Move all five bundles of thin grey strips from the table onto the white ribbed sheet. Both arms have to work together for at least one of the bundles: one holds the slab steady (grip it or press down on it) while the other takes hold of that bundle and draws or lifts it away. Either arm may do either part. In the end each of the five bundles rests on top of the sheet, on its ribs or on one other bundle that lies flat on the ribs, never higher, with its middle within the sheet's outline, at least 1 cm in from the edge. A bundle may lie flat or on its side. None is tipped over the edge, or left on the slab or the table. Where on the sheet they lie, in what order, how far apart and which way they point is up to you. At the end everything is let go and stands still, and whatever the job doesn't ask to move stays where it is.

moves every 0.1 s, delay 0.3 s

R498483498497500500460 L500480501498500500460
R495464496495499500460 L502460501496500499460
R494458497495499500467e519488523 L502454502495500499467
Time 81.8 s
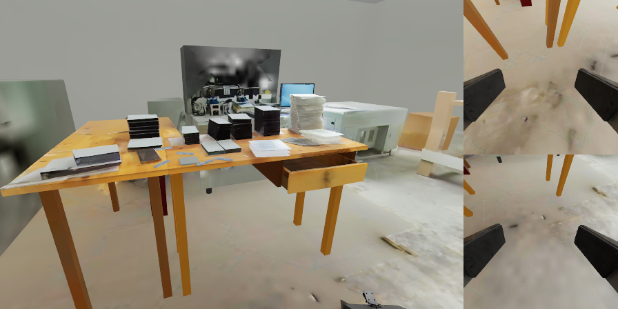C519 R602671381502565576600499497086e607634257 L397689361497568573600502502086e395638238 E500519

R495459496495500500479e523485526 L501455502495499499480
R497458496495499500493 L502455503495500499493
R496459496495499500500 L502455502495500500500
R495459496495499500500 L502454502495500500500
R494459496495499500500e516474533 L502453503495500499500
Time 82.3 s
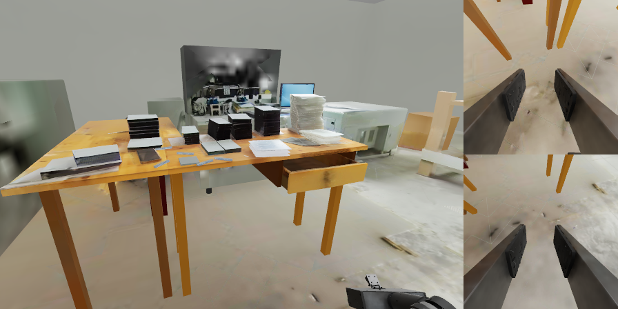C519 R600653379502572569600499498032e613629267 L397669362497574567600502503033e393636248 E500519

R495458497495500500500e519469534 L501452503496500499500
R497458496495499499500 L502453503496500499500
R495458496495499500500 L507454502495499497500e513475546
R495458496495499500500 L504452504496501499500
R494458496495499500500e500465529 L502452503496501499500
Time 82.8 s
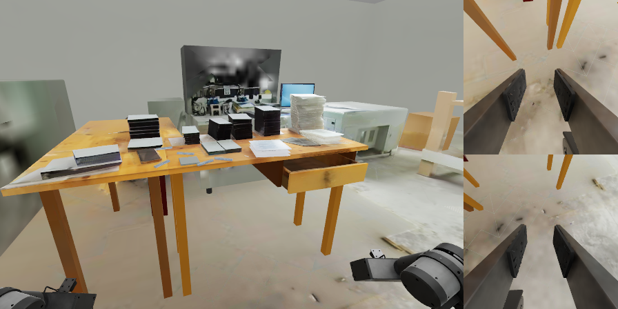C519 R599631376502579561600499498031e617616285 L397644363497580560600503502032e398630270 E500519

R494458496495499501500e500462527 L503452502496500499500
R494458496495499500500 L503452502495500499500
R495457497496500500500 L503451503496501499500
R494459496495499500500 L504452503496501499500
R494462495499499500500 L504453502495500500500
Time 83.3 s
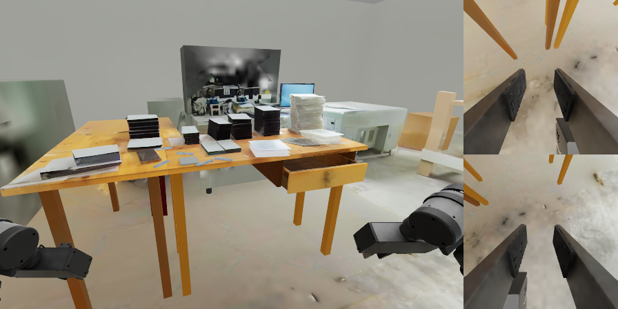C519 R596610373502586551600498499031e615599300 L397619364497585553600502502032e401613292 E500519

R494475498497500501500 L503471501
R497477497499499500500e489477501 L503470501498501499500
R497480498498500500500 L503479500
R498490501496500501500 L503491501
R497481498499499501500 L503479500497501499500
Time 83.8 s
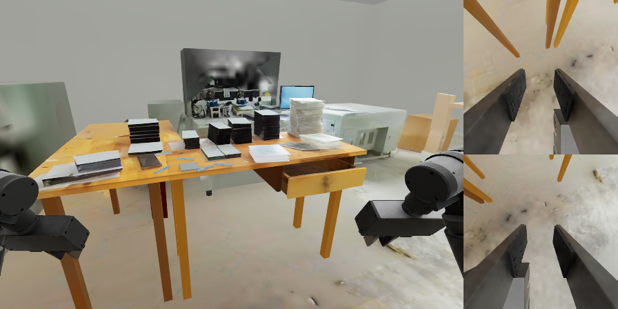C519 R594600371501589546600499499031e604591307 L397605365497589546600502503032e401599303 E500519

R497480499497499500500e503476500 L503479500
R497476498499500500500 L503470501498500500500
R497479499496500500500 L503479500
R497477498499499500500 L503471501497501499500e495466504
R497479499498499500500 L503479500497501499500e494473501
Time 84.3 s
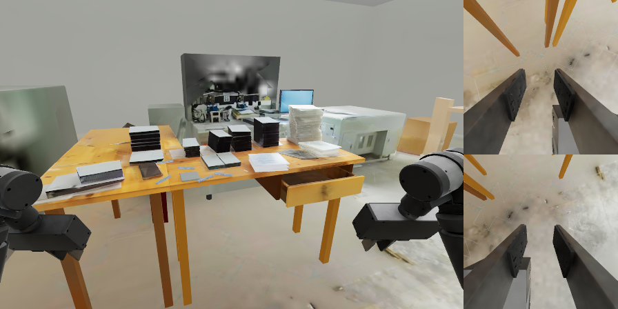C519 R593602370500591542600499500031e602591307 L397607365498590543600501503032e401598303 E500519

R498490501495500500500 L503490501
R497481498498500500500 L503479500497501499500
R498480499498499500500e503476500 L503479500
R497476498499499500500 L503472501498500500500
R498479499497500500500 L503479500
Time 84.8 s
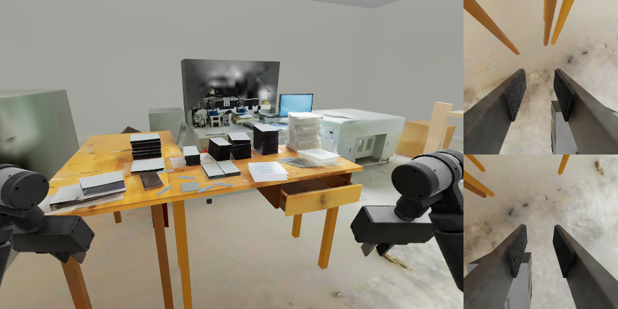C519 R593606369501593536600499499031e602591307 L399609366499592539600501502032e400597304 E500519

R497477497499500500500 L503470501497501499500
R497480498498499500500 L503479500497501499500
R499490501496499500500 L503491500
R497481498 L503479500497501499500e495474502
R497480499497500501500e502475500 L503479500e495473501
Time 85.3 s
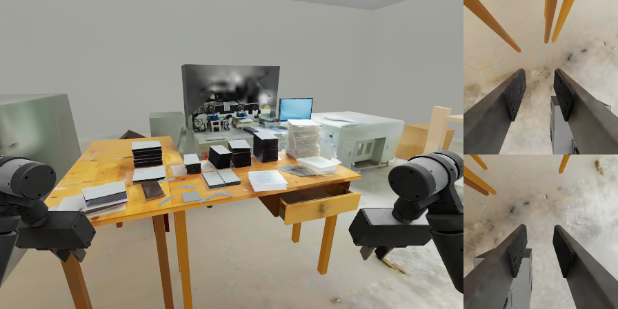C519 R592607367501594533600499500031e601591307 L399609366498594535600501502032e399594305 E500519

R497476498499499501500 L503470501498501500500
R498479500496499500500 L503479499
R497477498498500500500 L504471501498500499500
R497479499498500500500 L504479500
R498489502495499500500 L503491500
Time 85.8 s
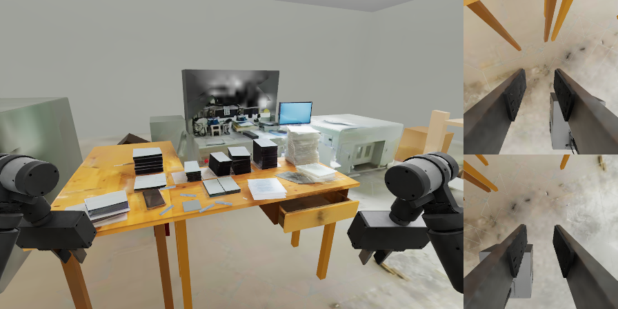C519 R591610366500596528600499501031e601591307 L398610367499595532600501502032e398593305 E500519

R499495502 L502499499
R499497501e505495500 L503498499
L503500499
L503500500
L502500500
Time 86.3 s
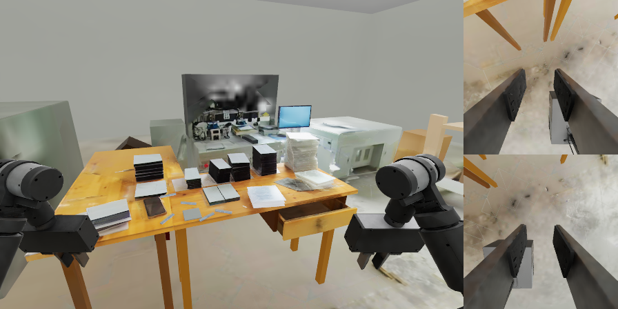C519 R590614366500597523600500501031e600591307 L399614367499595530600500502032e398595305 E500519

hold
E591620
E591620
E545574
E509518
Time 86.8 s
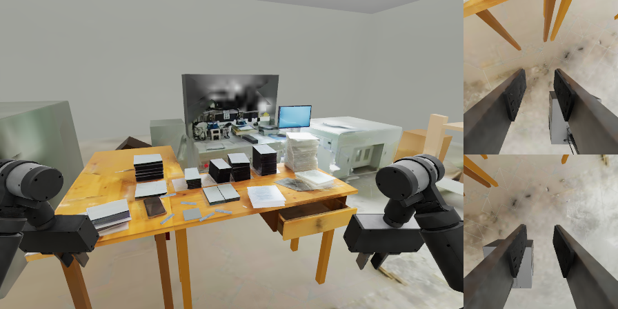C524 R600613357502597523600500493031e606590298 L410613374502595530600500494032e404594312 E502521

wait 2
B505499502
B510499504
B515498505
B518498506
B519497506
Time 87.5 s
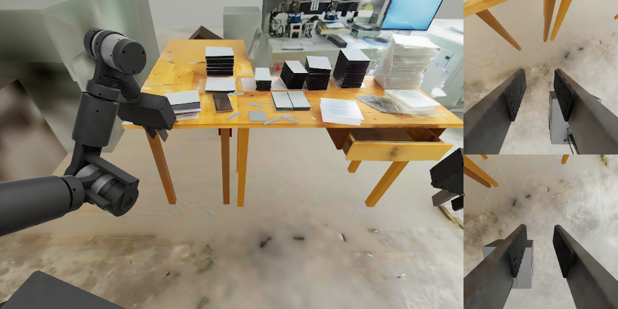C543 R626608328507597522595500470031e618585269 L445608389509595529595500470032e425589331 E518543

B519497506
B519497506
B519497506
B519497506
B519497506
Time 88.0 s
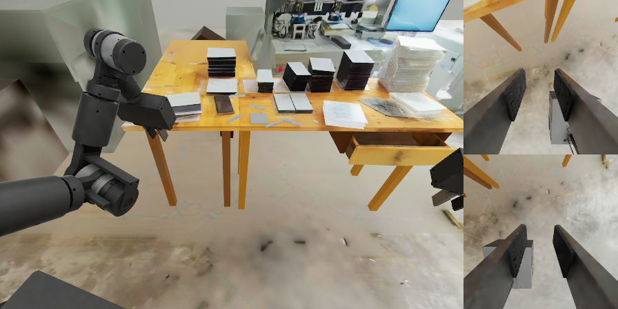C543 R626608328507597522595500470031e618585269 L445608389509595529595500470032e425589331 E518543

B519497506
B519497506
B520497507
B520497507
B520497506
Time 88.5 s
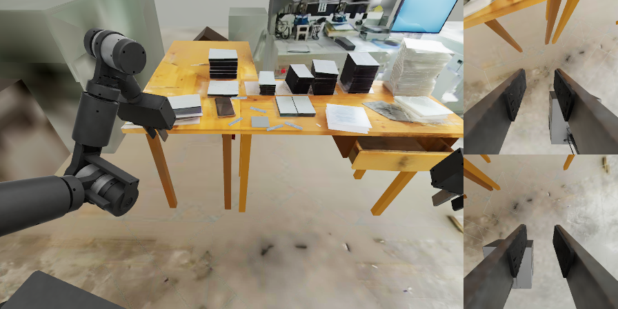C543 R626608328507597522595500470031e618585269 L445608389509595529595500470032e425589331 E518543

B519497506
B519497506
B519497506
B519496506
B519496507
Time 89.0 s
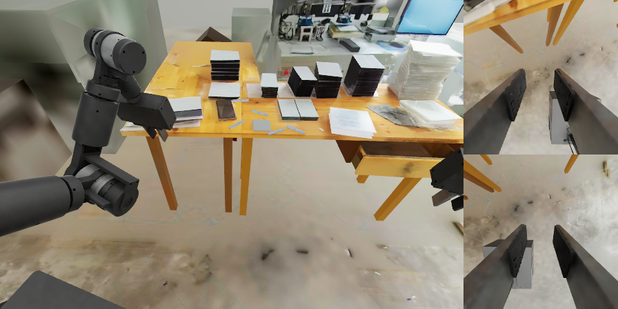C543 R626608328507597522595500470031e618585269 L446608389509595529595500470032e425589331 E518543

B519496507
B519497506
B519497506
B519497506
B519497506
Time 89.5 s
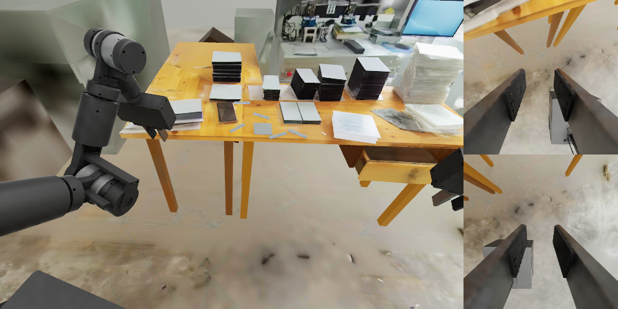C543 R626608328507597522595500470031e618585269 L446608389509595529595500470032e425589331 E518543

B520497506
B520497507
B520497507
B519497506
B519497506
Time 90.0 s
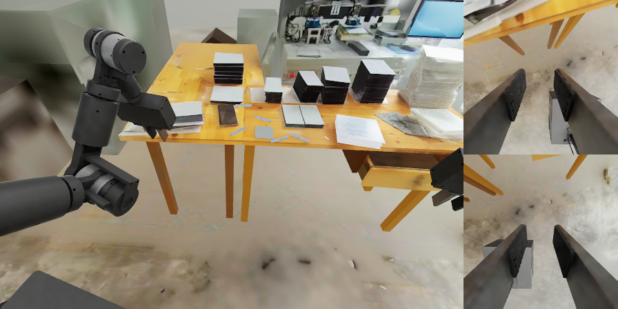C543 R626608328507597522595500470031e618585269 L446608389509595529595500470032e425589331 E518543

B519497506
B519497506
B519497506
B519497507
B519496507
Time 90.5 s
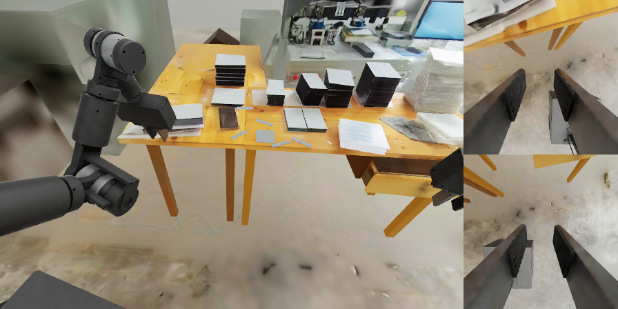C543 R626608328507597522595500470031e618585269 L446608389509595529595500470032e425589331 E518543

B519496506
B519496506
B519497506
B519497506
B519497506
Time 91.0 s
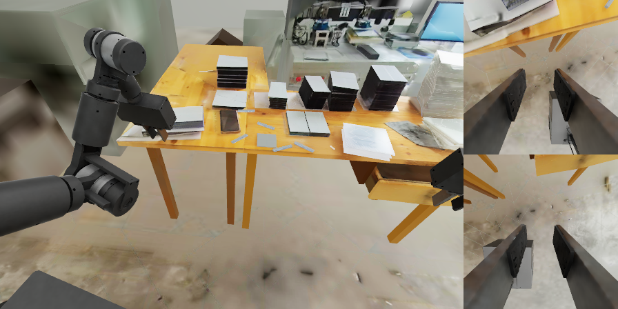C543 R626608328507597522595500470031e618585269 L446608389509595529595500470032e425589331 E518543

B519497507
B520497507
B520497506
B520497506
B519497506
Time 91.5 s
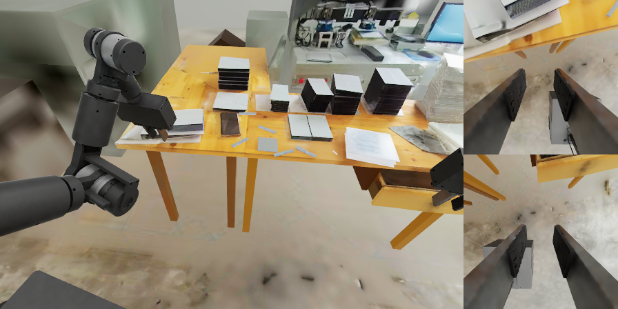C543 R626608328507597522595500470031e618585269 L446608389509595529595500470032e425589331 E518543

B519497506
B519497507
B519497506
B519497506
B519497506
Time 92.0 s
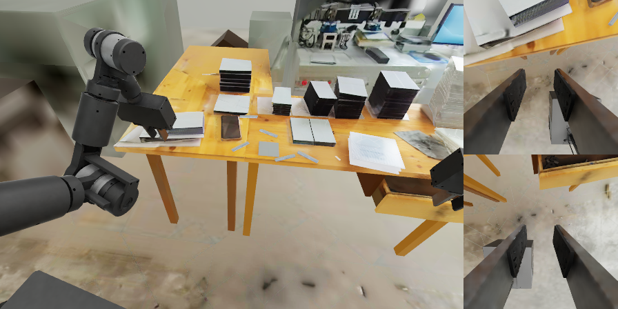C543 R626608328507597522595500470031e618585269 L446608389509595529595500470032e425589331 E518543

B519497506
B519497507
B519497507
B519497507
B519497506
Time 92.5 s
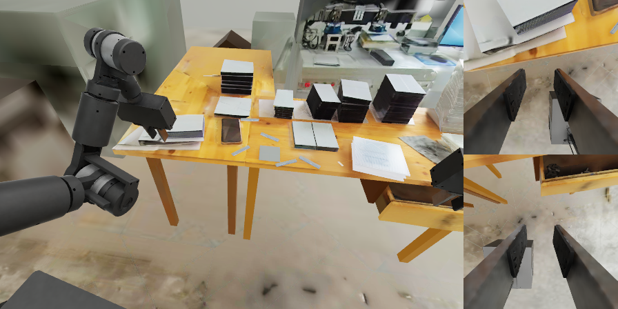C543 R626608328507597522595500470031e618585269 L446608389509595529595500470032e425589331 E518543

B520497506
B520498506
B520498506
B519498506
B519498506
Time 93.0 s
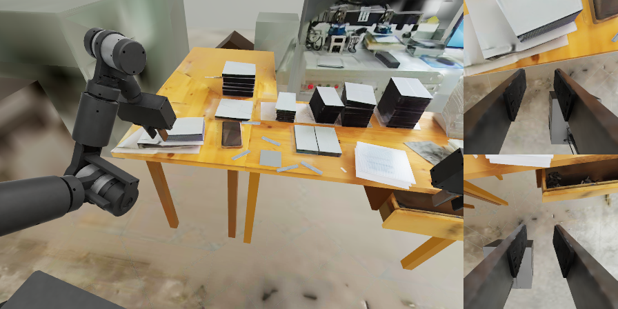C543 R626608328507597522595500470031e618585269 L446608389509595529595500470032e425589331 E518543

B519498507
B519498507
B520498506
B520498506
B520498506
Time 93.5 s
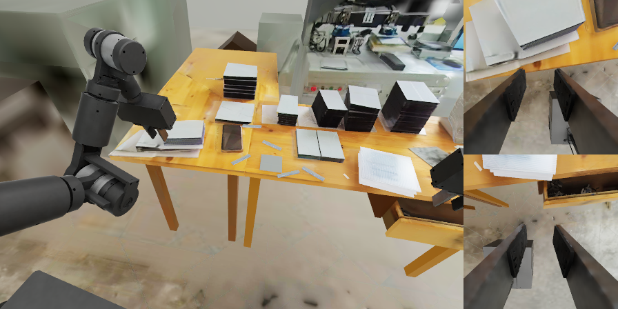C543 R626608328507597522595500470031e618585269 L446608389509595529595500470032e425589331 E518543

B519498506
B519498506
B519498507
B519498507
B519498506
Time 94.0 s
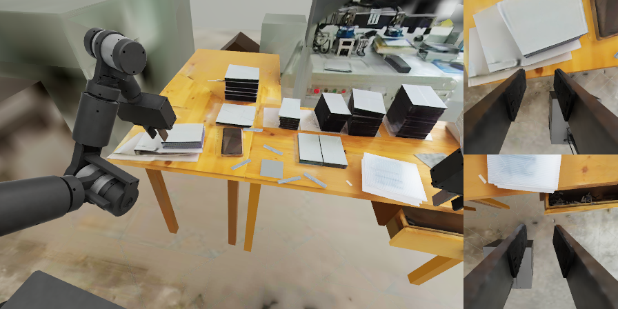C543 R626608328507597522595500470031e618585269 L446608389509595529595500470032e425589331 E518543

B519499506
B520499506
B520499506
B520498506
B520498506
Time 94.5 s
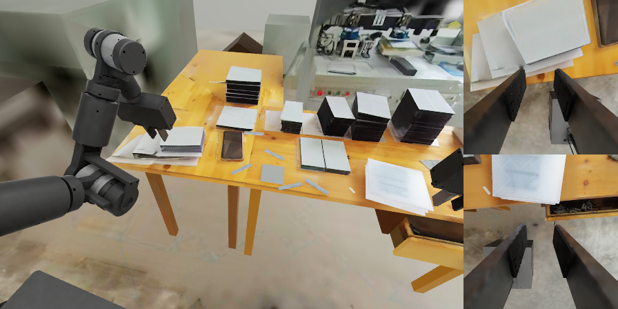C543 R626608328507597522595500470031e618585269 L446608389509595529595500470032e425589331 E518543

B519498507
B519498507
B519498506
B519498506
B519498506
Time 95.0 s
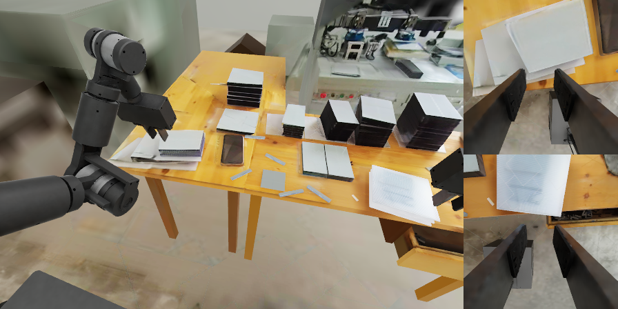C543 R626608328507597522595500470031e618585268 L446608389509595529595500470032e425589331 E518543

B520498506
B520498506
B520498507
B520498507
B519498506
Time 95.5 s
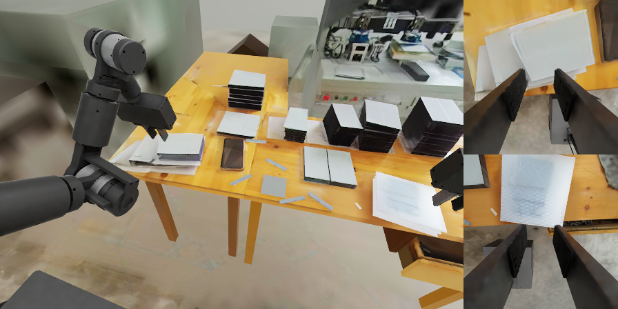C543 R626608328507597522595500470031e618585269 L446608389509595529595500470032e425589331 E518543

B514499505
B509500503
hold
hold
hold
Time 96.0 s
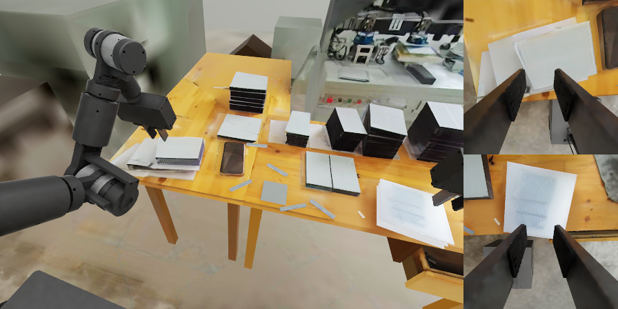C543 R626608328507597522595500470030e618585268 L446608389509595529595500470032e425589331 E518543

hold
R498501503501500499500e499502500
R492506511503498498500e496505499
R483511521506495497500e492510498
R472516530508492495500e488514497
R460521535509489495500e485516496
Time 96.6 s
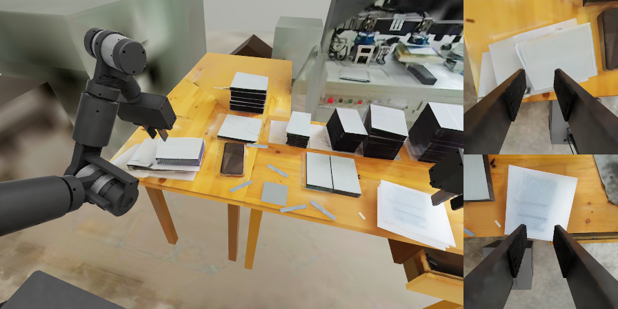C543 R625608329508597523595499470030e617586268 L446608389509595529595500470032e425589331 E518543

R448523537511486496500e483519494
R436523536513484497500e480521492
R424523532513482499500e478521491
R415521525513481500500e478520490
R409519516513480502500e478519489
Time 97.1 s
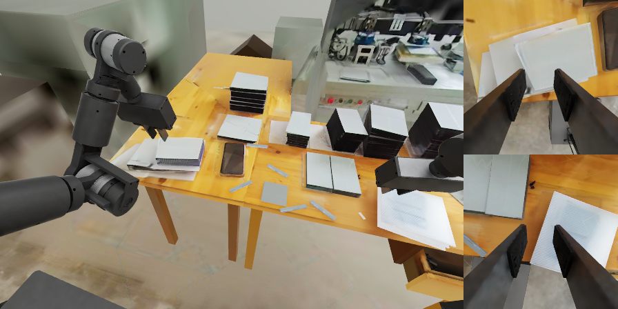C543 R605618347509590543599495489030e610594266 L446608389509595529595500470032e425589331 E518543

R411515507511481504500e479517489
R416510500509483505500e480514490
R427506495508485505500e484511491
R444504492506489504500e488509492
R469502494503494502500e493505495
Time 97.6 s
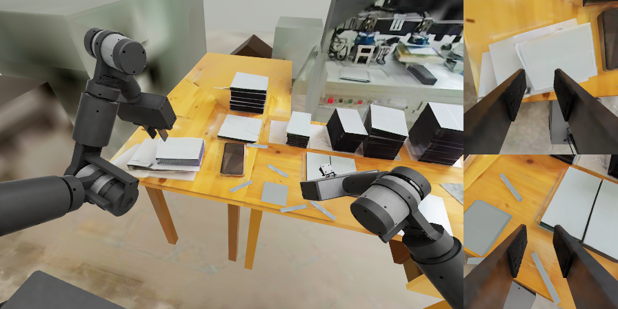C543 R558628357488577562597497523030e599604260 L446608389509595529595500470032e425589331 E518543

R489500498e498501498
R498499500
hold
hold
hold
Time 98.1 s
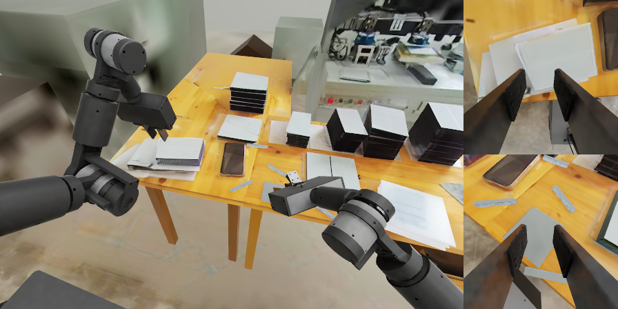C543 R538629355475572565593499536030e595607258 L446608389509595529595500470032e425589331 E518543

R500502500
R500503500
R500503500e514494504
R500503500e519491506
R502503501
R500503500
R500503500e512493503
R500503500e515491505
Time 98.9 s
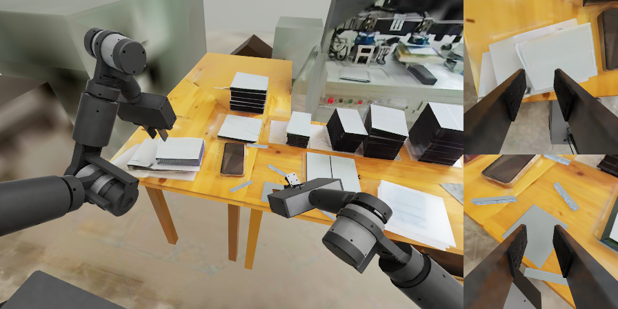C543 R538631355475572565593499537030e599606259 L446608389509595529595500470032e425589331 E518543

R501503500
R500503500
R500503500
R500503500e507496501
R500503500e508495502
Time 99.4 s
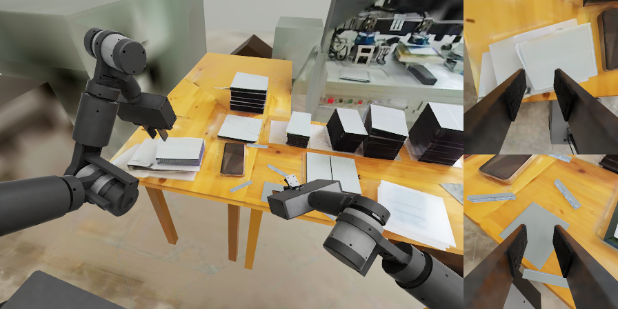C543 R538633355475571565593499537030e602603260 L446608389509595529595500470032e425589331 E518543

R501503501
R500503500
R500503500
R500503500
R500503500
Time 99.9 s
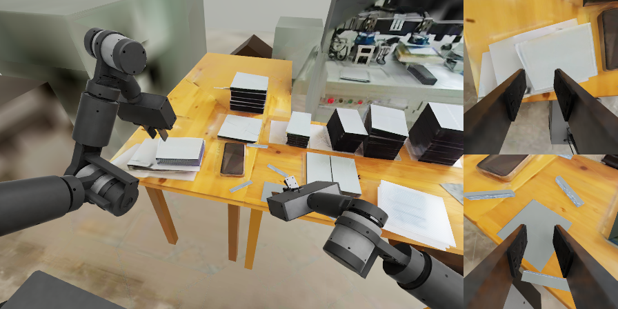C543 R538634355475571565593499537030e604603260 L446608389509595529595500470032e425589331 E518543

R500500500
R500500500
hold
hold
R500501500
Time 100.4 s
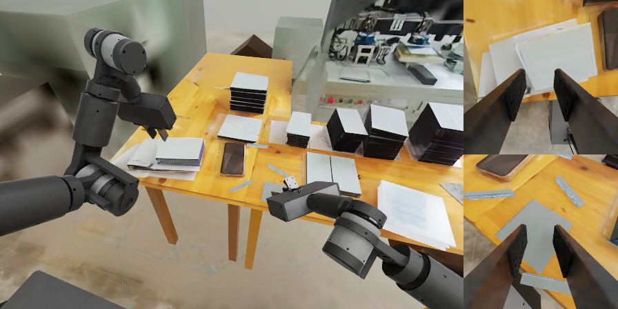C543 R538635355475571566593499537030e604603260 L446608389509595529595500470032e425589331 E518543

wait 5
L506501502501502500500e500501500
L523504505505508501500e499504498
L545510506509515501500e499510496
L566517500510522499500e499514494
L581524486509526498500e499516493
L589531469506528496500e499517491
L587535452503528494500e500517490
L576534442500526494500e500516490
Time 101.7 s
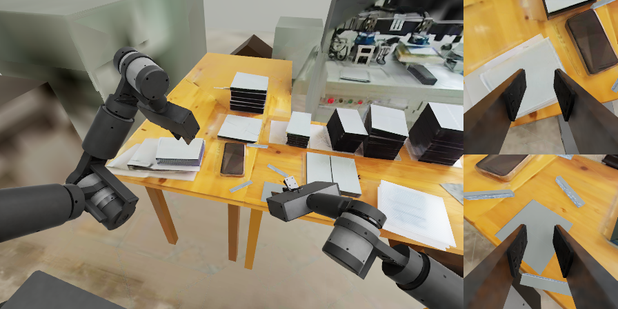C543 R538635355475571566593499537030e604603260 L469613390518591538584506446032e425593329 E518543

L556528446498520495500e500512492
L532517464498512497500e500507495
L510507486499504499500e499503498
L501501498
hold
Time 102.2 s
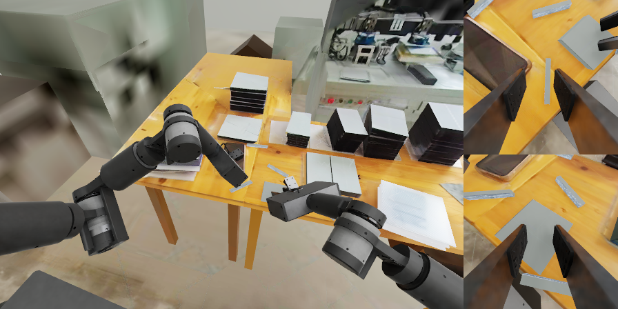C543 R538635355475571566593499537030e604603260 L509629365542587526552501414032e425601325 E518543

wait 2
L500501501
L500502501
L499502501
L499503501
L500503501
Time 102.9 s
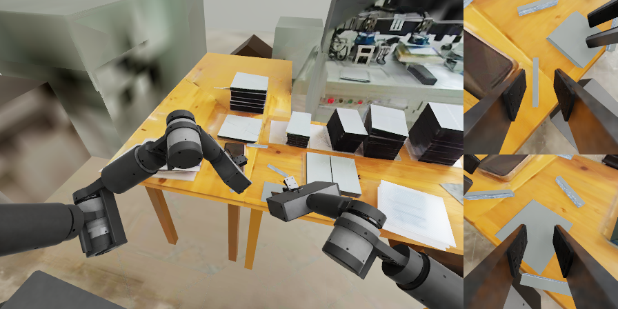C543 R538635355475571566593499537030e604603260 L511630363544586525550500413032e425601324 E518543

L500503501
L499502501
L499502501
L500502501
L500503501
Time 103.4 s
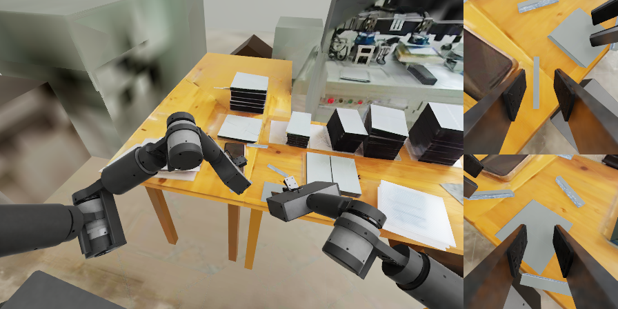C543 R538635355475571566593499537030e604603260 L510631363544586525550500413032e424602324 E518543

L499503502
L499503502
L500503501
hold
L500502500
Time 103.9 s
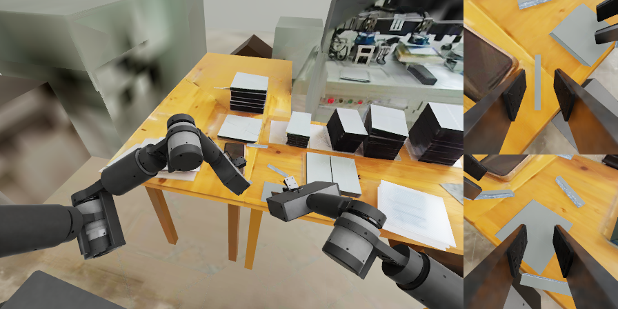C543 R538635355475571566593499537030e604603260 L510633364544586525550500413032e424603324 E518543

L500503500
L500503500
L500503500
L500503500
L500502500
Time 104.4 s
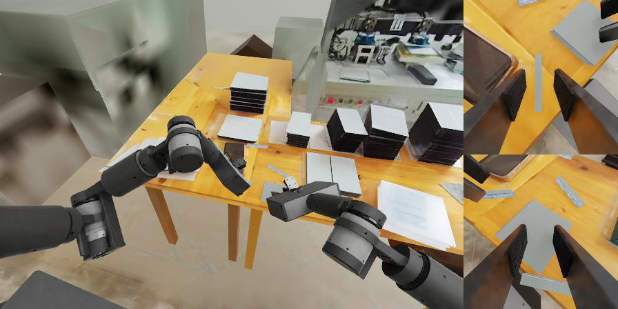C543 R538635355475571566593499537030e604603260 L510634364544586525550500413032e423603323 E518543

L500502501500500500491
L500503501500500500491
L499502500
L499502500
L500503500
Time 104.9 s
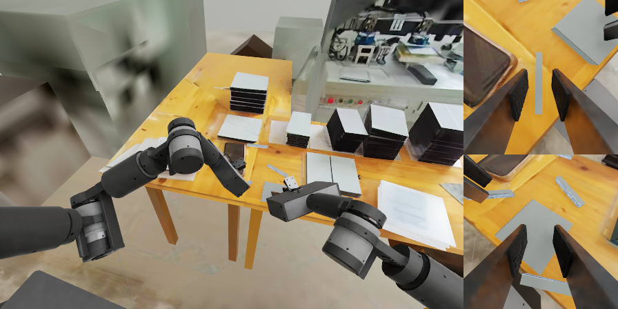C543 R538635355475571566593499537030e604603260 L510635364544586525550500413026e423604323 E518543

L500502500
L500502500
L500503500
L500502500
L500502500
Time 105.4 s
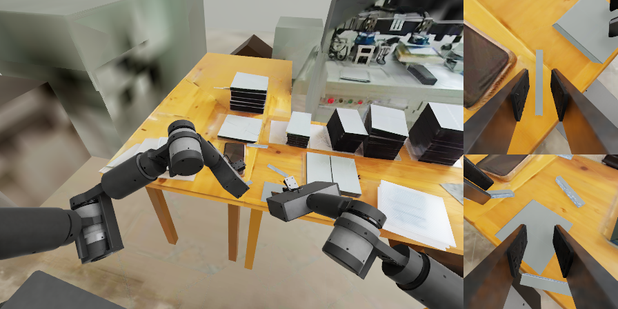C543 R538635355475571566593499537030e604603260 L510637364544586525550499414025e423604323 E518543

L500503501
L500500500
L500500500
L498506502
hold
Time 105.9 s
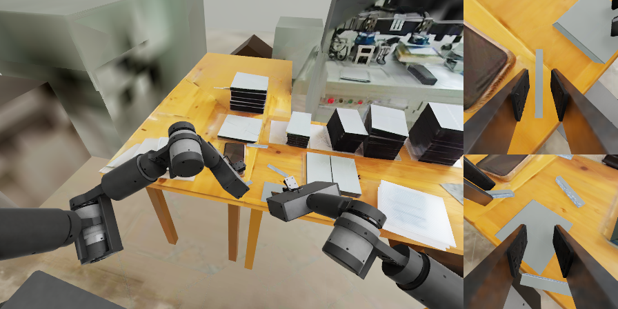C543 R538635355475571566593499537030e604603260 L510637364544586525550499413024e422605322 E518543

hold
hold
L500500500500500500492
L501499501500500500492
L501500501500500500481
L500500500500501500483
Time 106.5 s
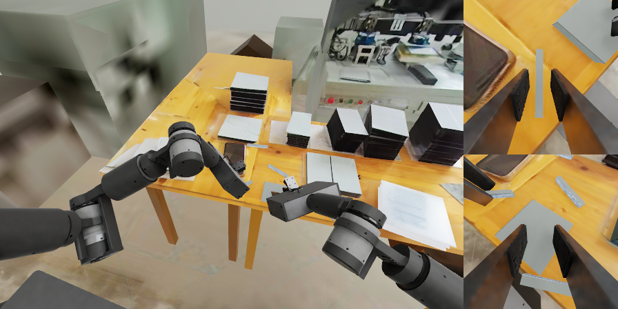C543 R538635355475571566593499537030e604603260 L510637365544586525550500414022e422605322 E518543

L500500500500501500494
L500500500500500500494
L500500500500500500494
L500477500
L500453500
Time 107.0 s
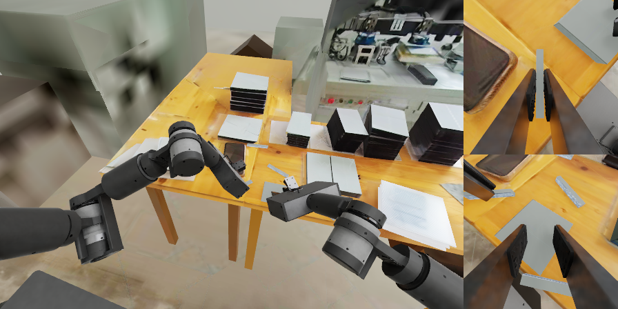C543 R538635355475571566593499537030e604603260 L510637365544586525550500413008e423604323 E518543

L500445501
L501445501
L501469500
L501492500
hold
hold
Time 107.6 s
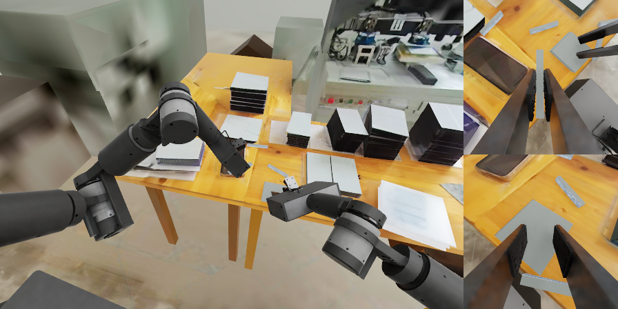C543 R538635355475571566593499537030e604603260 L509616366543586525550500413007e427593329 E518543

hold
R500477500
R500453500
R516452494497506500500
R532460487494512499500
R521479492496507499500
R504494499
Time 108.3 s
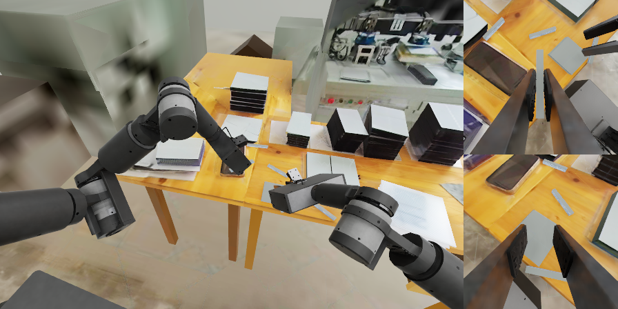C543 R539625354476572565594499535030e604599264 L510614365544586525550500413008e428592329 E518543

hold
hold
hold
R513500498498503500500e506499499
R545502493494509500500e521497497
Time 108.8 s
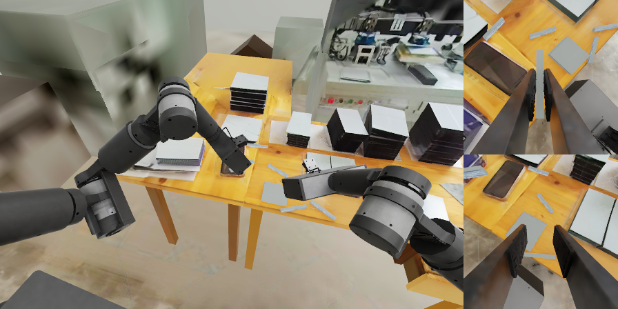C543 R546616351482575563596501526030e607593266 L510614365544586525550500413008e428592329 E518543

R582503484489517500500e539493492
R608499472486522500500e551489486
R618493458485524499500e556486480
R613487448486524499500e554484475
R596482444489522499500e547485473
R572483450492517500500e536487476
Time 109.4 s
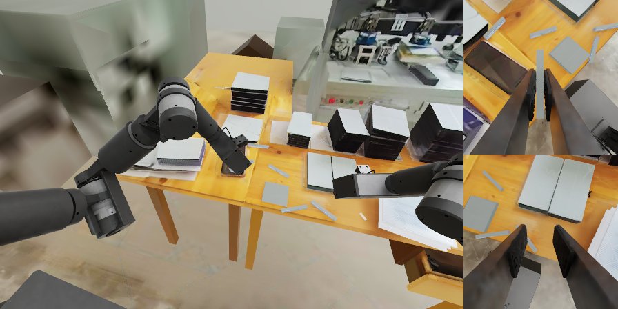C543 R584617341498586551600503499030e622590262 L510614365544586525550500413008e428592329 E518543

R544488469496510500500e522492483
R516495489499504500500e508497494
R502499498
hold
hold
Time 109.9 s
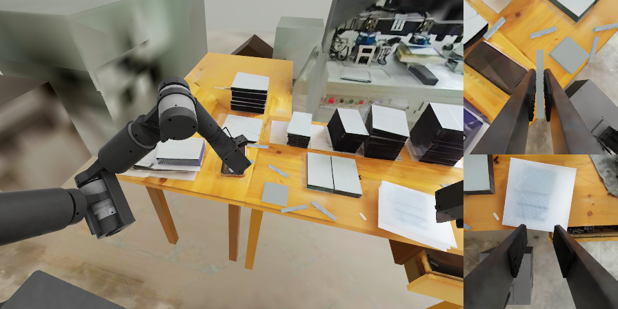C543 R623610318512593535595500469030e642584251 L510614365544586525550500413008e429592329 E518543

hold
B502495495
B504490491
B505485488
B505482488
B505481485
B505481485
B505481485
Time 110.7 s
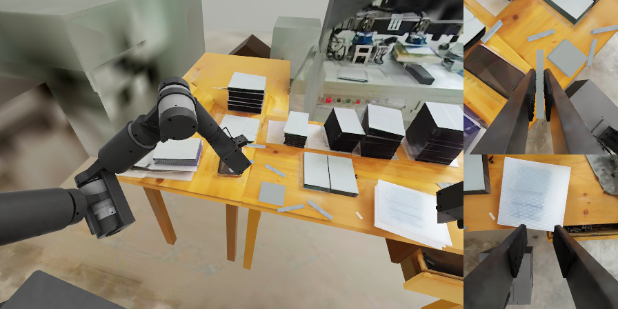C543 R623610318512593535595500468030e642584251 L510614365544586525550500413008e428592329 E518543

B505481485
B505481485
B505481485
B505481485
B505481485
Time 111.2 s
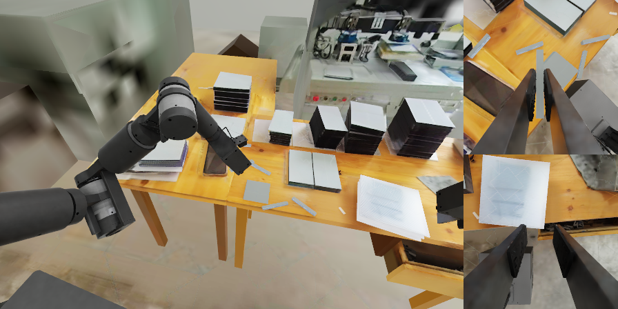C543 R623610318512593535595500468030e642584251 L510614365544586525550500413008e428592329 E518543

B505481485
B505482485
B505482485
B505482485
B505481485
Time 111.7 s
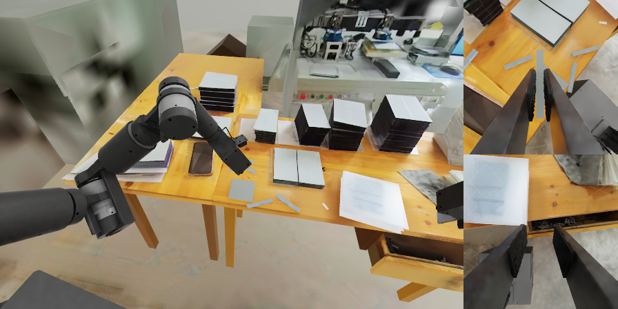C543 R623610318512593535595500468030e642584251 L510614365544586525550500413008e428592329 E518543

B505481485
B506481485
B506481485
B506481485
B505481485
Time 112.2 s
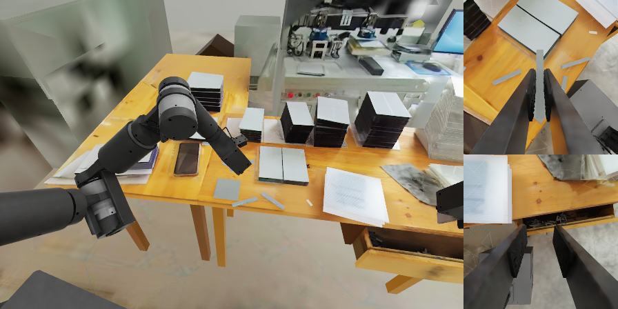C543 R623610318512593535595500468030e642584251 L510614365544586525550500413008e428592329 E518543

B505481485
B505481485
B505482485
B505482485
B505482485
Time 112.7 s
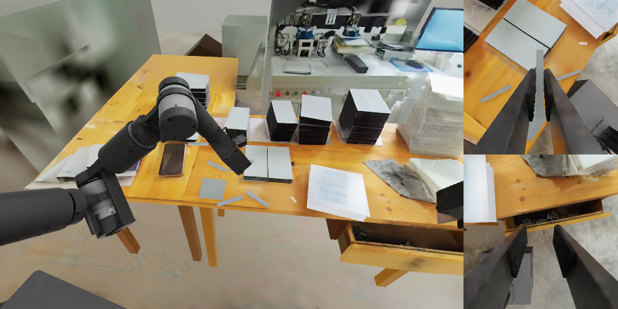C543 R623610318512593535595500468030e642584251 L510614365544586525550500413008e428592329 E518543

B505481485
B505481485
B505481485
B506481485
B506481485
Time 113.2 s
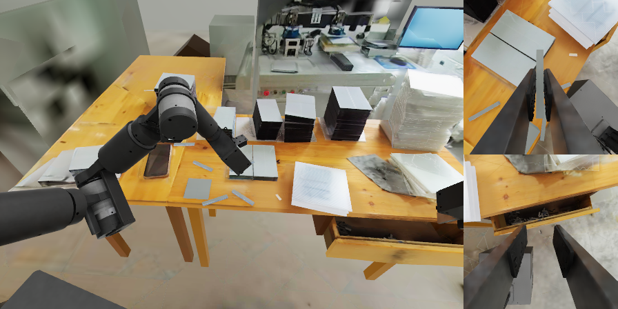C543 R623610318512593535595500468030e642584251 L510614365544586525550500413008e428592329 E518543

B506481485
B505481485
B505482485
B505482485
B505482485
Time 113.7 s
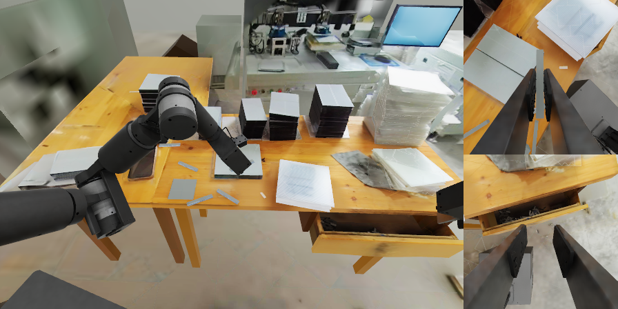C543 R623610318512593535595500468030e642584251 L510614365544586525550500413008e428592329 E518543

B505482485
B505481485
B505481485
B506481485
B506481485
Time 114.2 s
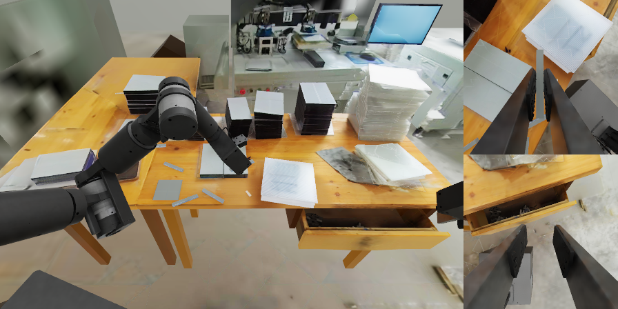C543 R623610318512593535595500468030e642584251 L510614365544586525550500413008e428592329 E518543

B506482485
B505482485
B505482485
B505481485
B505481485
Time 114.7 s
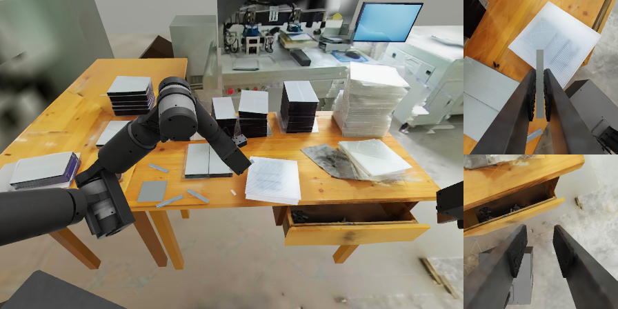C543 R623610318512593535595500468030e642584251 L510614365544586525550500413008e428592329 E518543

B505481485
B506481485
B506482485
B506482485
B505482485
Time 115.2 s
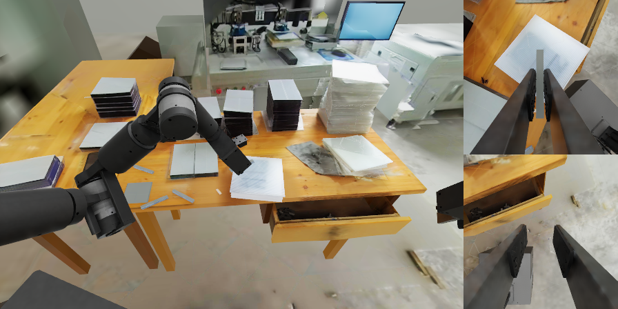C543 R623610318512593535595500468030e642584251 L510614365544586525550500413008e428592329 E518543

B505482485
B505481485
B505481485
B506481485
B506481485
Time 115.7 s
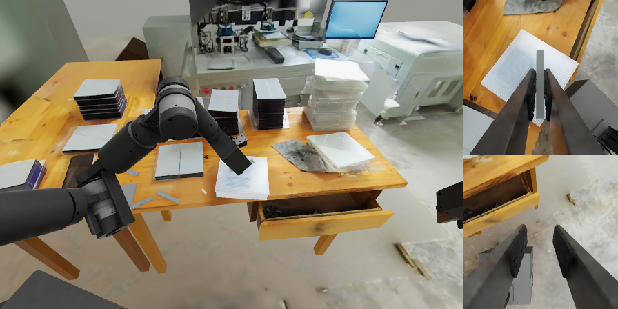C543 R623610318512593535595500468030e642584251 L510614365544586525550500413008e428592329 E518543

B506482485
B505482485
B505482485
B505482485
B505482485
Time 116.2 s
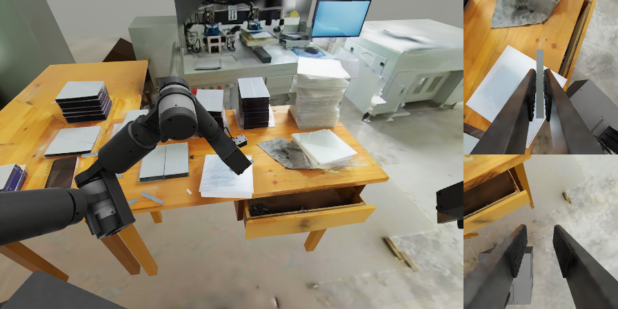C543 R623610318512593535595500468030e642584251 L510614365544586525550500413008e428592329 E518543

B506482485
B506482485
B506482485
B505481485
B505481485
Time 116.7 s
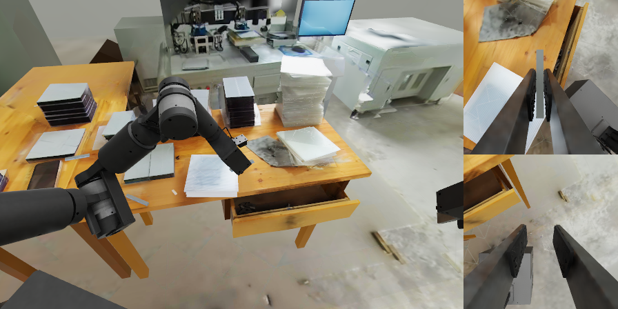C543 R623610318512593535595500468030e642584251 L510614365544586525550500413008e428592329 E518543

B505481485
B505482485
B505482485
B505482485
B504487490
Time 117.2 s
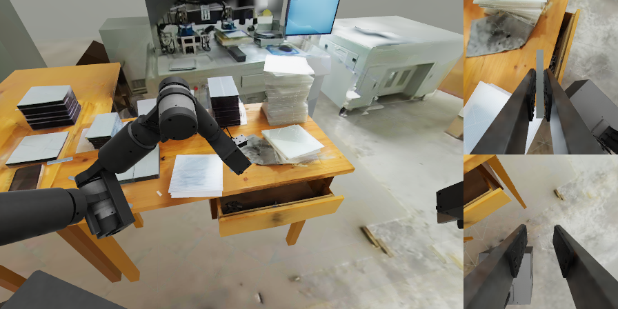C543 R623610318512593535595500468030e642584251 L510614365544586525550500413008e428592329 E518543

B503491494
hold
hold
hold
hold
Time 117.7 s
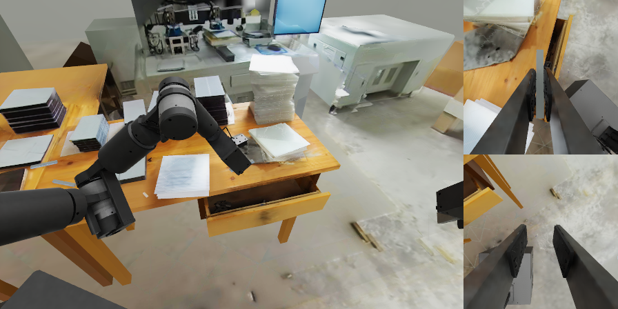C543 R623610318512593535595500468030e642584251 L510614365544586525550500413008e428592329 E518543

hold
L495502500499501500494e495502500
L481509501498505501494e483506501
L464516500497509501494e467511500
L451519499496512500494e455513498
L443517497497515500494e448512495
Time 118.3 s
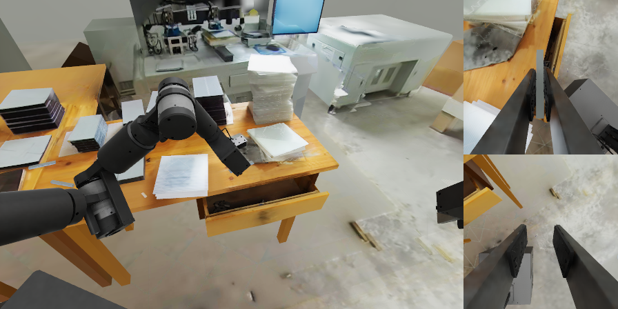C543 R623610318512593535595500468030e642584251 L508616365544587523547500412007e425593329 E518543

L441512494499516500494e445508493
L444507492501516499494e446505490
L450502491503514498494e452502489
L462500492503511499494e463499490
L478500494502506500494e479498494
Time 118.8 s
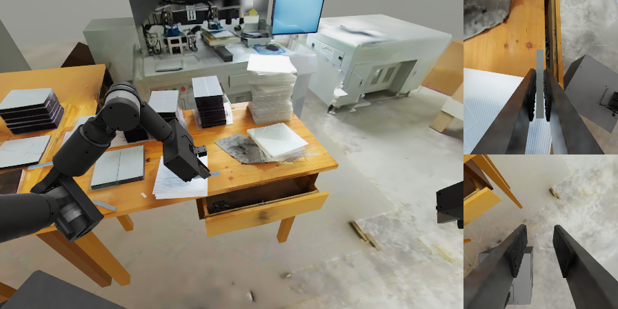C543 R623610318512593535595500468030e642584251 L480623363548587508521497402007e402598327 E518543

L491499498e492499498
hold
hold
hold
hold
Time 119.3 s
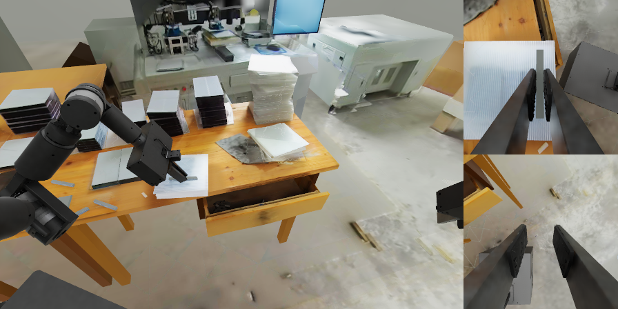C543 R623610318512593535595500468030e642584251 L467623360550586504508500400007e388599323 E518543

L500503502
L499507505
L498508506
L498507506
L499507503
L499507501
L500506500
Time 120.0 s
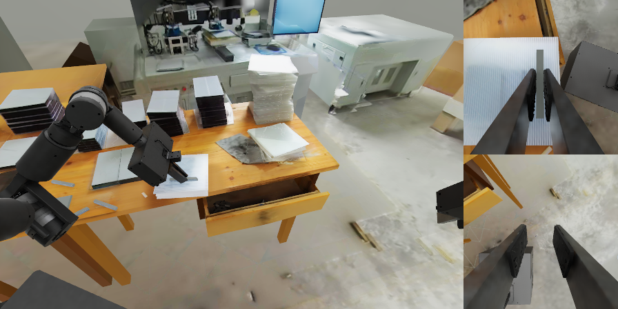C543 R623610318512593535595500468030e642584251 L466626362550586504507500400007e387599323 E518543

L500506500
L500503500500499500514
L500500500500499500510
hold
hold
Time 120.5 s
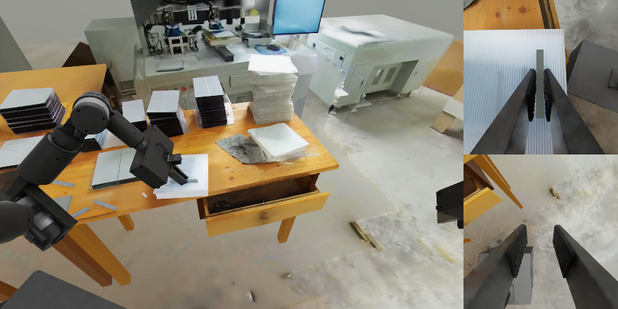C543 R623610318512593535595500468030e642584251 L466629362550586504507500400012e387601322 E518543

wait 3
L500489500
L500478500
L485469496501504503512
L469464491502508505512
L480479495501505503500
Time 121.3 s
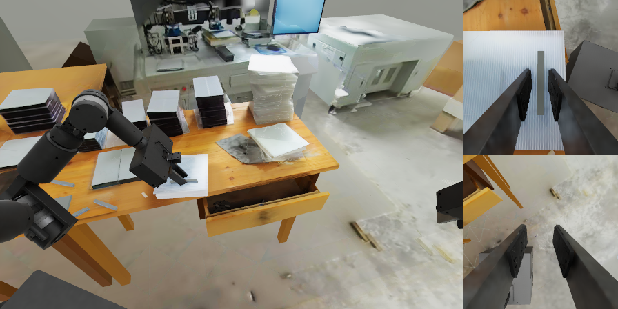C543 R623610318512593535595500468030e642584251 L466626362550587504508500400018e387599323 E518543

L495495499
hold
hold
hold
L494504498498498503500e498499500
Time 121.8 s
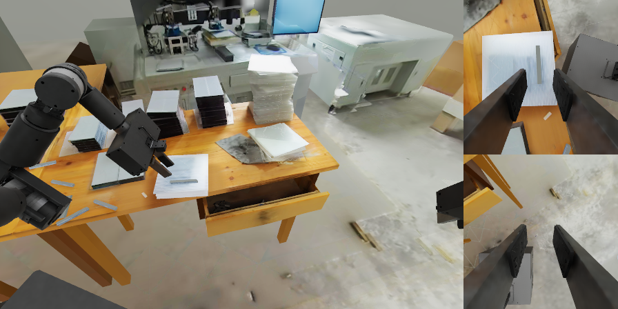C543 R623610318512593535595500468030e642584251 L457616361546589503503502400030e383591326 E518543

L475515493494493509500e491497498
L452526487490487516500e482495495
L433531480487481523500e476492493
L420529475486477528500e474490492
L414522472488476531500e474488491
L416513471490477531500e475487491
L425504473493479528500e478487491
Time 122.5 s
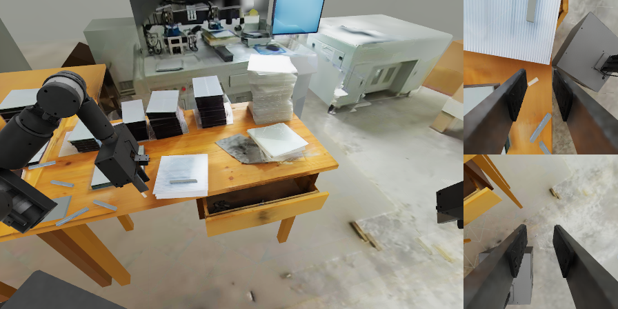C543 R623610318512593535595500468030e642584251 L434627353520598494528489405030e376589324 E518543

L442498479496484522500e483489492
L465497487497491513500e490493495
L488499495499497504500e496497498
hold
hold
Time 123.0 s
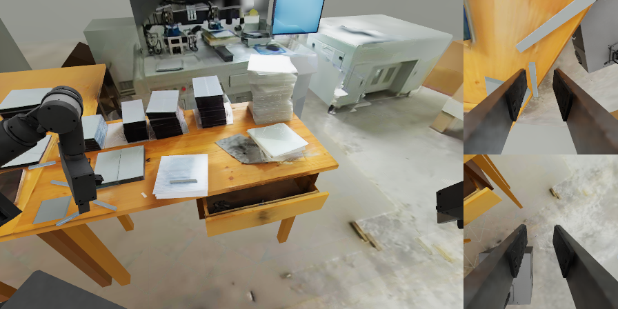C543 R623610318512593535595500468030e642584251 L397631340477595479565499424030e365583320 E518543

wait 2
L499501500
L499502500
L499502501
L498503501e492486500
L498503500e491484500
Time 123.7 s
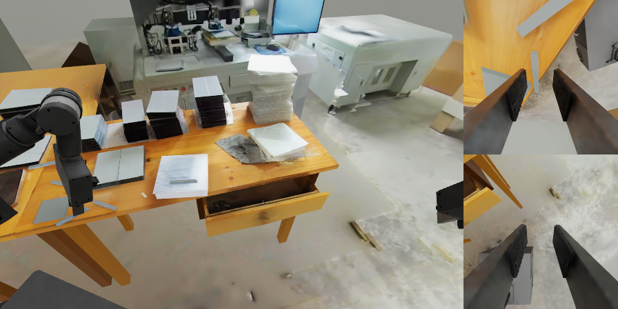C543 R623610318512593535595500468030e642584251 L394632339475594478566500425030e364582319 E518543

L498501500
L498502501
L499503501
L499503500
L498503500e497493500
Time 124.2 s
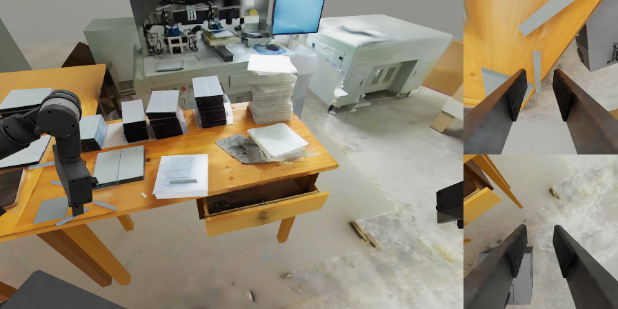C543 R623610318512593535595500468030e642584251 L394633339475594478566500425030e361579319 E518543

L498503501e496492500
L499501501
L500502500
L500503500
L500503500
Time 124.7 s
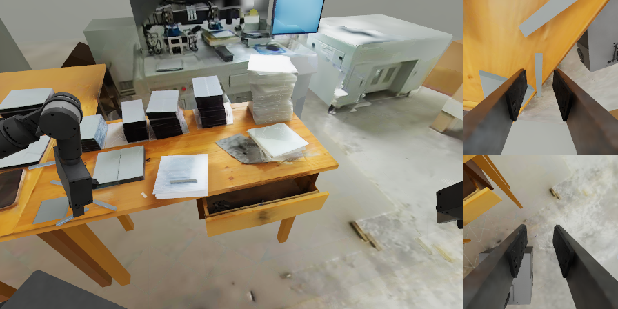C543 R623610318512593535595500468030e642584251 L393634340475594478566500425030e360577318 E518543

L500503500
L499502500
L500503500
L500503500
Le498494501
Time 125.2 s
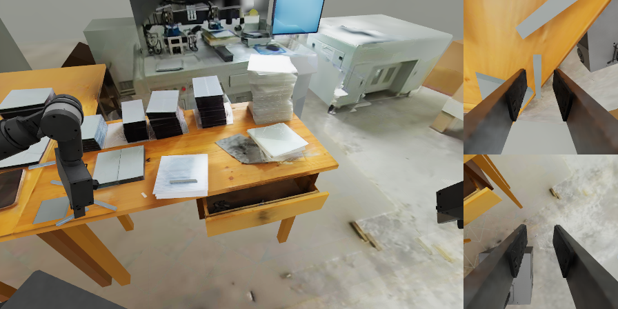C543 R623610318512593535595500468030e642584251 L393636339475594478566500425030e360578318 E518543

L500502500e498494501
L499503501
L500502500
L500502500
L500503500
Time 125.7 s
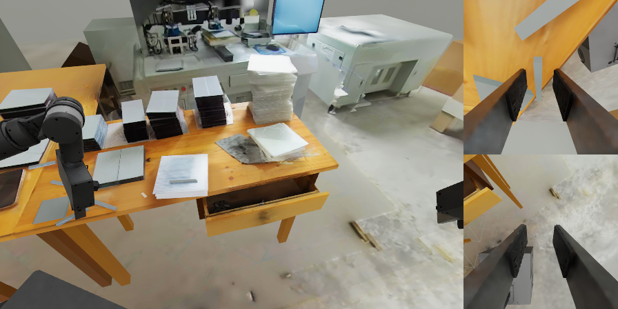C543 R623610318512593535595500468030e642584251 L393637339475594478566500425030e359577318 E518543

L500502500
L500502500
L500503500
L500500500
L500500500
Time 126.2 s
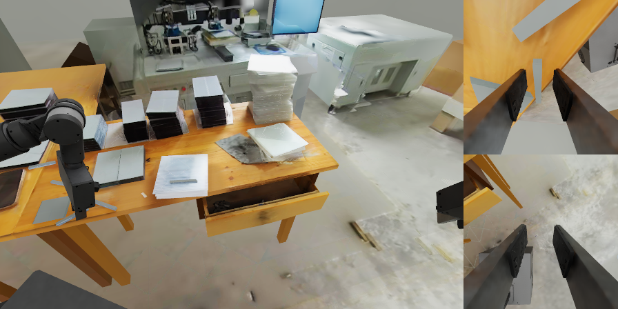C543 R623610318512593535595500468030e642584251 L393638339475594478566500425030e359577318 E518543

L500500500
L500499500
L500498500
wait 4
L500500501500500500486
L500499501500500500486
L500499501500500500479
L500500500500500500482
L500500500500500500494
L500500500500500500494
L500500500500500500494
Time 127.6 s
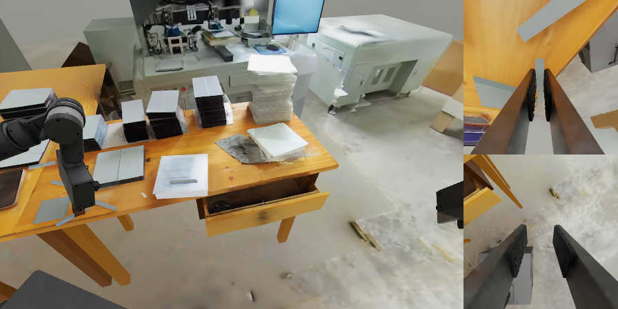C543 R623610318512593535595500468030e642584251 L393638340475594478566501425007e359576318 E518543

L500476500
L500453501
L500446502
L500446501
L517453506502503496494e508469513
L532459513503507491494e513470515
L520477509502505494494
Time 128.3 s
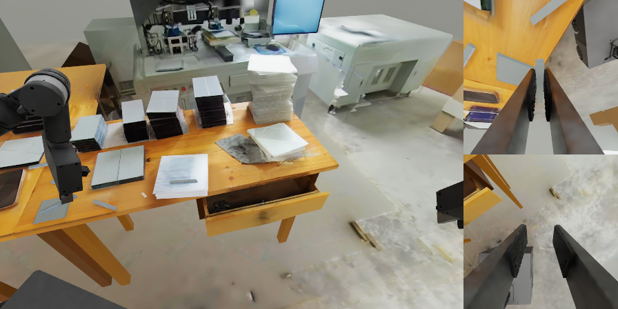C543 R623610318512593535595500468030e642584251 L392619340474594478566501425007e361569321 E518543

L505495502
hold
hold
hold
L503501502e502501501
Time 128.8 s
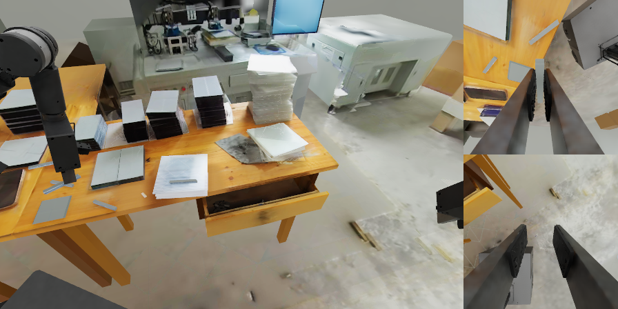C543 R623610318512593535595500468030e642584251 L400606343480596482562498421007e365561326 E518543

L510503509500501498494e508504505
L519507518501502497494e516508510
L529510524501504496494e526511515
L537512529500506495494e535513518
L544515531500507496494e543513518
L549517530500508497494e550512518
L552517528500509498494e555510515
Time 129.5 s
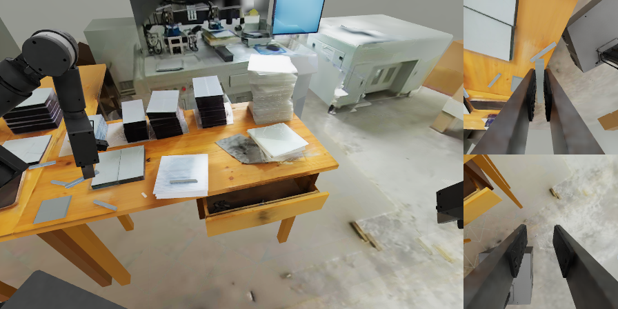C543 R623610318512593535595500468030e642584251 L410609351484597483557495418008e374564331 E518543

L554516524500510500494e559508511
L554515519501512502494e562505507
L553513514501513503494e562502502
L550510508501514505494e560499497
L545507504502514506494e556496493
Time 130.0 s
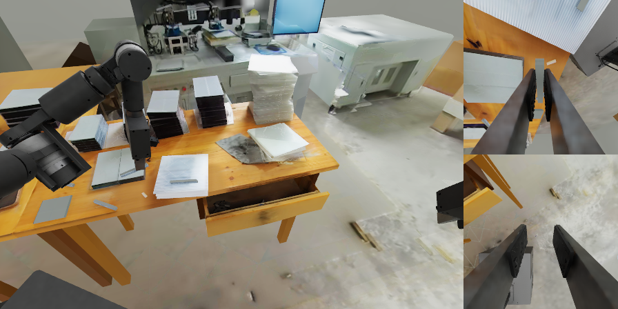C543 R623610318512593535595499468030e642584251 L437618367484598485542493410008e402570339 E518543

L539505501502513506494e550495490
L533502499502512506494e543494489
L526499498502510505494e536494489
L518499498501507504494e525495491
L511499498501504503494e515496494
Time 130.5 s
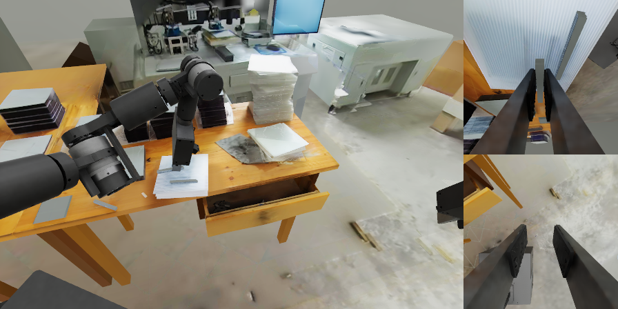C543 R623610318512593535595499468030e642584251 L461623370472596493518498402008e431569337 E518543

L504499500e505499498
hold
hold
hold
hold
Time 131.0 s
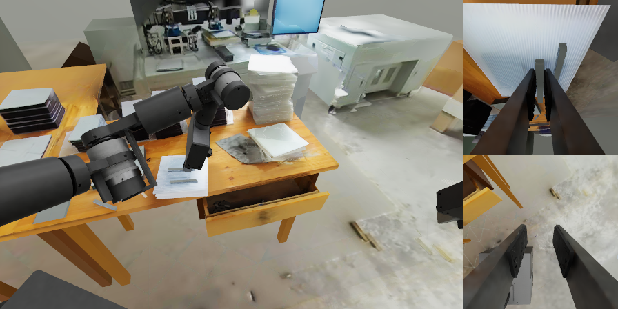C543 R623610318512593535595499468030e642584251 L467623369466594497509500400008e442568333 E518543

L500505500
L500510500
L500511500
L500511500
L500509499
L500506499
L500503500500500500514
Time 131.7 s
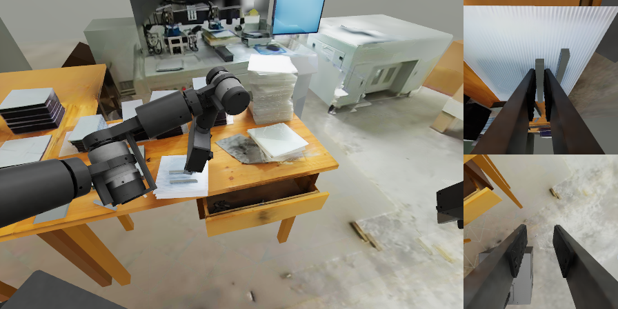C543 R623610318512593535595499468030e642584251 L468627369466594497508500400008e442569333 E518543

L500501500500500500510
hold
hold
hold
hold
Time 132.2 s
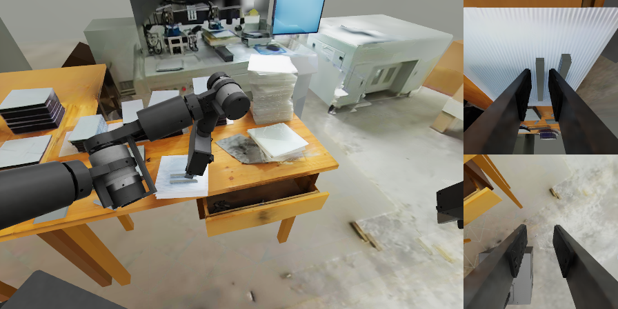C543 R623610318512593535595499468030e642584251 L468629369466594497508500400019e442570333 E518543

L500489500
L500478500
L500462501500500500512
L500450500500500500512
L500469500
L500492501
hold
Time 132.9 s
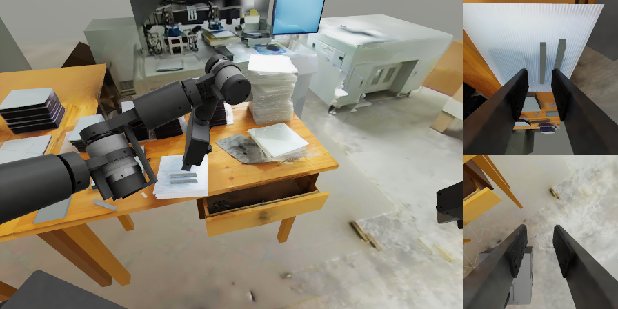C543 R623610318512593535595499468030e642584251 L467617370465594498509501400028e442565333 E518543

hold
hold
L496501503e496501502
L481504514498498498500e487501506
L462508526497496497500e474502510
L442510536498495497500e462502513
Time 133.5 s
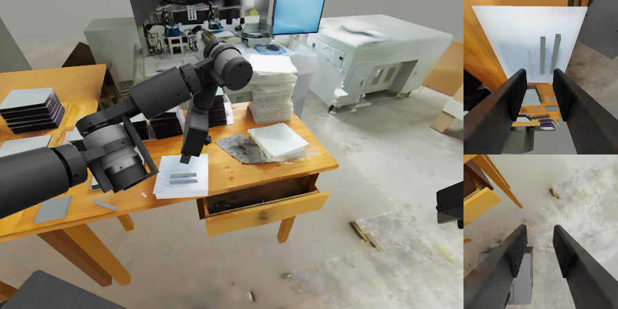C543 R623610318512593535595499468030e642584251 L467612370465594498508501400030e442560334 E518543

L423510541498493496500e452502514
L406510540498492495500e445500512
L393508536500492495500e439499508
L384505528501492495500e436497502
L379502517502492496500e437495497
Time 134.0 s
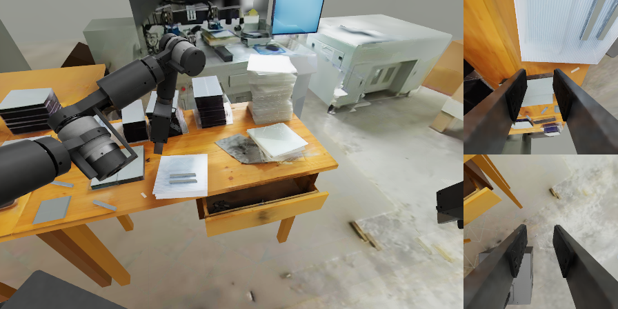C543 R623610318512593535595499468030e642584251 L438616386473596491515495401030e424560339 E518543

L380499506503493497500e439494491
L386497495504493498500e443494487
L400495488504494498500e451494485
L416495484503496499500e461492485
L438496485503497500500e471496487
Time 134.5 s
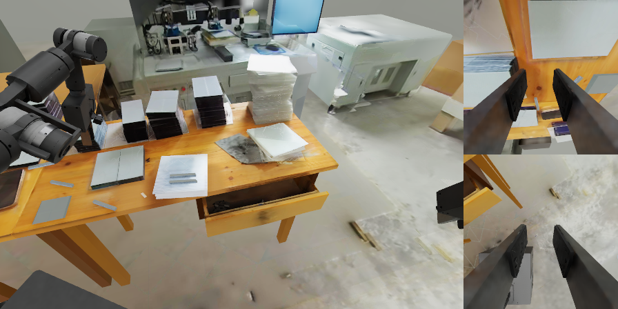C543 R623610318512593535595499468030e642584251 L376618396482598491527496404030e392558338 E518543

L465497490502498500500e483498492
L487499495e495498497
L498500499
hold
hold
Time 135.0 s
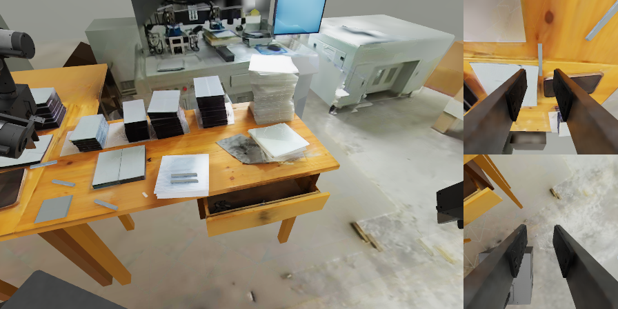C543 R623610318512593535595499468030e642584251 L341616389483598495533500406030e375556332 E518543

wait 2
L501505500
L503511500500499500500
L503512499
L503511499500499500500
L503510499
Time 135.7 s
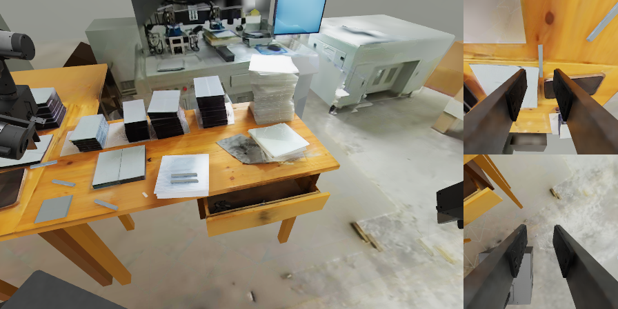C543 R624610318512593535595499468030e642584251 L341617389483598495533501406030e375558331 E518543

L503509499
L502508499499499500500
L501508500
L501507500
L500506500e494505497
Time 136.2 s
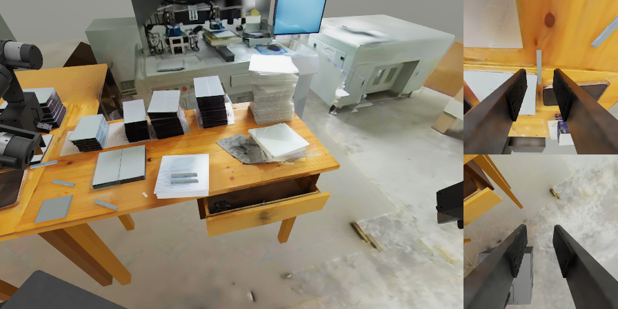C543 R623610318512593535595499468030e642584251 L343623389483598494534500406030e374563331 E518543

L500505500e494503497
L500505500
L499505500
L500503500
L500503500
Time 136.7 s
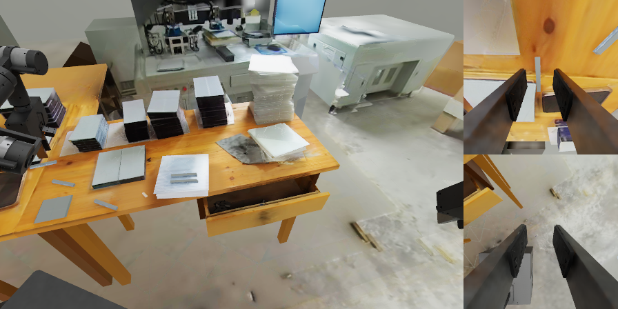C543 R623610318512593535595499468030e642584251 L344627389484598494534500406030e374564331 E518543

L500504499
L500503500
L500503500
L500503500
L500503500
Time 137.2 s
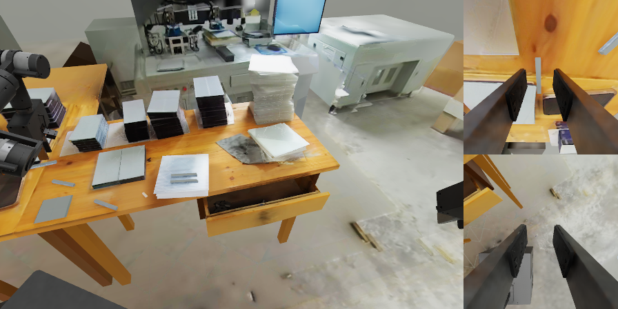C543 R623610318512593535595499468030e642584251 L344629389483598494534500406030e374566330 E518543

L500503500
L500504499
L500503500
L500503500
L500503500
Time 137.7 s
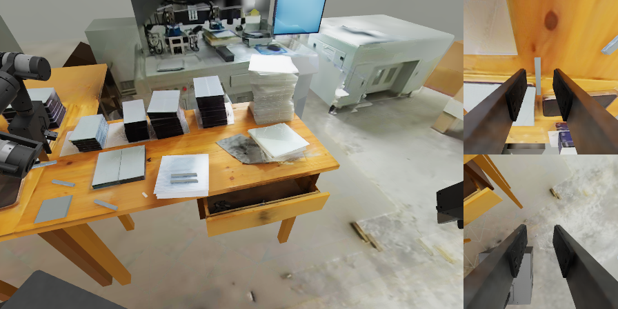C543 R624610318512593535595499468030e642584251 L344630389483598494534500406030e374566330 E518543

L500502500
hold
hold
hold
hold
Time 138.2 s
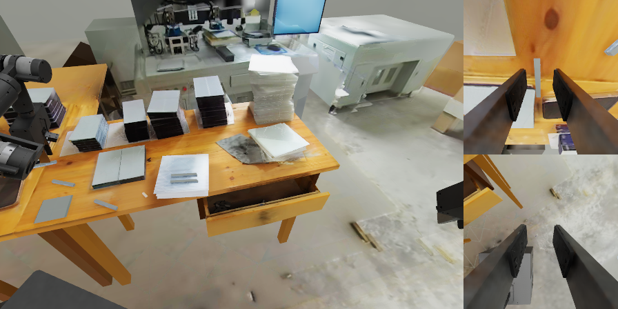C543 R623610318512593535595499468030e642584251 L344631389483598493534500406030e374567330 E518543

L499505500
L499510500500499500500
L498511499
L498511499
L499509500
L500506500
L500505500
L500505500
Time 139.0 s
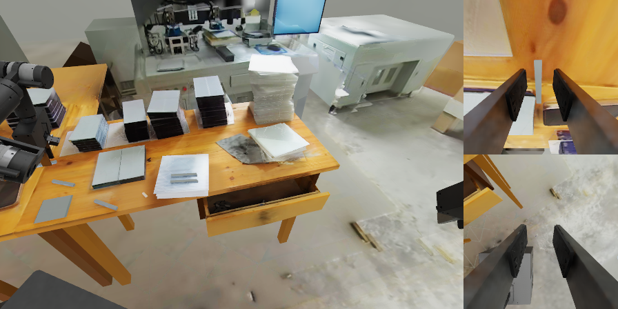C543 R623610318512593535595499468030e642584251 L342636389483598494535500406030e374569330 E518543

L500503500500499500470
L500501500500499500470
L500500500500500500493
L500500500500500500494
L500500500500500500494
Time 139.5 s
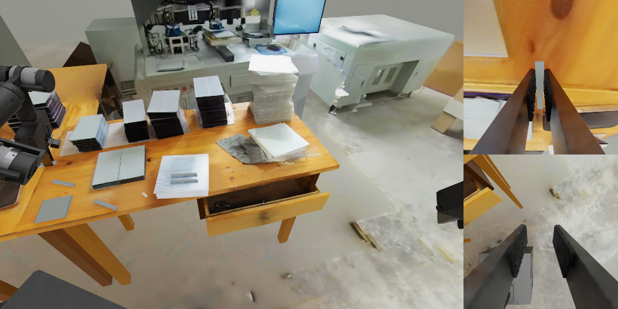C543 R624610318512593535595499468030e642584251 L342638389483598494536500407008e374570330 E518543

L502476496
L503453491
L518454492499503499494
L535460495497506499494
L522479498498504499494
L505495500
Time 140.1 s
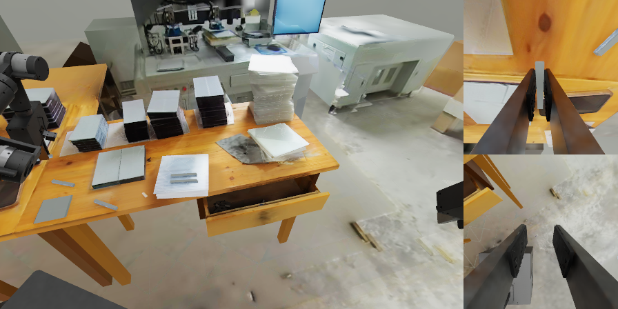C543 R623610318512593535595499468030e642584251 L345626387483598493535499406008e373568329 E518543

hold
hold
hold
hold
L508502502e504500503
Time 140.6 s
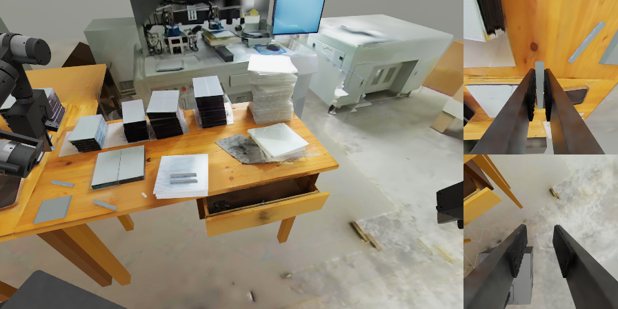C543 R623610318512593535595499468030e642584251 L353619386485598492531497405008e375567331 E518543

L530506509499501500494e514502507
L557510515499503500494e526503512
L584513518499505499494e538506515
L604514514499506499494e548505516
L619510506500507500494e555504514
L626507495500508500494e561502510
L625503484501509500494e563500505
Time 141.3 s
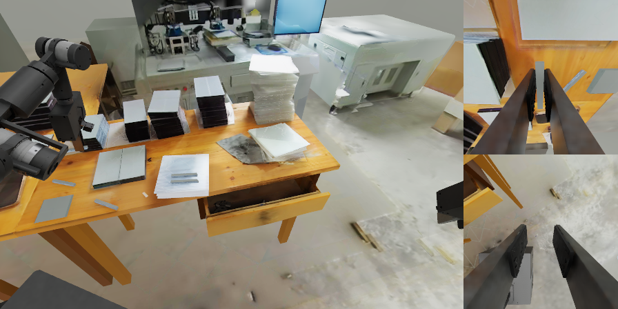C543 R623610318512593535595499468030e642584251 L381623392484598491528496404008e388568335 E518543

L617499474502509500494e560497500
L604496468502508500494e556495496
L584495467502506500494e548494493
L562495471502505500494e535494493
L535496482501503500494e521496495
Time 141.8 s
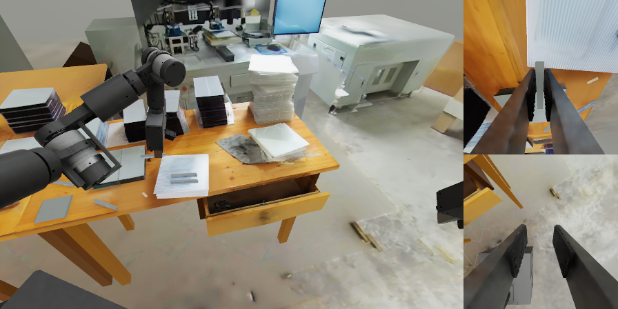C543 R623610318512593535595499468030e642584251 L446626386483598496514498401008e418569339 E518543

L513498494e508498498
L502500499
hold
hold
hold
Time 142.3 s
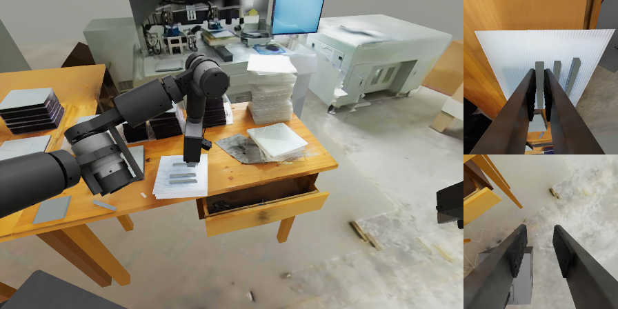C543 R623610318512593535595499468030e642584251 L470624375483599498508500400008e432567337 E518543

L500504500
L500509500
L500511500
L500511500
L500509500
L500506500
L500503500500500500514e503506498
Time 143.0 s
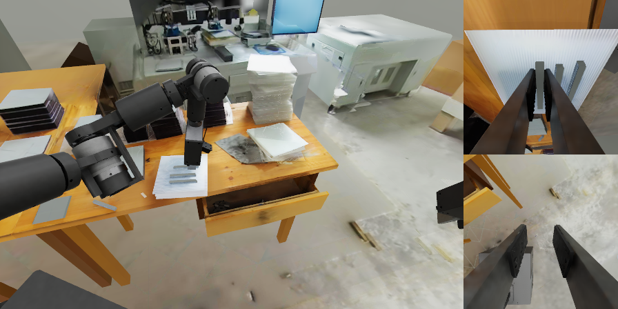C543 R623610318512593535595499468030e642584251 L470628375484599498508500400008e432569337 E518543

L500501500500500500510e503505498
hold
hold
hold
hold
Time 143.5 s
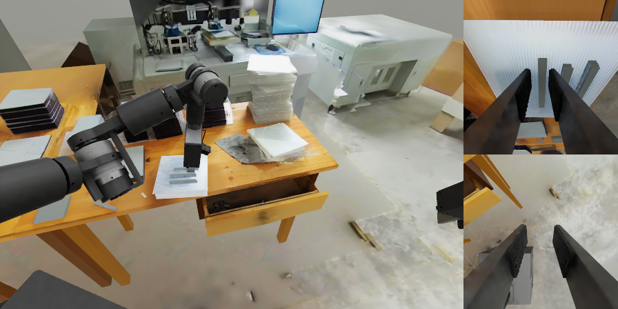C543 R623610318512593535595499468030e642584251 L469630376483599499509501400019e432571336 E518543

L499489500
L500478500
L487467494496502496512
L474460487491504491512
L466461485490504489500
L463464483490504489500
L478481490494502494500
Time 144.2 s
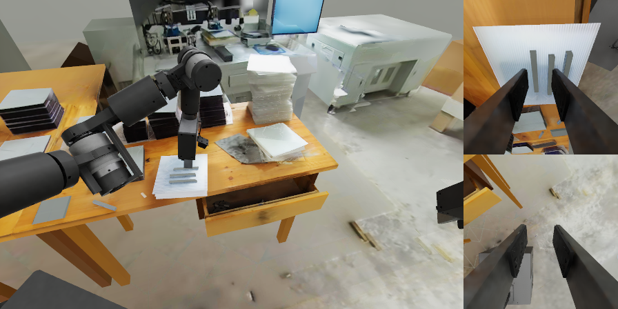C543 R623610318512593535595499468030e642584251 L466619373488599494505495400028e429568337 E518543

L495496499
hold
hold
hold
hold
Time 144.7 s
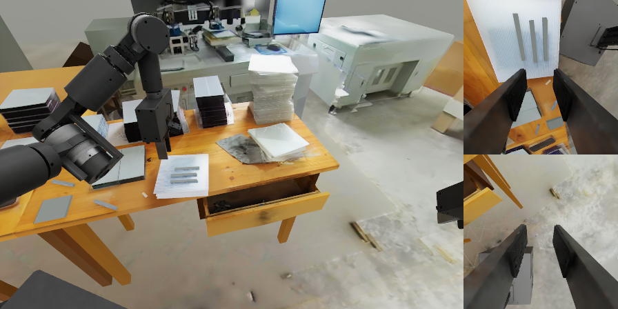C543 R623610318512593535595499468030e642584251 L454608369499599484501484401030e416567340 E518543

L499503498499501499500e498504500
L494511494497504494500e489516498
L487521490494506489500e478531495
L478529485493506485500e469541489
L469532483495506483500e460548482
L459532481498506483500e454549474
L450529479502505485500e452546467
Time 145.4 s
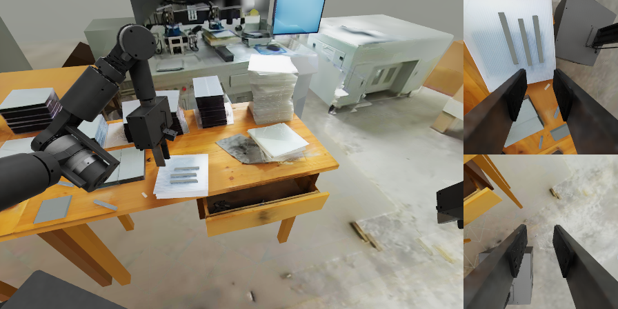C543 R623610318512593535595499468030e642584251 L451614365510597478491479403030e410576337 E518543

L444524478506504488500e452539461
L442519477509504493500e454530459
L446513477509504498500e459520462
L453507479509504500500e466512467
L464503483508504501500e475507474
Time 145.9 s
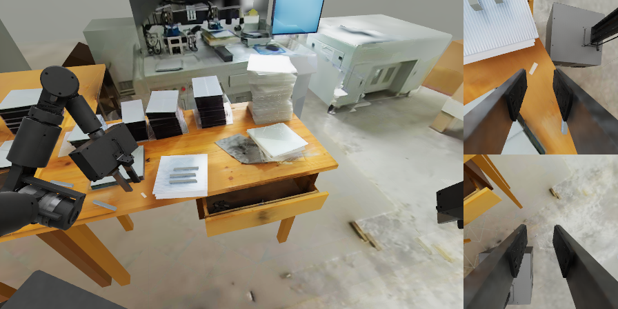C543 R623610318512593535595499468030e642584251 L426628354534592479474488404030e387599322 E518543

L479502489504503502500e486503485
L493501496e495500495
hold
hold
hold
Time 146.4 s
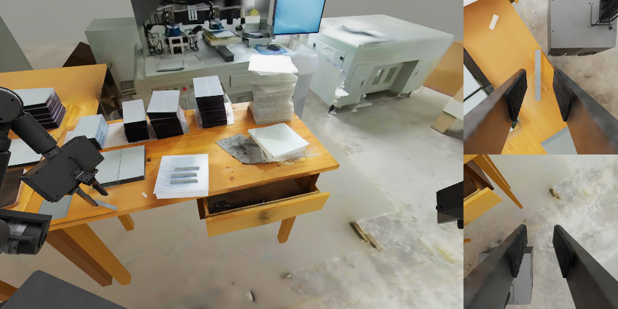C543 R623610318512593535595499468030e642584251 L408631346533594489467500405030e373605308 E518543

hold
L501505501
L503509501
L504510501
L504511501e490498493
L502508501e488496493
L499506500
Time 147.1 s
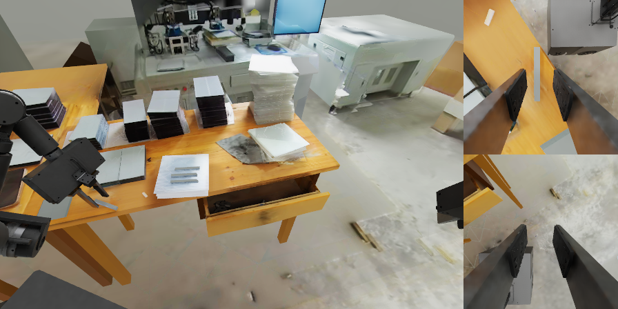C543 R623610318512593535595499468030e642584251 L408633346532594489467500406030e372605307 E518543

L500506500
L500506500
L500503500500500500470
L500500500500500500470
L500500500500500500492
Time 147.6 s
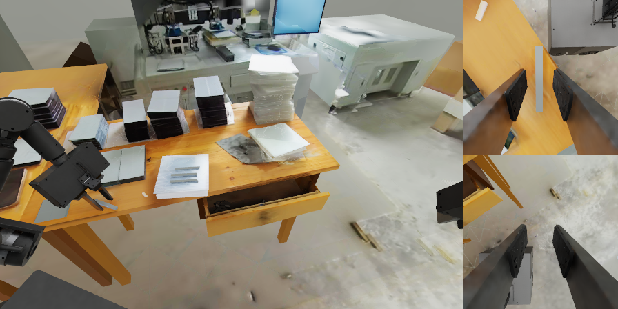C543 R623610318512593535595499468030e642584251 L409637347532594489467500406030e370605305 E518543

L500500500500500500493
L500500500500500500493
hold
L500476500
L500453500
L509448507499494498494e492468524
L518450512497488496494e492465523
L511472507499493497494
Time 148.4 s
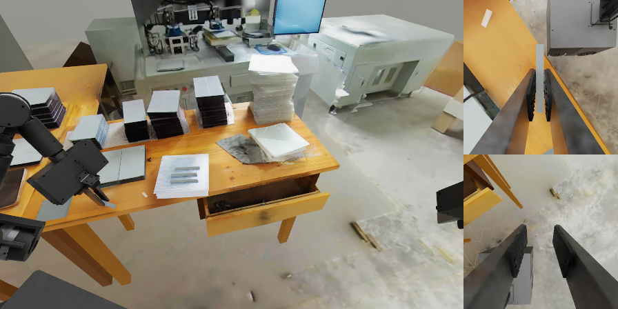C543 R623610318512593535595499468030e642584251 L409631346532594488467499406008e370603307 E518543

L502493502
hold
hold
hold
L507502505499498499494e504500503
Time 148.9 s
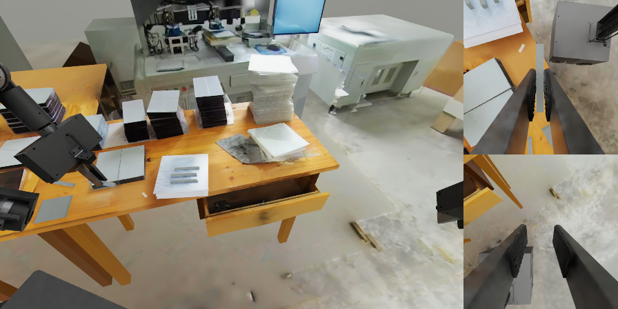C543 R623610318512593535595499468030e642584251 L414615349537592490477498403008e369592316 E518543

L525506518497494497494e515502511
L546510533496490497494e530502521
L563513543496487499494e542498528
L574513547498487501494e550493530
L575511546501488503494e552488528
L569507541505491505494e550484524
L555501531507494506494e541484518
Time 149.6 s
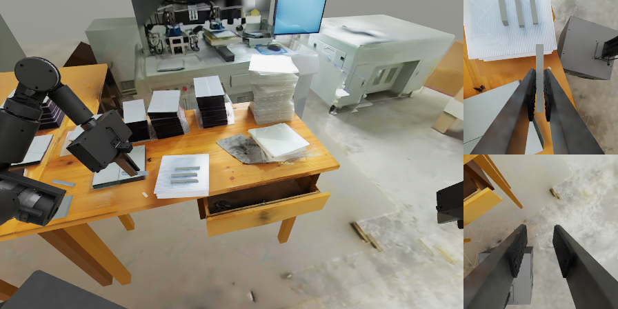C543 R623610318512593535595499468030e642584251 L435621365541591491495493400007e381592324 E518543

L534498518505497504494e526488510
L512499506e510495504
L502499502
hold
hold
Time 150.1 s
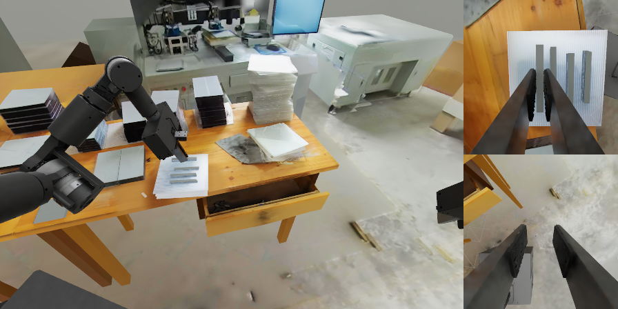C543 R624610318512593535595499468030e642584251 L464623381535594502507500400008e402586334 E518543

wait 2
L500505500
L500510500
L500512500
L500512501
L500509501
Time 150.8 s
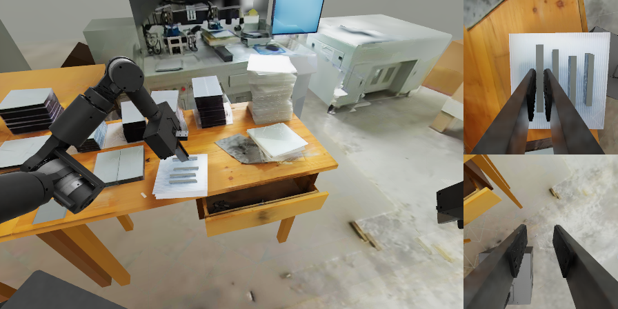C543 R624610318512593535595499468030e642584251 L464624381535594503508500400008e402586334 E518543

L499506500
L500503500500500500514
L500501500500500500510
hold
hold
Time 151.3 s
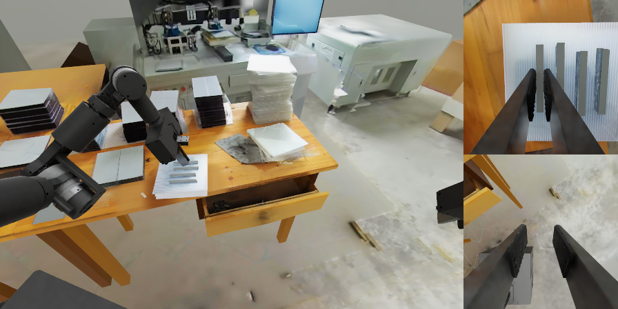C543 R624610318512593535595499468030e642584251 L464629381535594503508500400012e402589333 E518543

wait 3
L500489500
L500478500
L485467498503503504512
L470460496505506507512
L463461496505506507500
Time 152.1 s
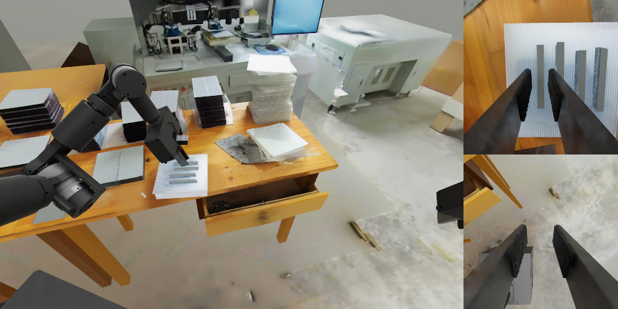C543 R624610318512593535595499468030e642584251 L464627382534594503508500400018e401587333 E518543

L460464495506507508500
L476480497503504505500
L494495500
hold
hold
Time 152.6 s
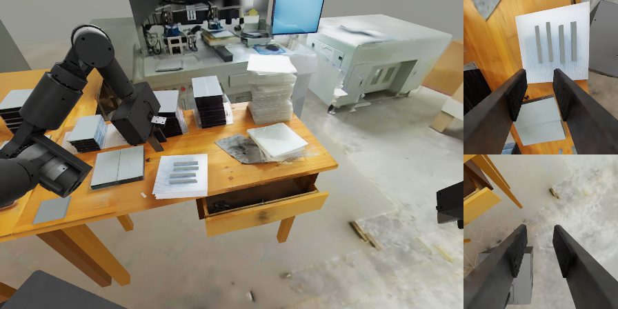C543 R624610318512593535595499468030e642584251 L448608380523597508497509400030e396577336 E518543

hold
L497501501e498502499
L487507503500501500500e494507497
L472514505500502501500e488512493
L458519505500502502500e483516490
L447524504500502503500e479519487
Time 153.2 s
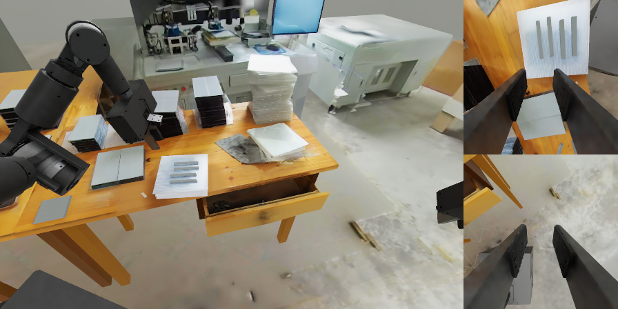C543 R624610318512593535595499468030e642584251 L446608380523597508496509400030e394577336 E518543

L437527502499502504500e477520484
L430528497499502505500e475519481
L426527491499503506500e474518479
L423525486498503507500e474515478
L425520482498503508500e476512478
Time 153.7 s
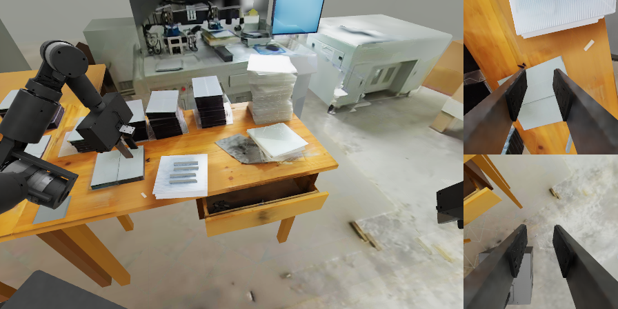C543 R624610318512593535595499468030e642584251 L419619382519598506490508401030e385586329 E518543

L431515479498503508500e478510479
L439512478498503507500e481508480
L449508479498502506500e484505483
L463504483498501504500e489503488
L479502490498501502500e494501494
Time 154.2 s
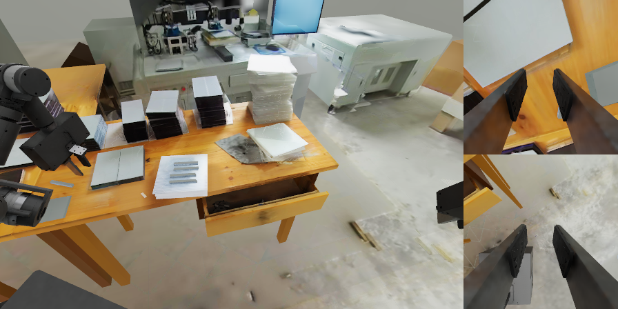C543 R623610318512593535595499468030e642584251 L380630373506600502481503402030e372593318 E518543

L492501496e498500498
hold
hold
hold
hold
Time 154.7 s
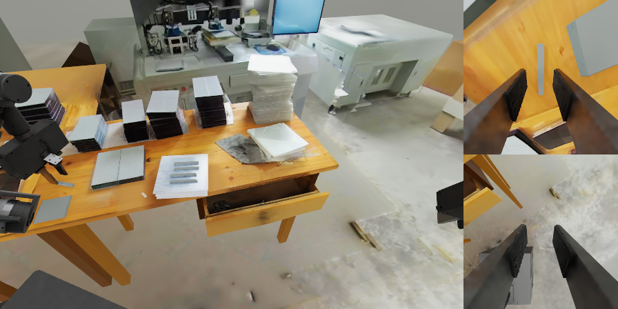C543 R623610318512593535595499468030e642584251 L366632367501600500479500402030e367594313 E518543

L499505500500499500500
L498509500
L498511499500499500500
L498511499500498500500
L499508499
L500506500
L500506500
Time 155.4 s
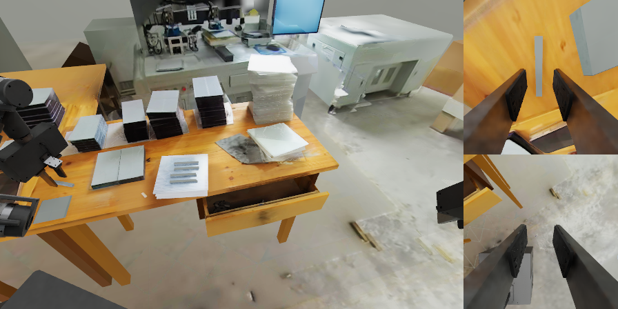C543 R623610318512593535595499468030e642584251 L364635367500600500481500402030e367596311 E518543

L500506500
L500503500500500500470
L500500500500500500470
L500500500500500500493
L500500500500500500494
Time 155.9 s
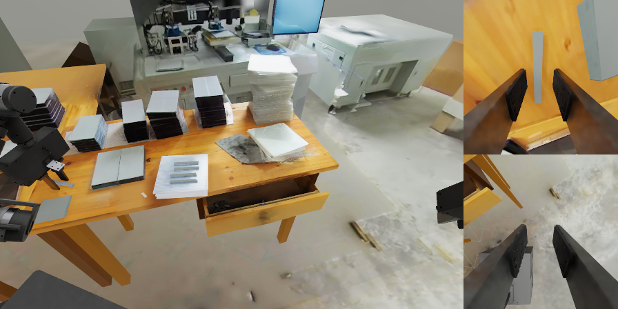C543 R623610318512593535595499468030e642584251 L364638366500600500482500402019e367597310 E518543

L500500500500500500494
L500476500
L500453500
L511448503498495496494
L523450506495490492494e503461526
L533455508494490491494e507462526
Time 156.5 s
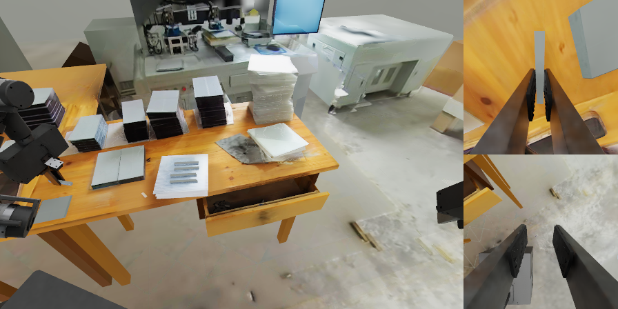C543 R623610318512593535595499468030e642584251 L365633366500600499482499402008e368594313 E518543

L539461509494490491494
L524478506497494495494
L505494502
hold
hold
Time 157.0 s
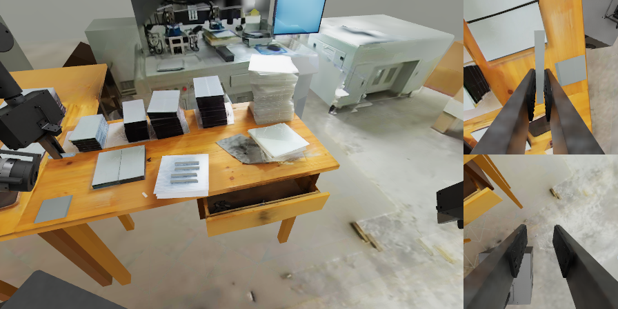C543 R624610318512593535595499468030e642584251 L378609369514599492499492400008e371578325 E518543

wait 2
L509503504e505501503
L532513514498498500494e519503510
L562524525496497501494e538504518
L588529531496497502494e554502523
L606527530499497505494e566498522
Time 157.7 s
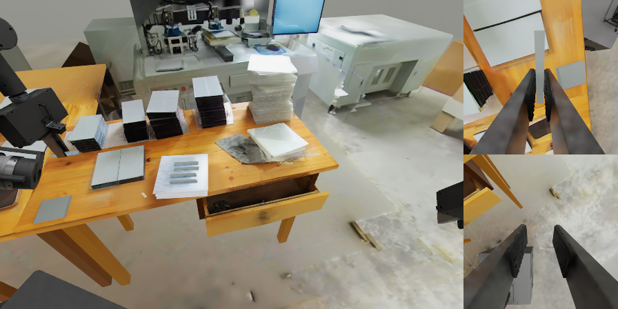C543 R624610318512593535595499468030e642584251 L382610371514599491500491400008e376577328 E518543

L614521524502498507494e572493517
L611513517506499507494e572488510
L598505510509500507494e564486503
L578500505509501505494e551486499
L547498502506500503494e531490498
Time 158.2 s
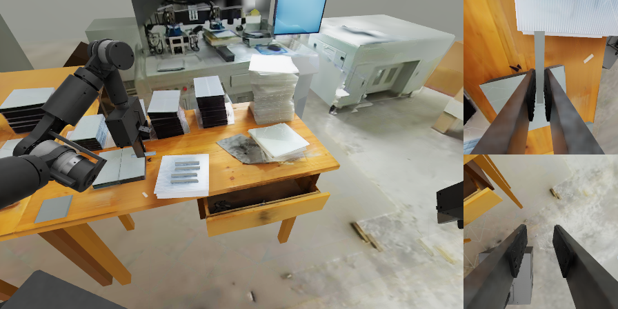C543 R624610318512593535595499468030e642584251 L434624386507599490508489401008e405576337 E518543

L517499500e512495499
L502500500
hold
hold
hold
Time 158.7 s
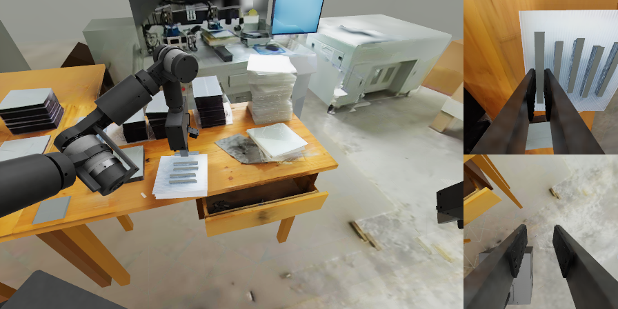C543 R624610318512593535595499468030e642584251 L463624387500600500508500400008e425572337 E518543

L500505500
L500509500
L500511500
L500511500
L500509500
L500506500
L500503500500500500514
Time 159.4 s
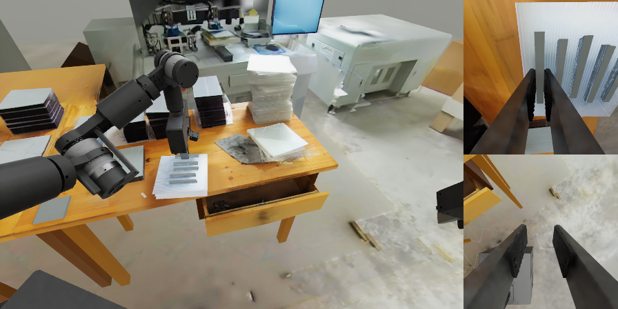C543 R624610318512593535595499468030e642584251 L463628387500600500508500400008e425574337 E518543

L500501500500500500510
hold
hold
hold
hold
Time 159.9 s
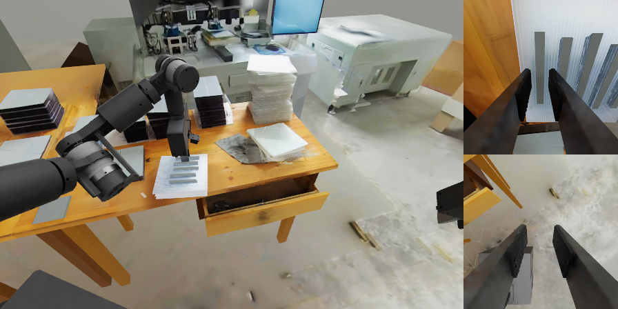C543 R624610318512593535595499468030e642584251 L463630387500600500508500400019e425575337 E518543

L500489500
L500478500
L500461501500500500532
L500449501500500500532
L501469500500501500510
L501491500
L500500500
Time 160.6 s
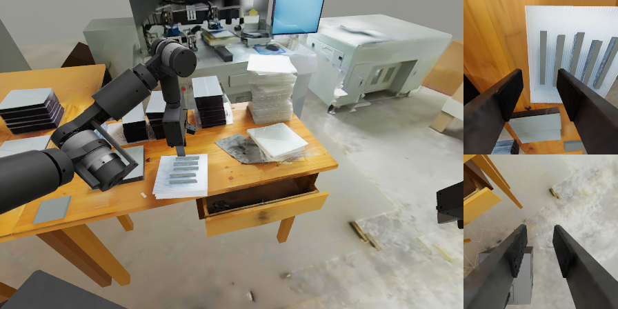C543 R624610318512593535595499468030e642584251 L461618388499600501509501400045e425569338 E518543

hold
Le503504499
Le503504499
hold
hold
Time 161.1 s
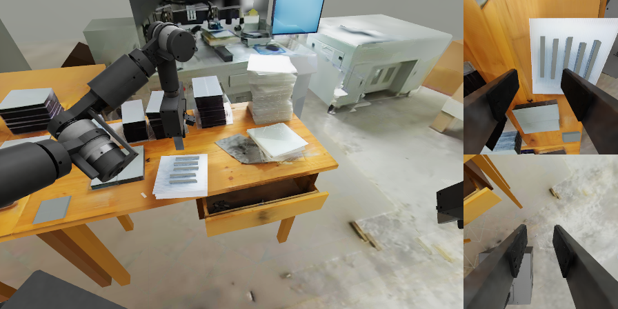C543 R624610318512593535595499468030e642584251 L462613388499600500508501400050e426563338 E518543

hold
hold
hold
hold
hold
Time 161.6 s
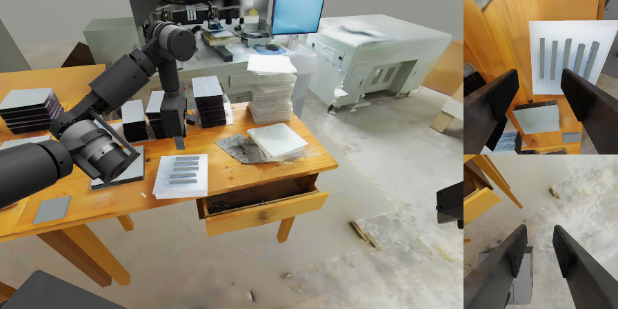C543 R624610318512593535595499468030e642584251 L462613388500600500508500400050e427564338 E518543

hold
hold
hold
hold
hold
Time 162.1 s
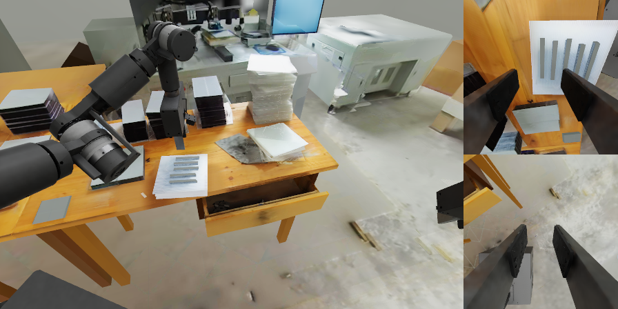C543 R624610318512593535595499468030e642584251 L462613388500600500508500400050e427564338 E518543

hold
hold
hold
hold
hold
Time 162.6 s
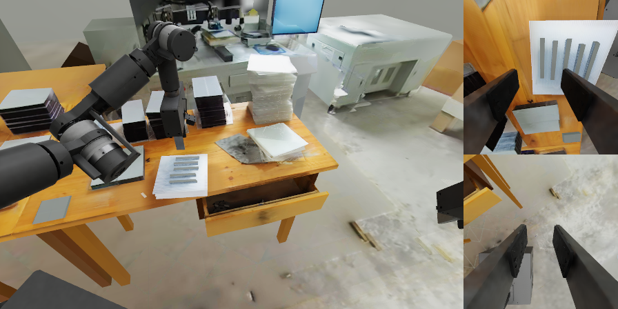C543 R624610318512593535595499468030e642584251 L462613388500600500508500400050e427564338 E518543

done
